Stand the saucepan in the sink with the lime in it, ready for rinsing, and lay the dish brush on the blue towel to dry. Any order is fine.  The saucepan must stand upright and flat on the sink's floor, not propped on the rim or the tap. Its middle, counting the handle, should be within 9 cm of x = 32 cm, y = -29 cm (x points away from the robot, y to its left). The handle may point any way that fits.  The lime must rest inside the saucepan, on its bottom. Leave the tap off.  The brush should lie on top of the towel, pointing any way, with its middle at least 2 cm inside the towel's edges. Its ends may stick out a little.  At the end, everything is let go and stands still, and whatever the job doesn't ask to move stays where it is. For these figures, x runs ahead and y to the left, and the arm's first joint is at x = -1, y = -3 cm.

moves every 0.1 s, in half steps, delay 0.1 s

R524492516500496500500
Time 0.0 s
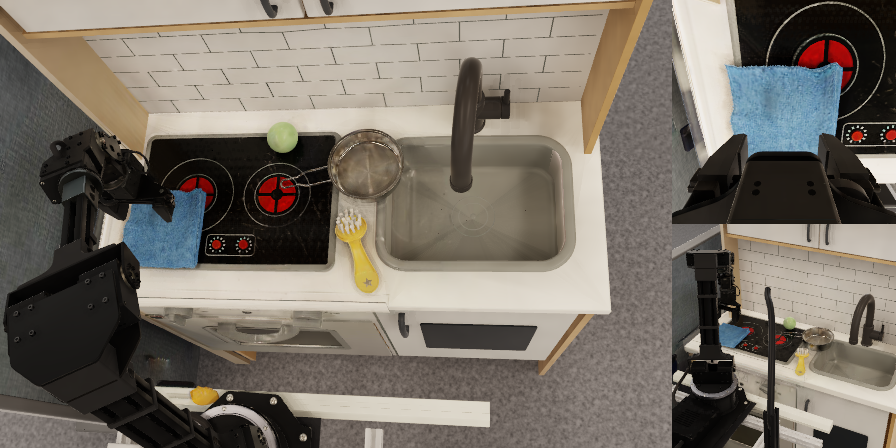C570 R407705327498600499401499510056

R547490527500496500500
R542494525
R545502527501500498500
R554502532501494498500
R566504539501496498500
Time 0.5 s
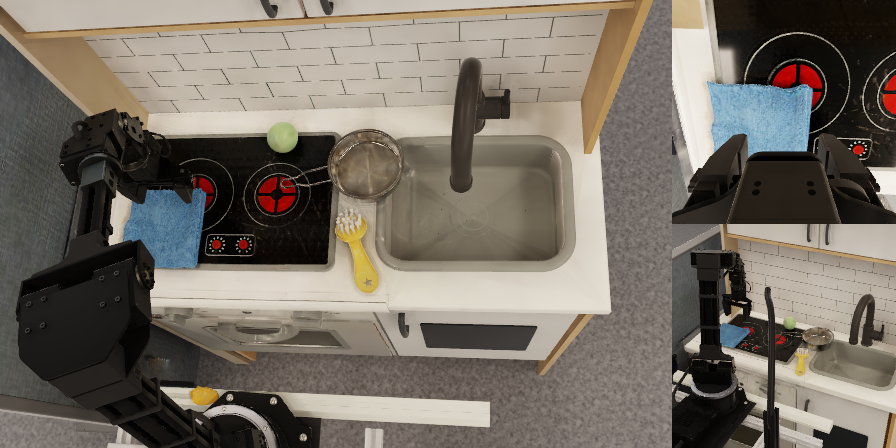C570 R417702333498600502400498504056

R546508525
R546510525498500499500
R555508530500494500500
R567508537501496498500
R547510523
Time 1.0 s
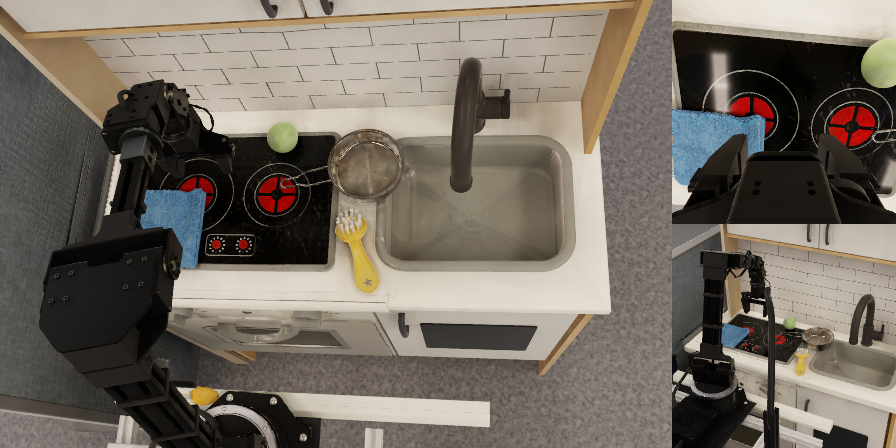C570 R430701342499600504400499499056

R544510524498500499500
R550510531500494500500
R558510534
R548512521498500499500
R538516517498498499500
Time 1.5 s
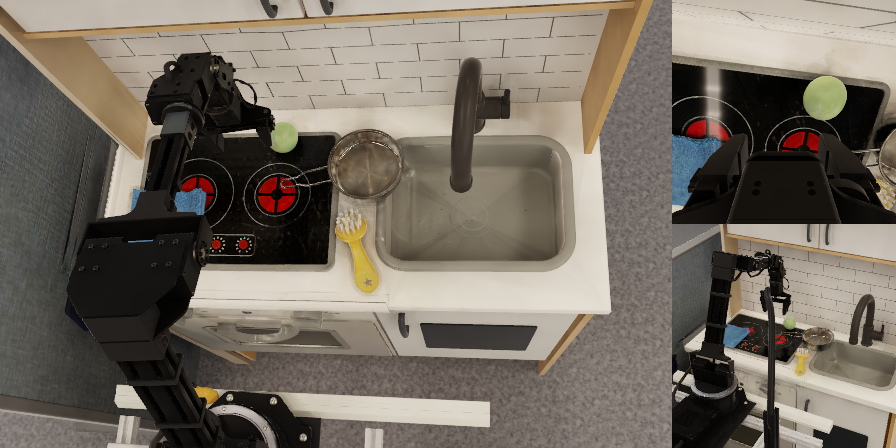C570 R441702349500600506400500495056

R530518516
R527520513497498501500
R522518509
R517516507
R514516508498500499500
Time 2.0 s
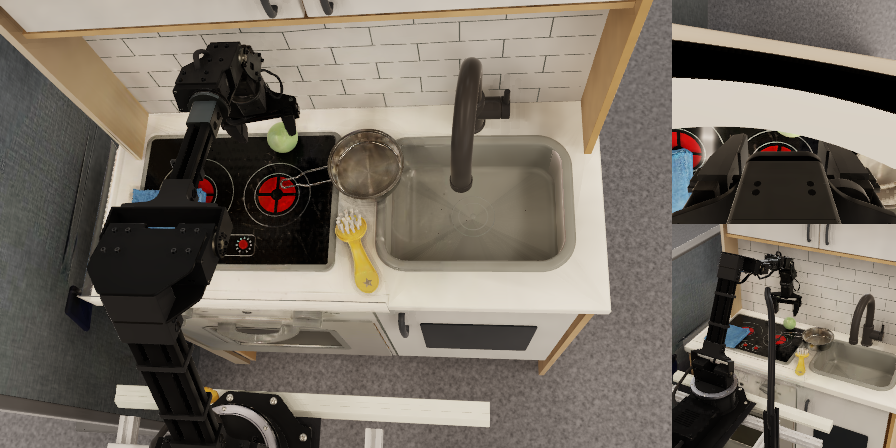C570 R447703352500600506400500492056

R512514507
R513514505497498501500
R513514505
R511514504
R504512500
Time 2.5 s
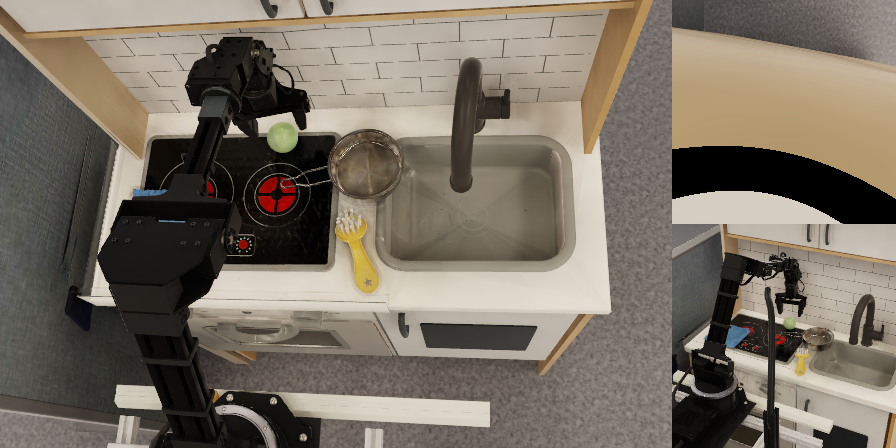C570 R450705354500600506400501491056

R501510498
R501508498
R501508498
R501508498
R500508500
R498504499
hold
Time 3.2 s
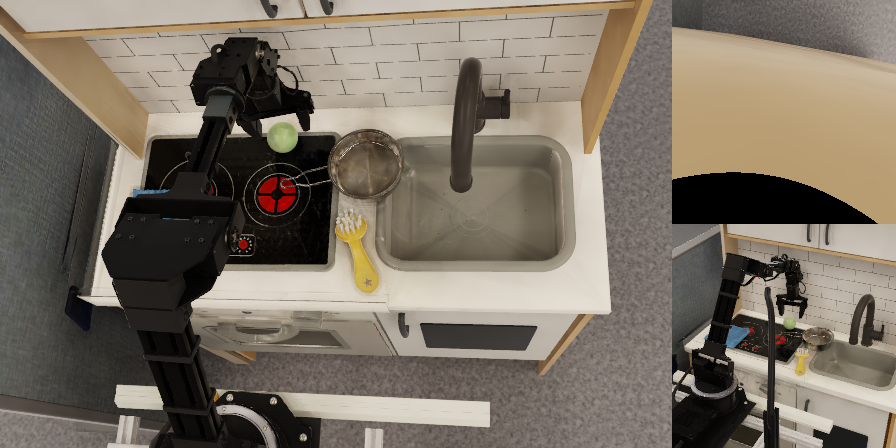C570 R450706354500600505400501491056

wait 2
R499518497
R497534497
R496544499
R496550499
R496536499
R496522499
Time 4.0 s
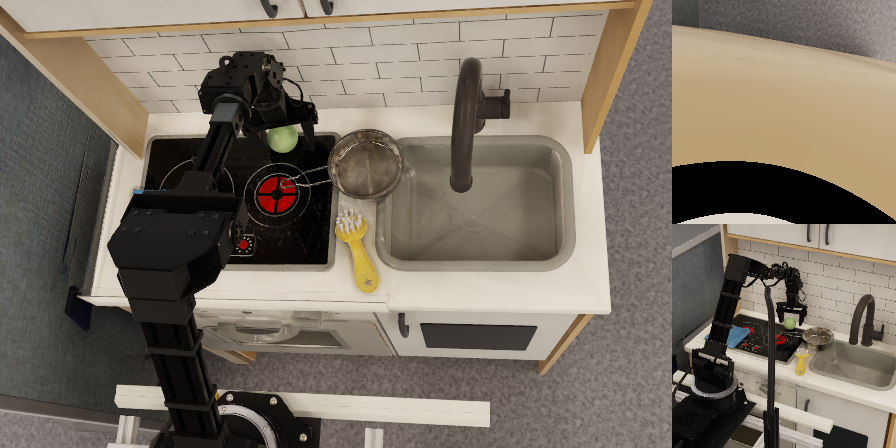C570 R450714353500600504400501491056

R497510503504498500460
R499506504504500500460
R497504501502500501460
R497504501502500501461
R497504501503500499461
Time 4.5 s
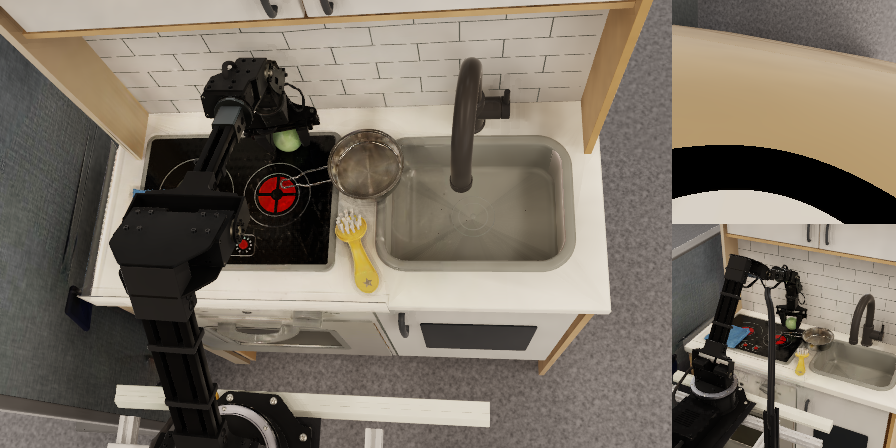C570 R450715353500600505400501491040

R497504501501500498461
R497488501
R496472500
R497454501
R498440499
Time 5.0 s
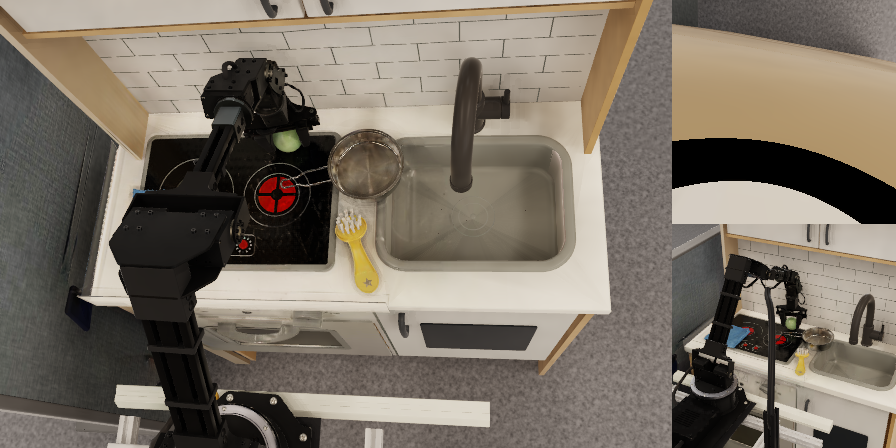C570 R450714352500600502400500491040

R500452504
R499474504
R497490501
R497490501
R500490500
R500490500
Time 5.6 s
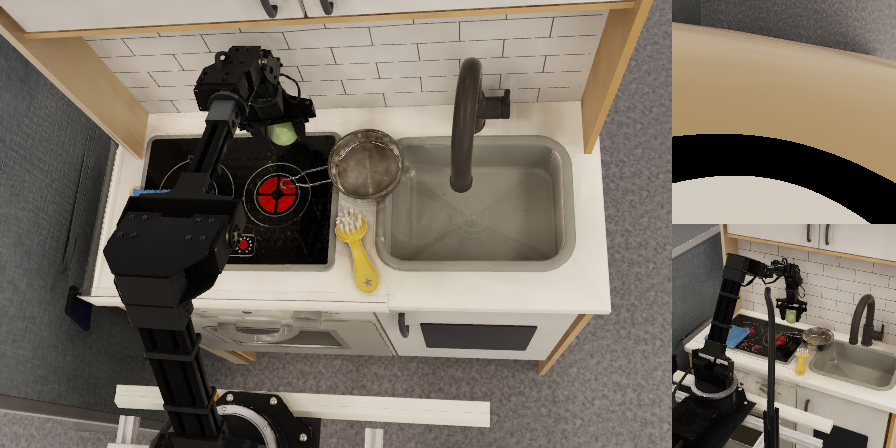C570 R450709353500600504400500491040

R499490502
R499494502
hold
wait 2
R524486488
R548472478
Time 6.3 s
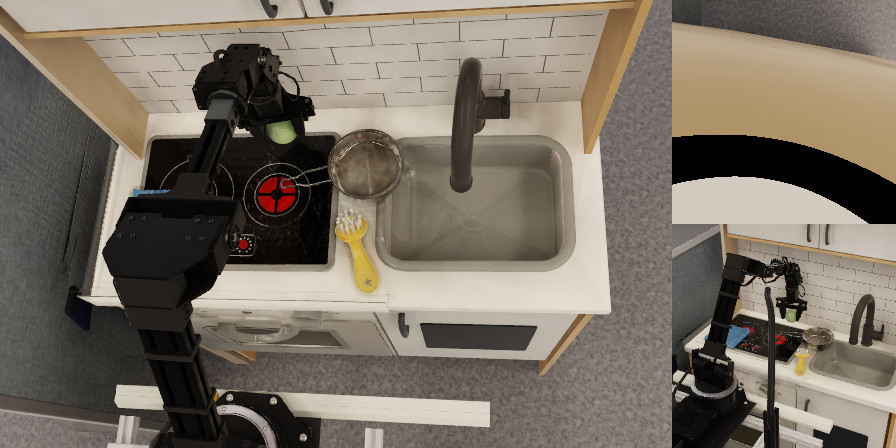C570 R450707353500600504400500491040

R567474473
R578492466
R563500471
R562502473
R568504471
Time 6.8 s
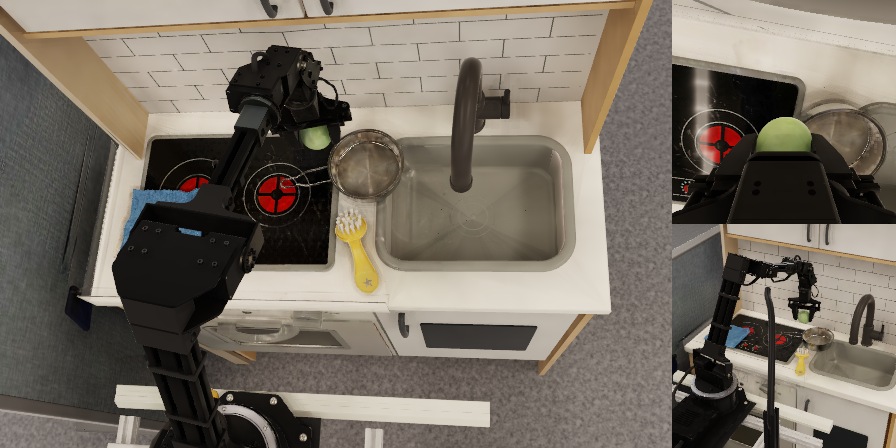C570 R464703346500600504401500490040

R562506475
R556526479
R551548479
R537542482499500502490
R522542489
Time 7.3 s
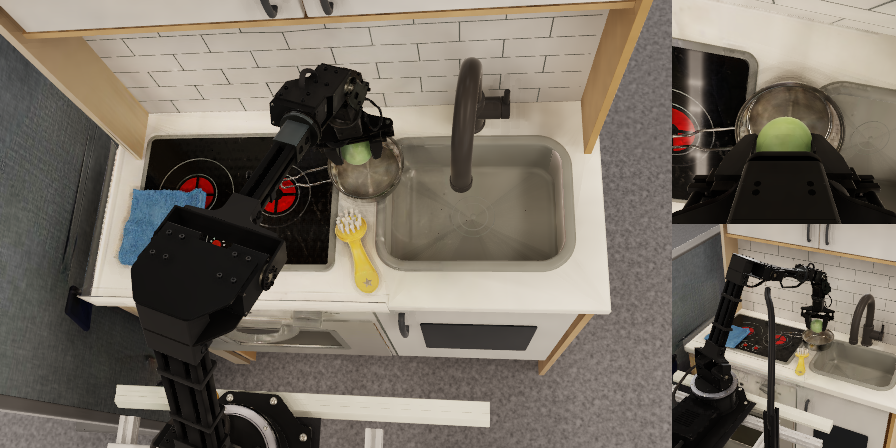C570 R477706342501600506400501490040

R506554496
R500548496
R502534494
R501518498502500501514
R501514496500500500510
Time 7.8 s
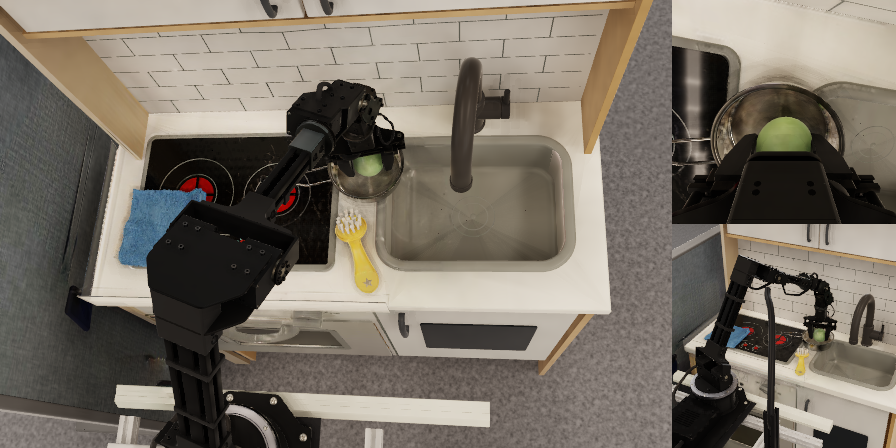C570 R477713341501600506401501490040

R501512496499500502508
R503510499
R501510498
R501510498
R503490497
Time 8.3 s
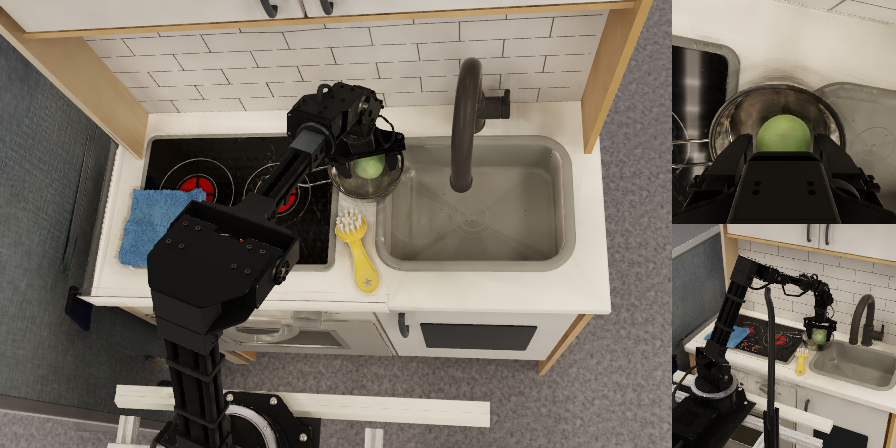C570 R478713341501600506401501490049

R501470498
R500446500
R500432500
R502446505
R501476503
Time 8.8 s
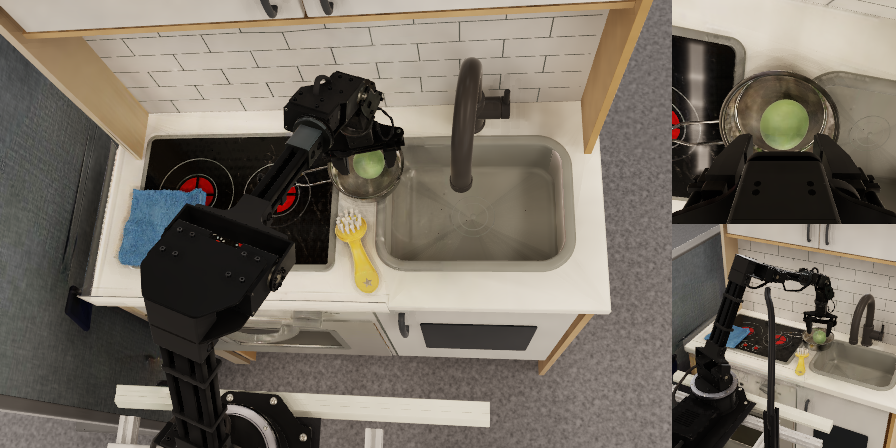C570 R478705341500600504401500490049

R500490500
R498492499
R501492498
R500492500
R500496500
R499496502
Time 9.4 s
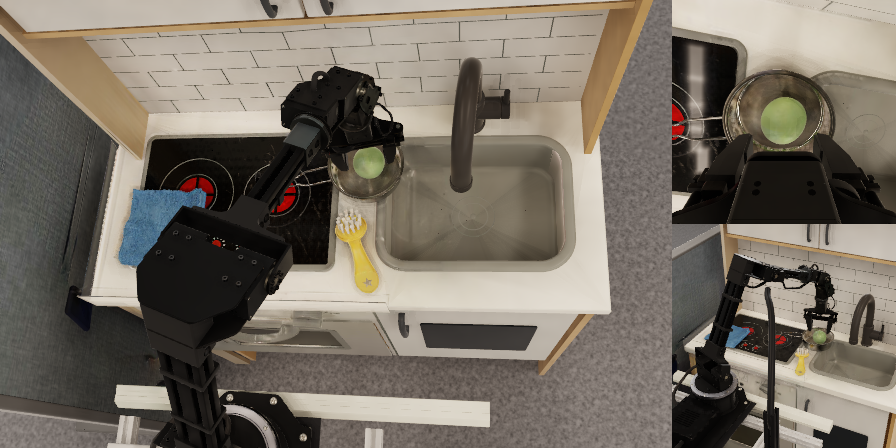C570 R478705340500600504401500490049

R500498500
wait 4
R497500471500496500494
R494500439500492500494
R498498452
R499496454503494499500
R496500440503490499500
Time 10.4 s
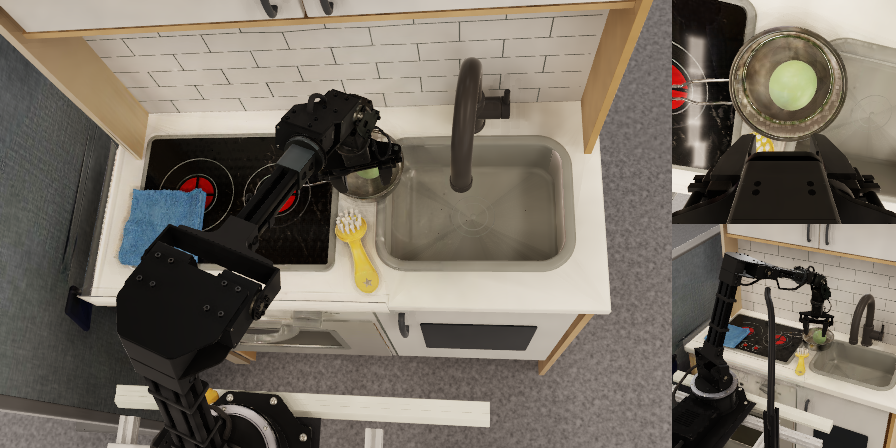C570 R476704330499600503401500484043

R497500449
R499500454503496499500
R498504452503494499500
R498504452502494501500
R499500470
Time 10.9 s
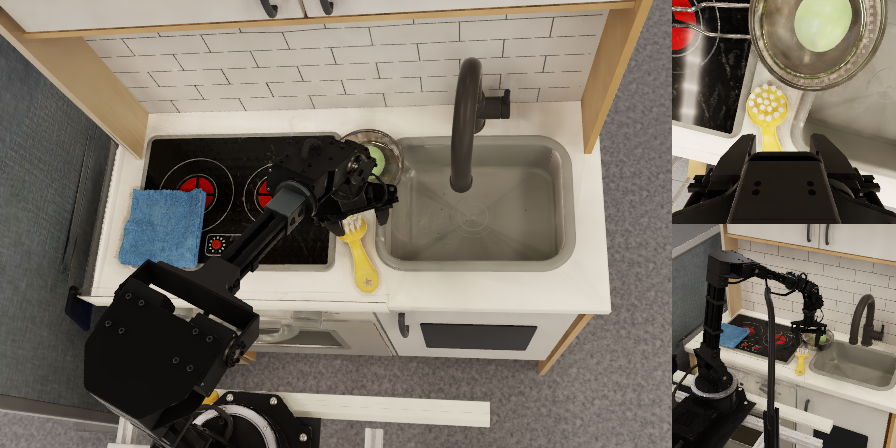C570 R475704317499600503403499477043

R499510480503498499500
R498516484
R498518484500498500500
R499514487502498501500
R498514488502498501500
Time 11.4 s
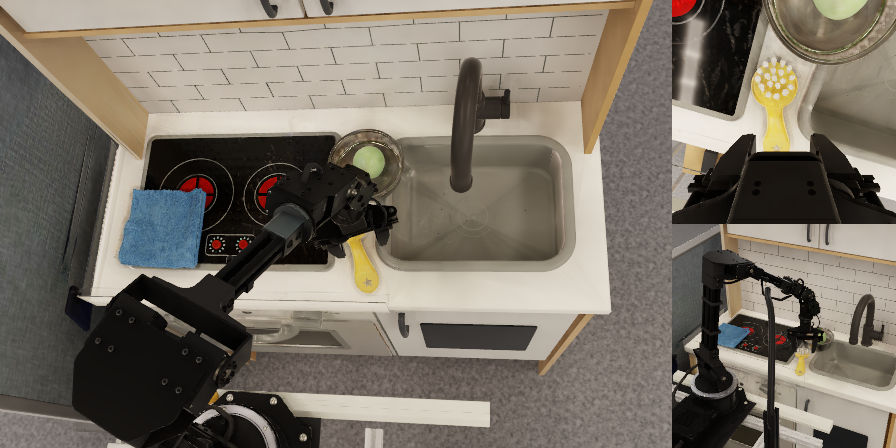C570 R475707313499600503403500474043

R500514489503498499500
R499512491
R497512490502498501500
R498508495
R499506497
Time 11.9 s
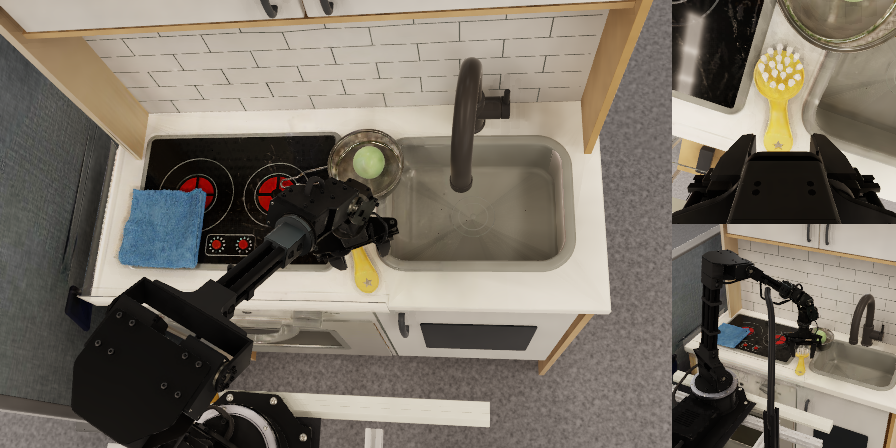C570 R475709310499600503404500472043

hold
hold
hold
hold
hold
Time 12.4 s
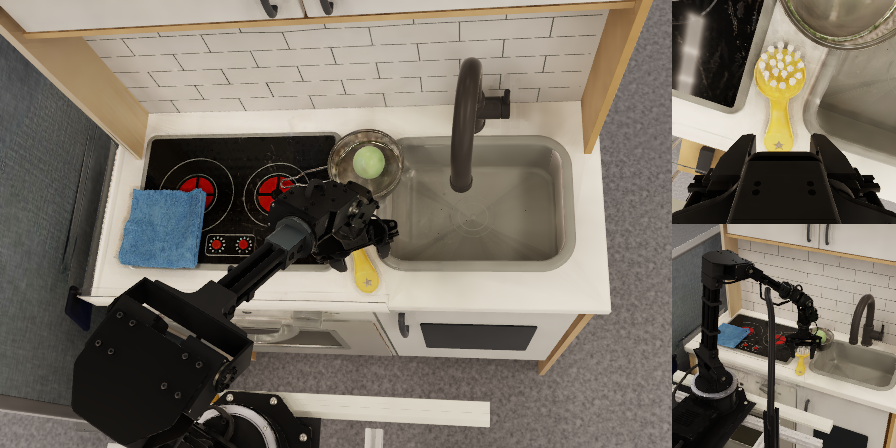C570 R475710310499600503404500472043

hold
hold
R497516503
R492532503500504500500
R492540499
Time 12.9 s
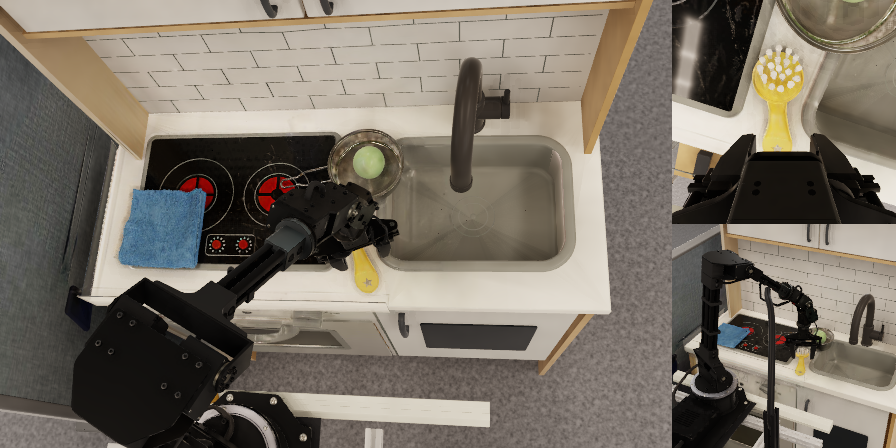C570 R476711311501600507404502473043

R490546498
R494536500
R494526498
R494514500497502501460
R494508498497502501460
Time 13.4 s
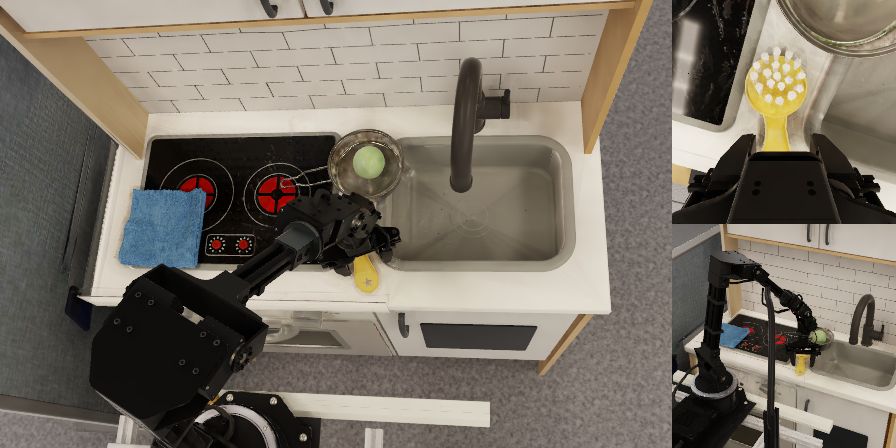C570 R475717311500600506404502473029

R496506500497500501471
R496506500497500501477
R494506498497500501477
R496506500497500501477
R496494500
R496482499
R498466499
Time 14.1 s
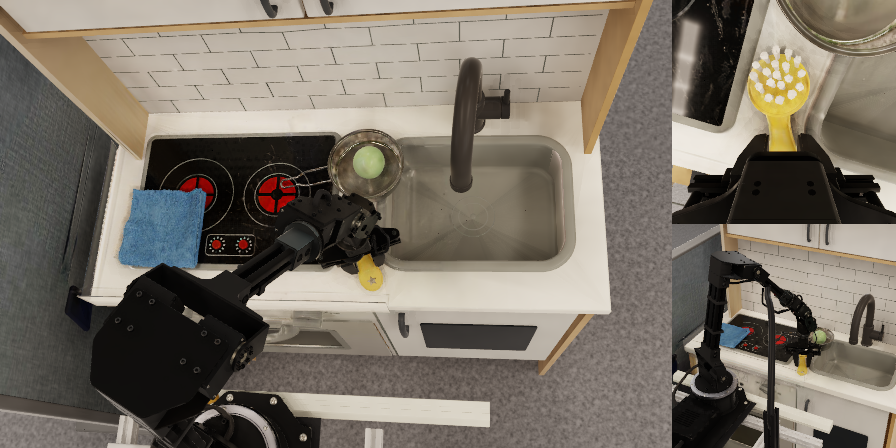C570 R475717311500600505403501474024

R498454499
R500464504
R502480505
R501490503
R502492501
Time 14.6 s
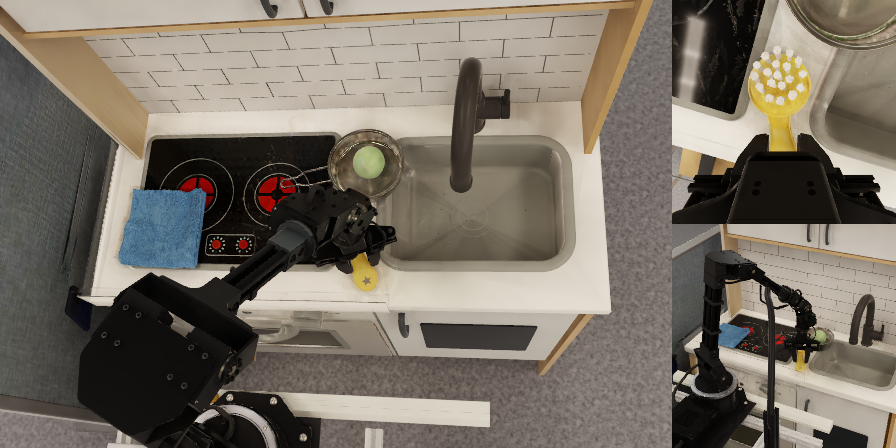C570 R474713310498600504403499474024

R502492501
R501490503
R502492501
hold
hold
hold
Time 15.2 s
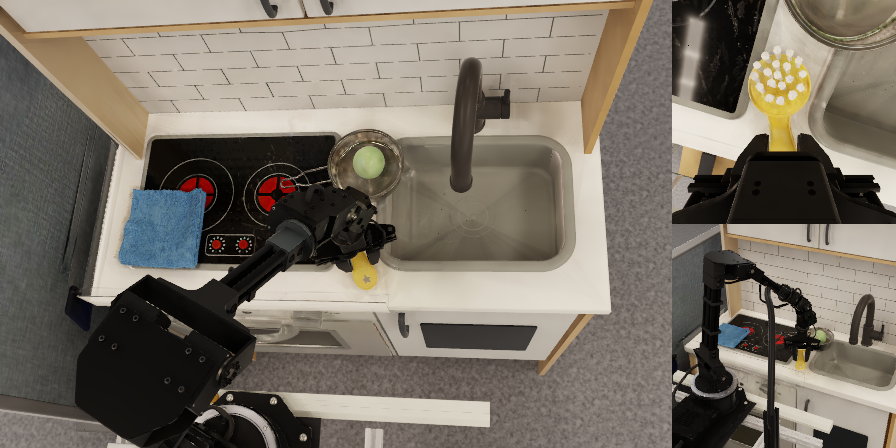C570 R474712310498600504403500474024

hold
R471496508500488500490
R443492514500476500490
R451494510500480500490
R447498509500478500490
R436502509500474500490
R438502510500476500490
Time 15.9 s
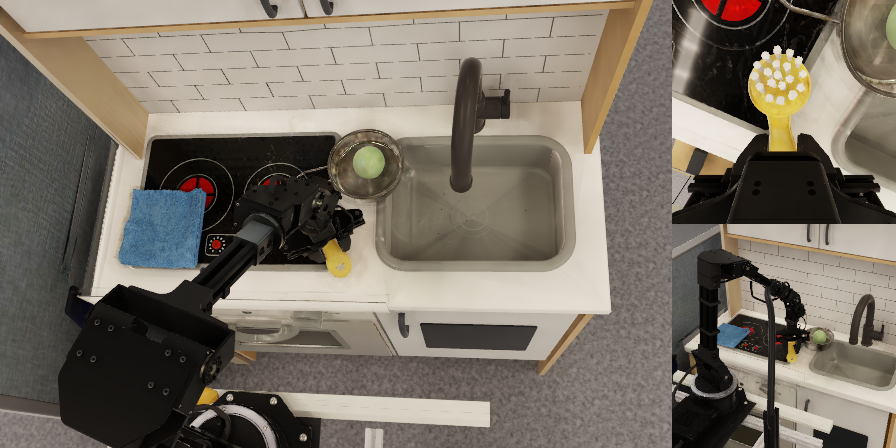C570 R462710314498600505410500456024

R437502512500474500490
R432502514500472500490
R437504512498474499490
R437502512500474500490
R433504512500472500490
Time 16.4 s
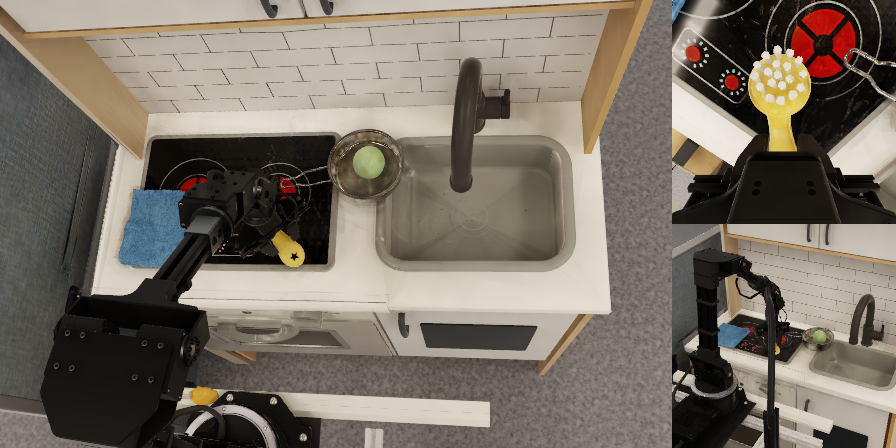C570 R447710317497600504421500439024

R440506510498474499490
R437504513498474499490
R432504514498472499490
R441506509498474499490
R441506509498474499490
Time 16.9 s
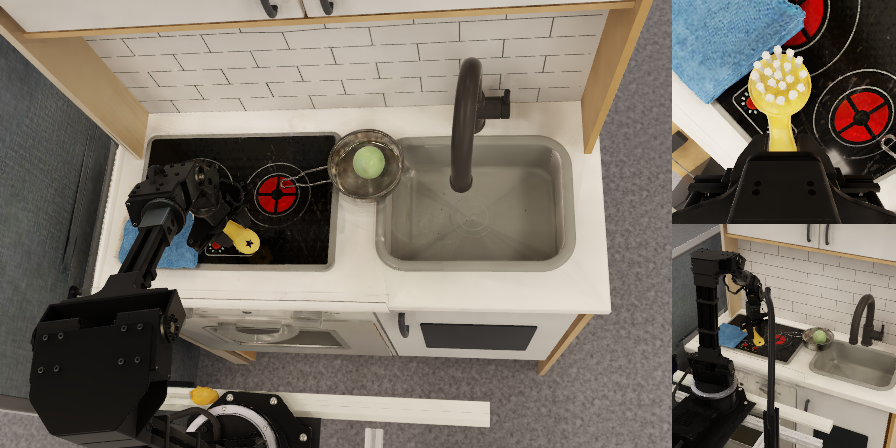C570 R432709321496600506436502423024

R433508512496472499490
R440508510496474499490
R439508508496476499490
R434508510498476499490
R440510510498478499490
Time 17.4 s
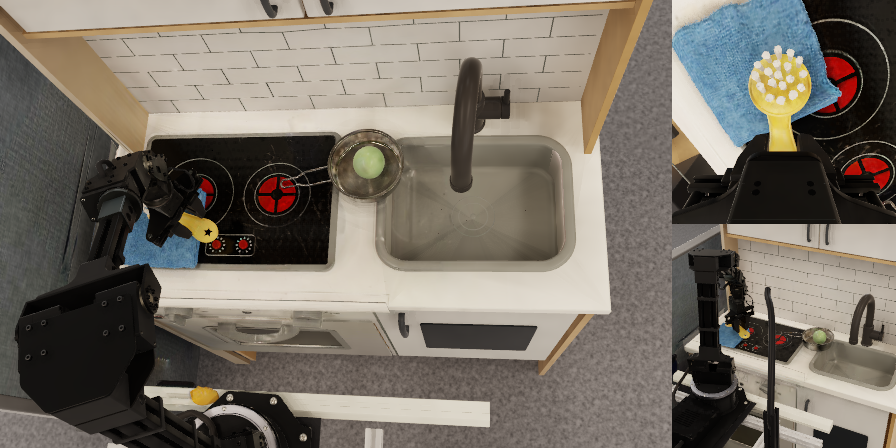C570 R417708325495600505452502412024

R464526503496486499490
R483540500496494499490
R494536500
R497526501
R500516500500500500515
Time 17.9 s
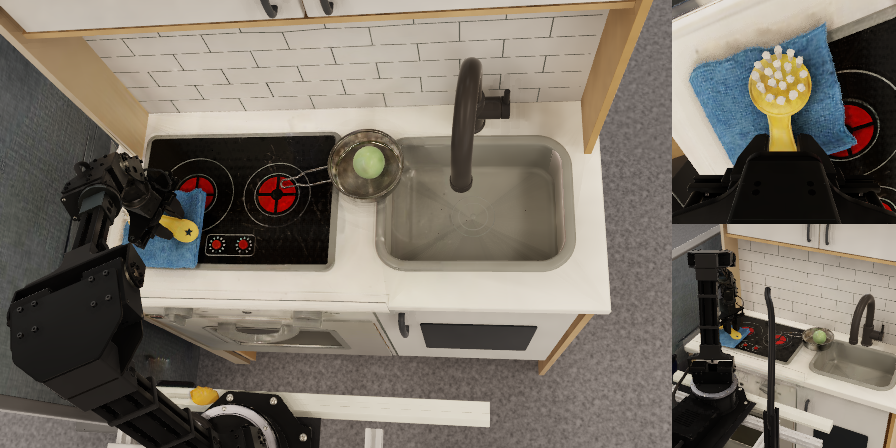C570 R412713325495600503457500410024

R500512500501500498515
R500510500501500498513
R500508500
R500508500
R502508501
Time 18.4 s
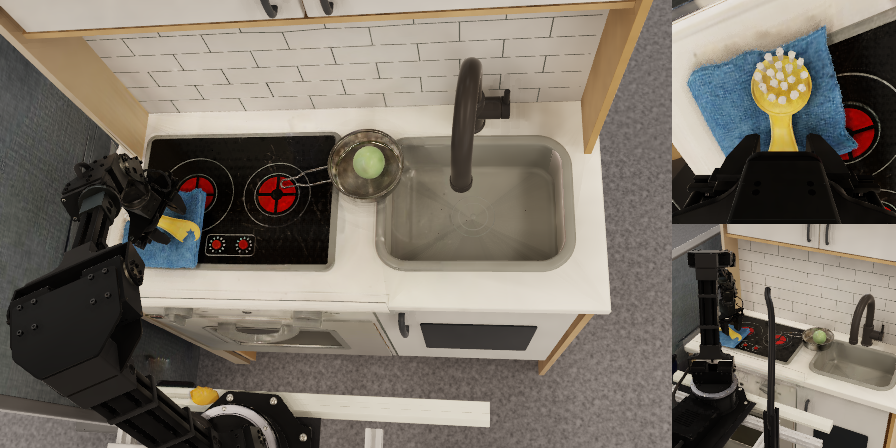C570 R412713326495600503457501410037

R502506501
R502484501
R500464500
R501442498
R499424502
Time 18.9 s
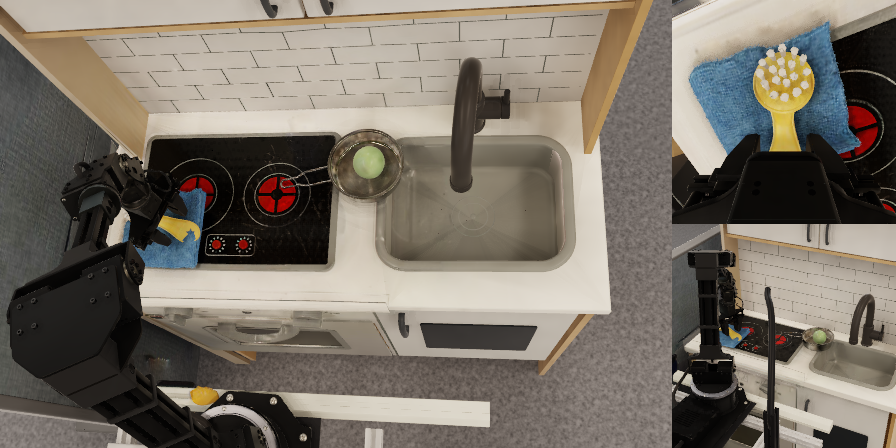C570 R412710325497600501457499410037

R499448502
R499478502
R501494498
R501494498
R501494498
R501494498
R500494500
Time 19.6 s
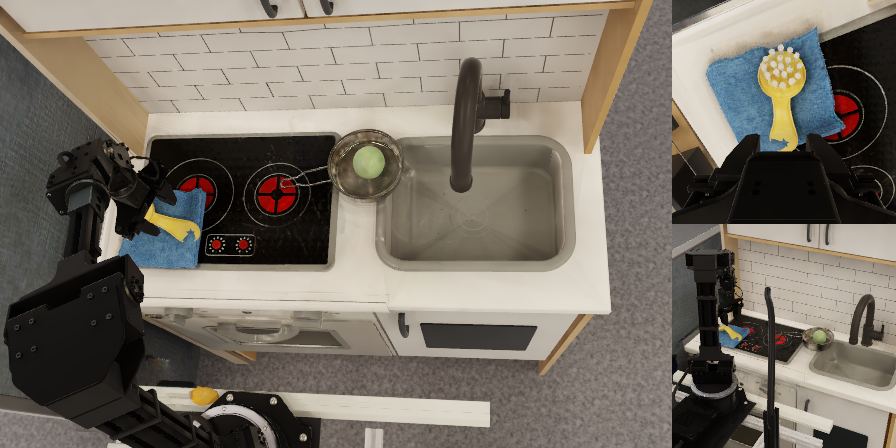C570 R412704325496600502457500410037

R500496500
hold
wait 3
R529500507497490497500
R559500513497478492500
R549500513498484495500
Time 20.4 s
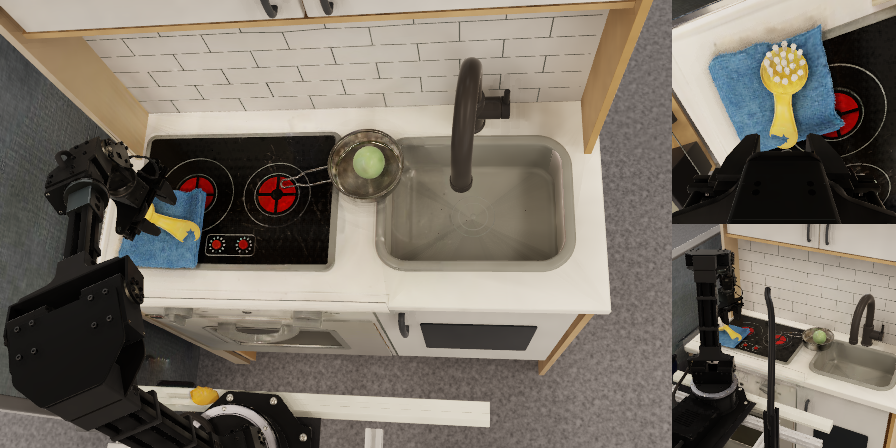C570 R415704326499600501466500406037

R559502515497490492500
R571500517497480490500
R565502515497486492500
R565504515497486492500
R573504516496478490500
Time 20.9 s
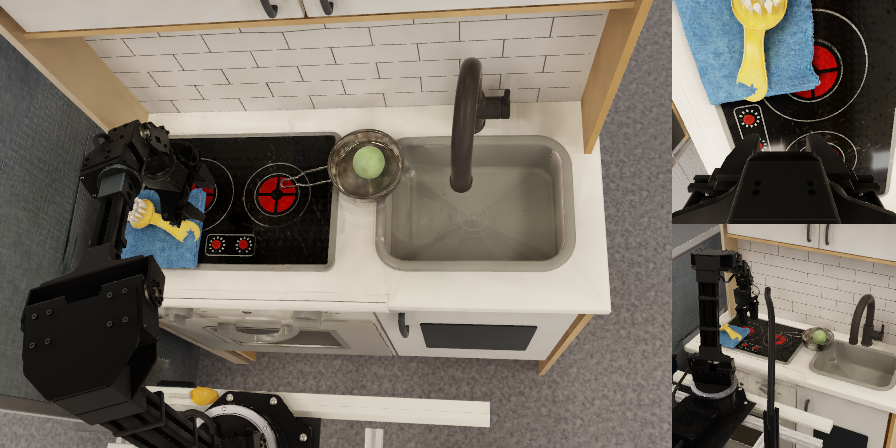C570 R429702329505600500481501402037

R564504513497486490500
R564506513497488490500
R571508515497480490500
R563508514497484492500
R562508512499486493500
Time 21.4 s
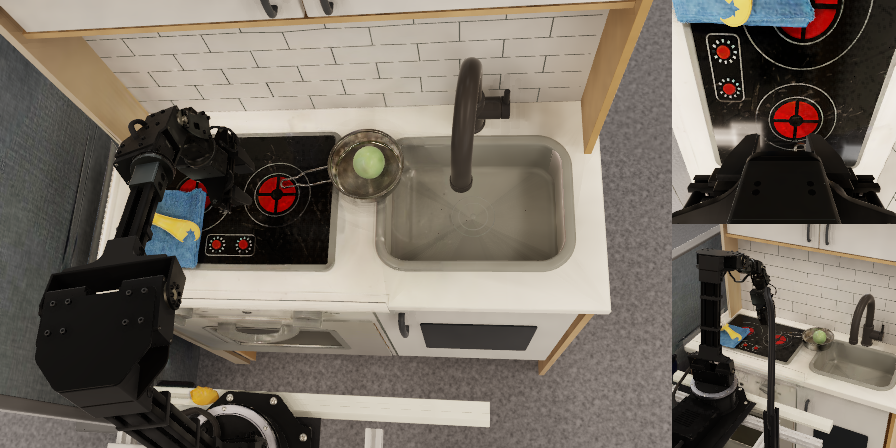C570 R444701333514599500497501400037

R561508516501484492500
R559508515501486492500
R544510509500490496500
R534516507500492496500
R529520509501490496500
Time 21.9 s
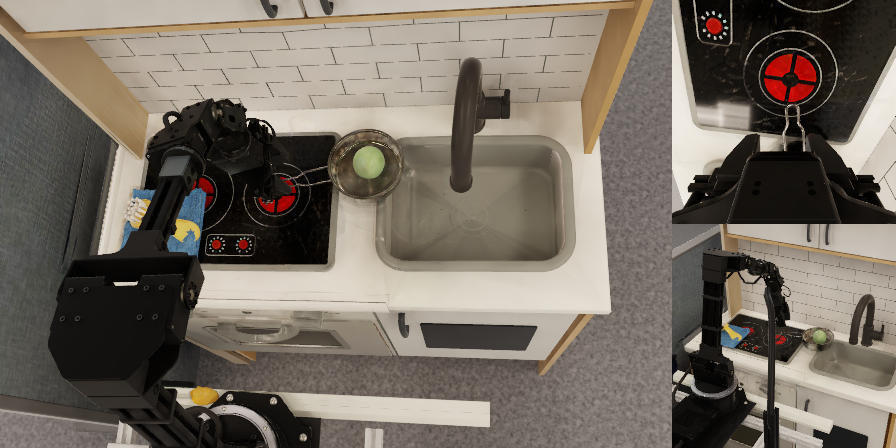C570 R455702335520598502509501400037

R527520507499490497500
R525520503499494497500
R523518503501494498500
R520518504499494497500
R520516504499494497500
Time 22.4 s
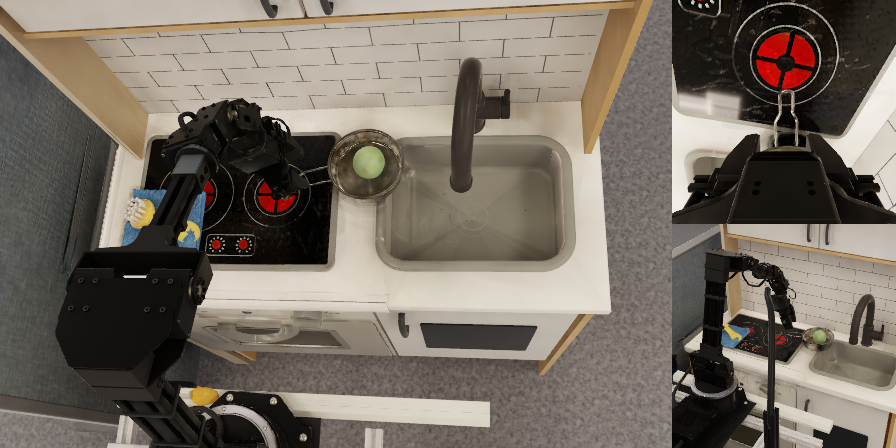C570 R459704337523597505516501401037

R519520501499494497500
R515514500
R510512497
R510512497
R507510499
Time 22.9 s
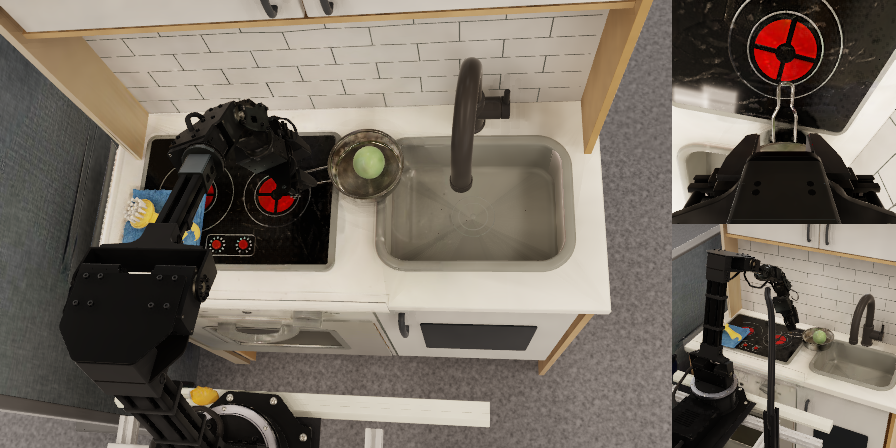C570 R461705338524597506518502402037

R508512497
R507510499
R505508498
R503504499
hold
hold
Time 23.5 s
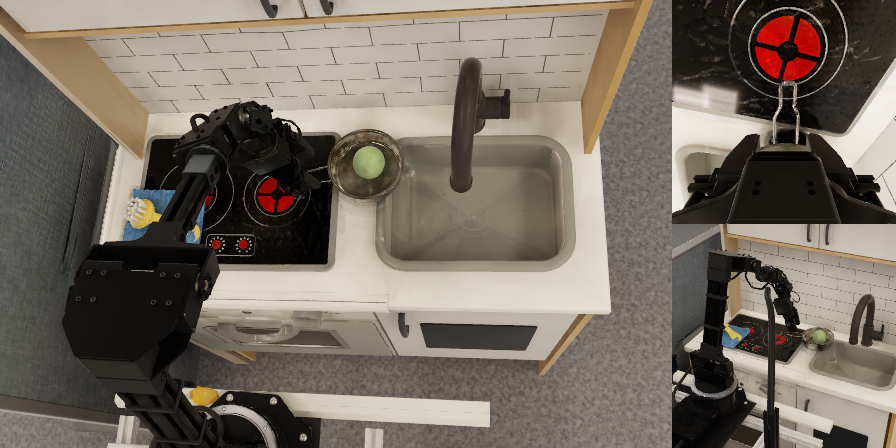C570 R462706338524597505518501402037

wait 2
R503512499
R504520500
R507526499
R509526499500500500500
R508522497
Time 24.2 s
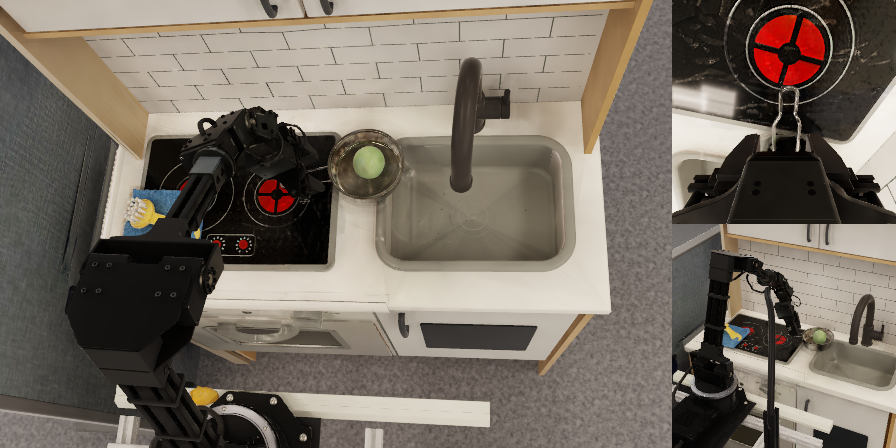C570 R463710338524597506520502402037

R505516498
R503508499500500500463
R501504498500500500463
R501500498500502500477
R501500498500502500478
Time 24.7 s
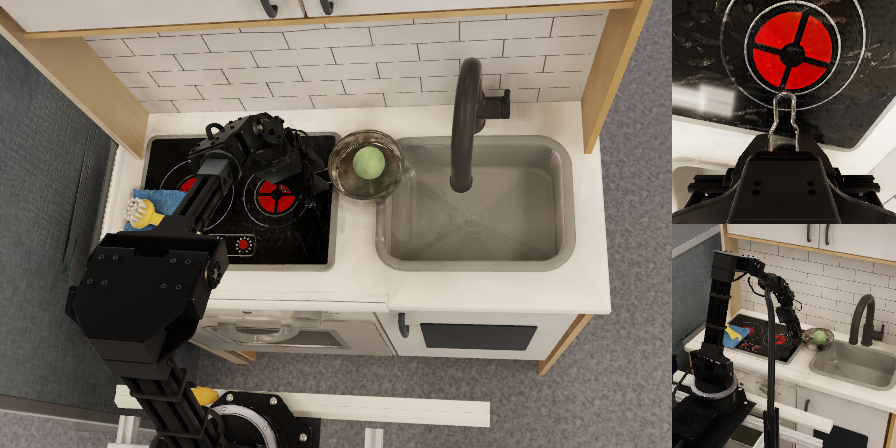C570 R463712338524597506520501402022

R501500498500502500478
R501500498500502500478
R501492498
R500482500
R500470500
R500462500
R497472501
R498480506
R499486504
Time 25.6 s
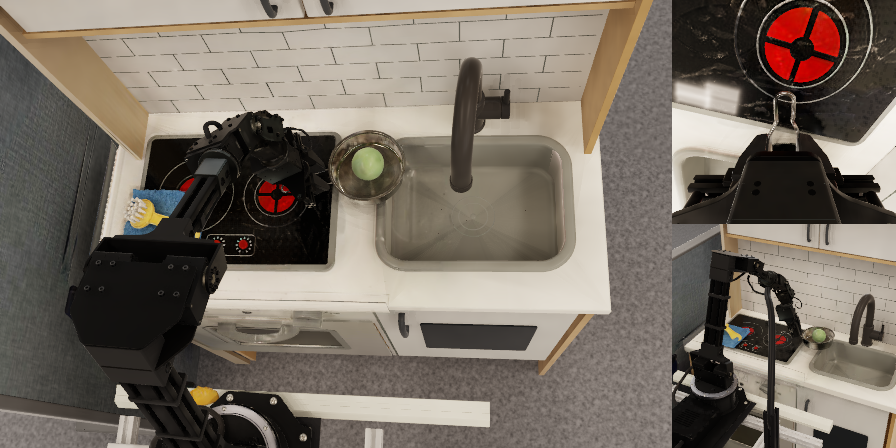C570 R464710336525597504520498402022

R499488504
R499488504
R497488503
R497492503
R497496501
hold
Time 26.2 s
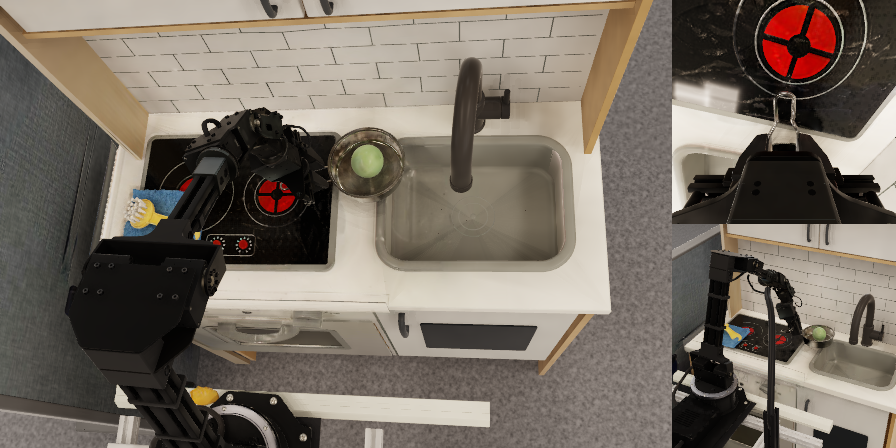C570 R464709337525597504520499402022

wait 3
R529502492500508500490
R557504486500516500490
R578506482500522500490
R583508481500524500490
R580512482499522502490
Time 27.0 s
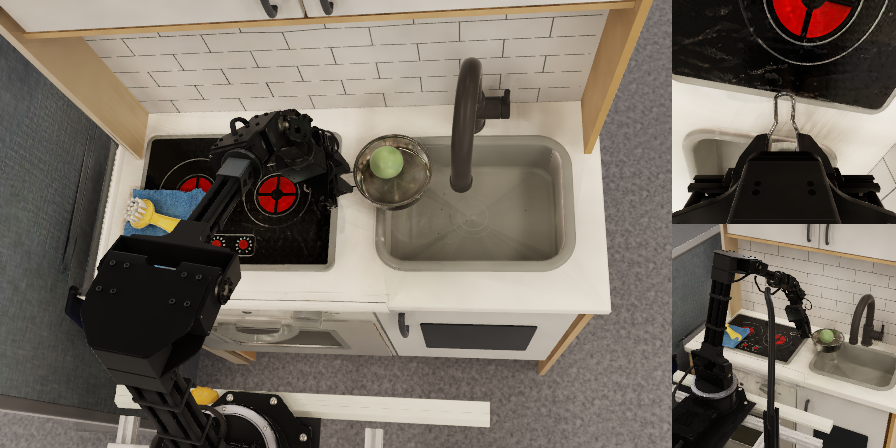C570 R476708334525597502508500400022

R552512488499514502490
R552518488500514500490
R561524492500516500490
R575526491500518500490
R555522492498512499490
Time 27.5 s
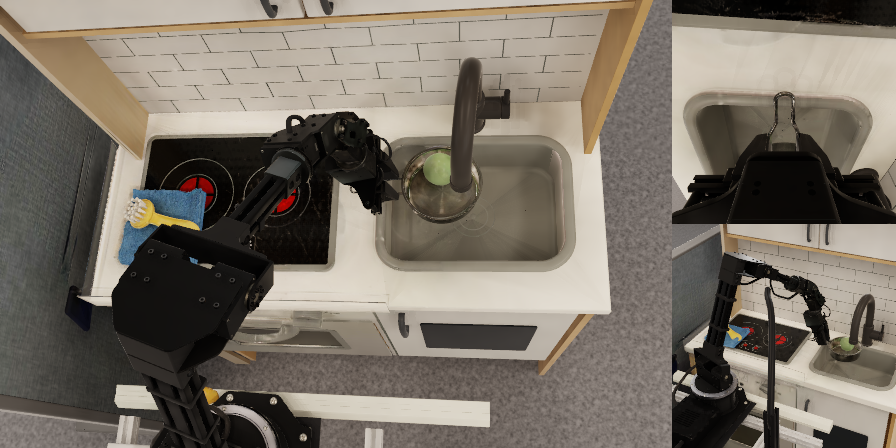C570 R490710331525597499495500400022

R552528495
R559534498
R562538495
R542556493
R520574497
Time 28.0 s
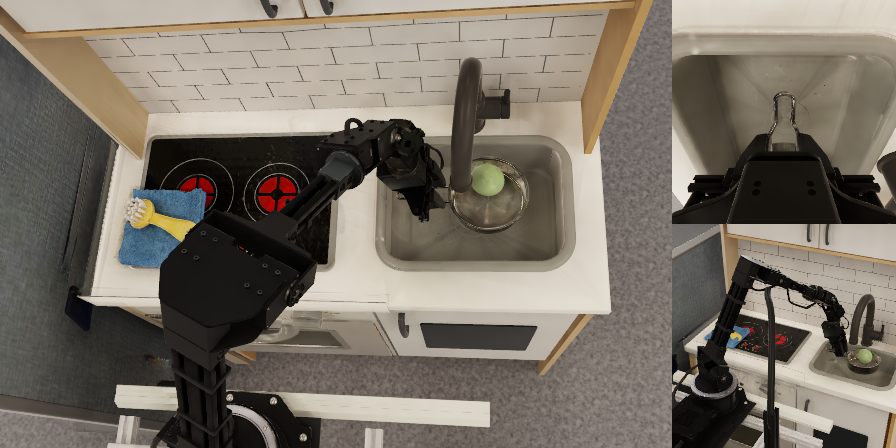C570 R502717330525597498492500400022

R507556499
R503546497
R503546497
R505538498
R502532494
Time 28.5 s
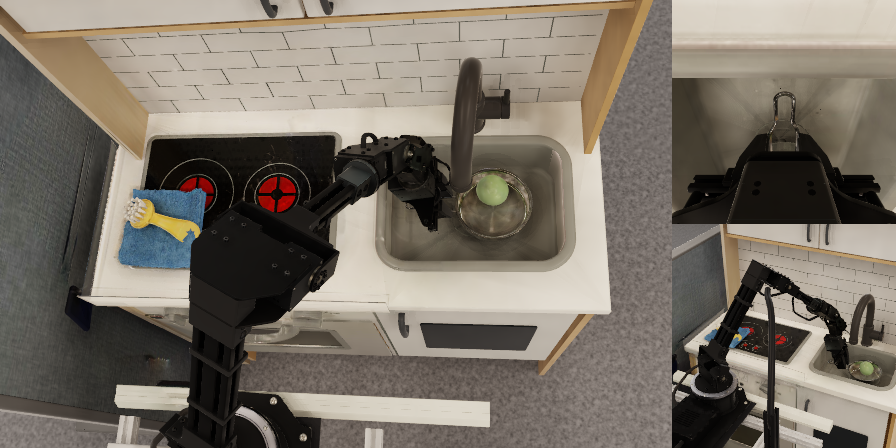C570 R502727331523597498493500400022

R503518497500500500515
R503510497500500500515
R503508497500500500512
R503508499
R503508499
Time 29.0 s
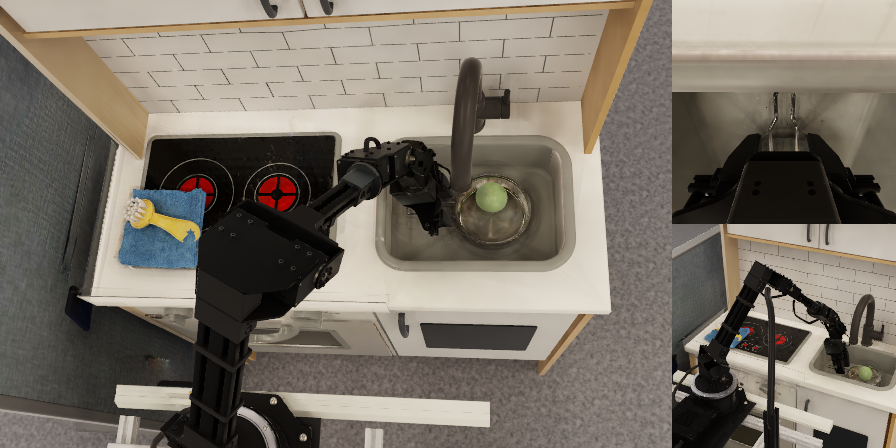C570 R502729330523597498493500400035

R503508499
R501506498
R496488499
R489470500
R483438500
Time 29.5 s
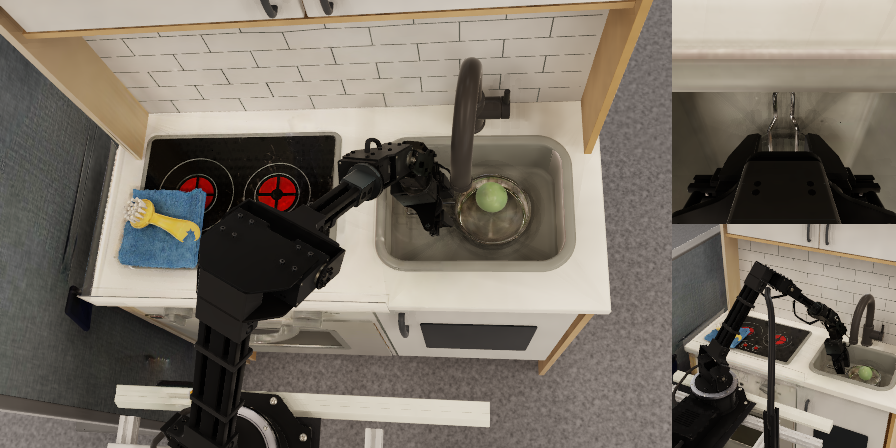C570 R503728330524597498493500400035

R476410501
R466392504501500498521
R451388509503498499521
R460430510502496501512
R476472506
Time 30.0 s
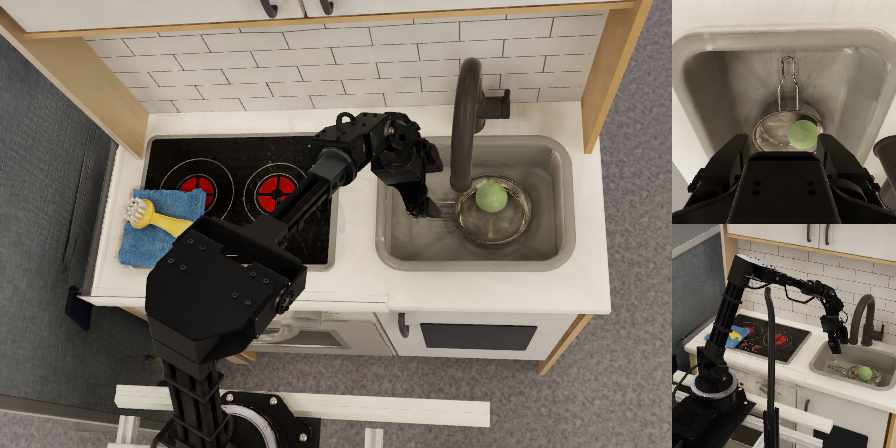C570 R498706330526597499491501400055

R488494502
R488500502
R489500500
R487500499
R491500501
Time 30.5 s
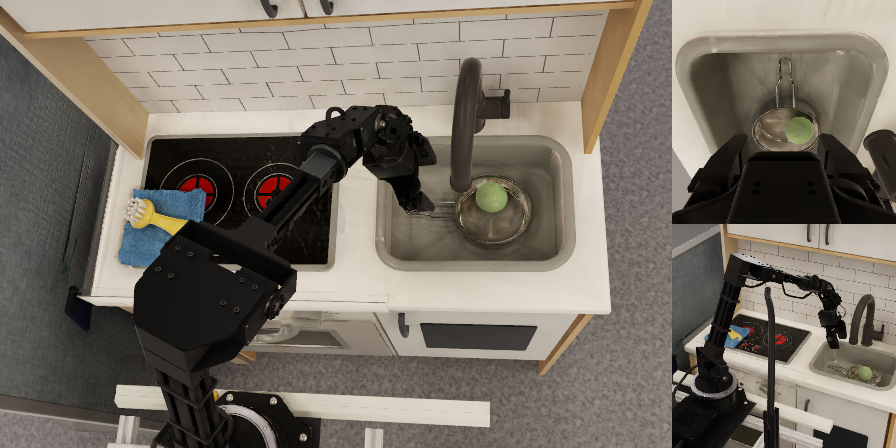C570 R497706330525597498491500400055

R496500500
hold
hold
hold
hold
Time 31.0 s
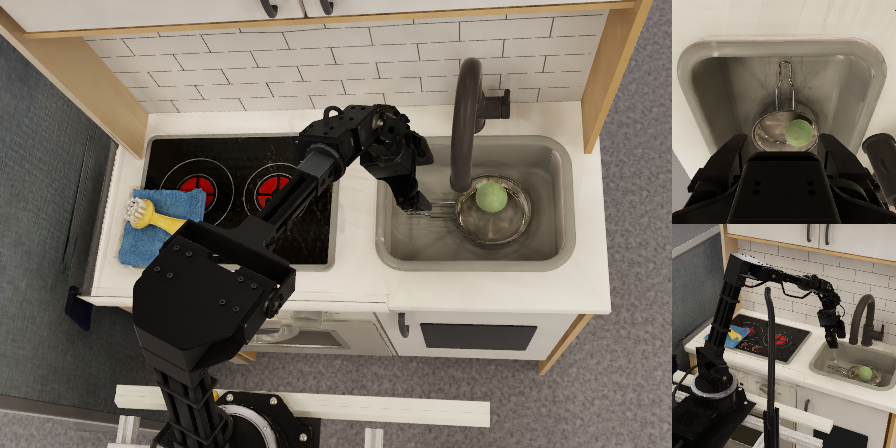C570 R497706330525597498492500400055

hold
hold
hold
hold
hold
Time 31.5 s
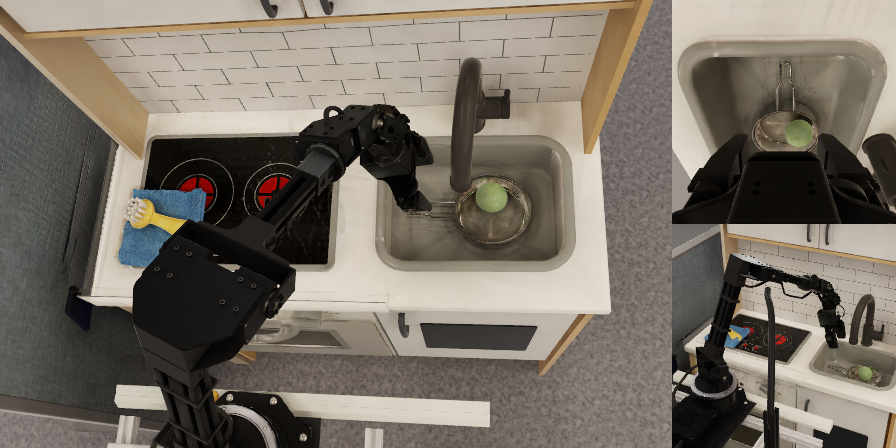C570 R497706330525597498492500400055

hold
hold
hold
hold
hold
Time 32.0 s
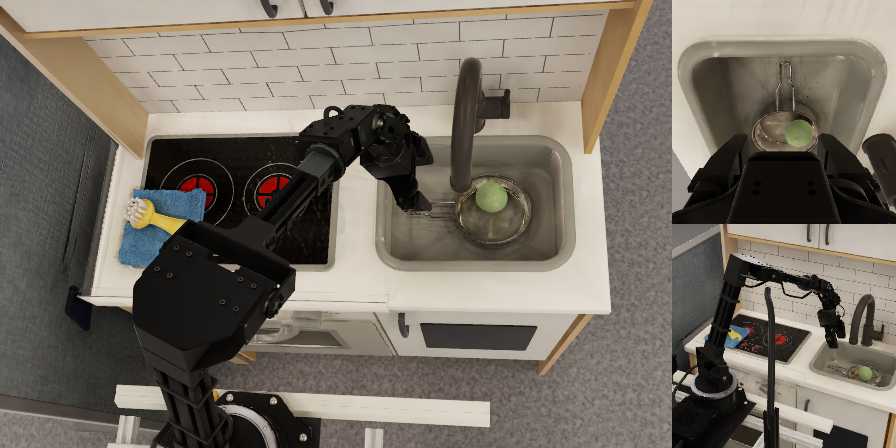C570 R497706330525597498492500400055

done
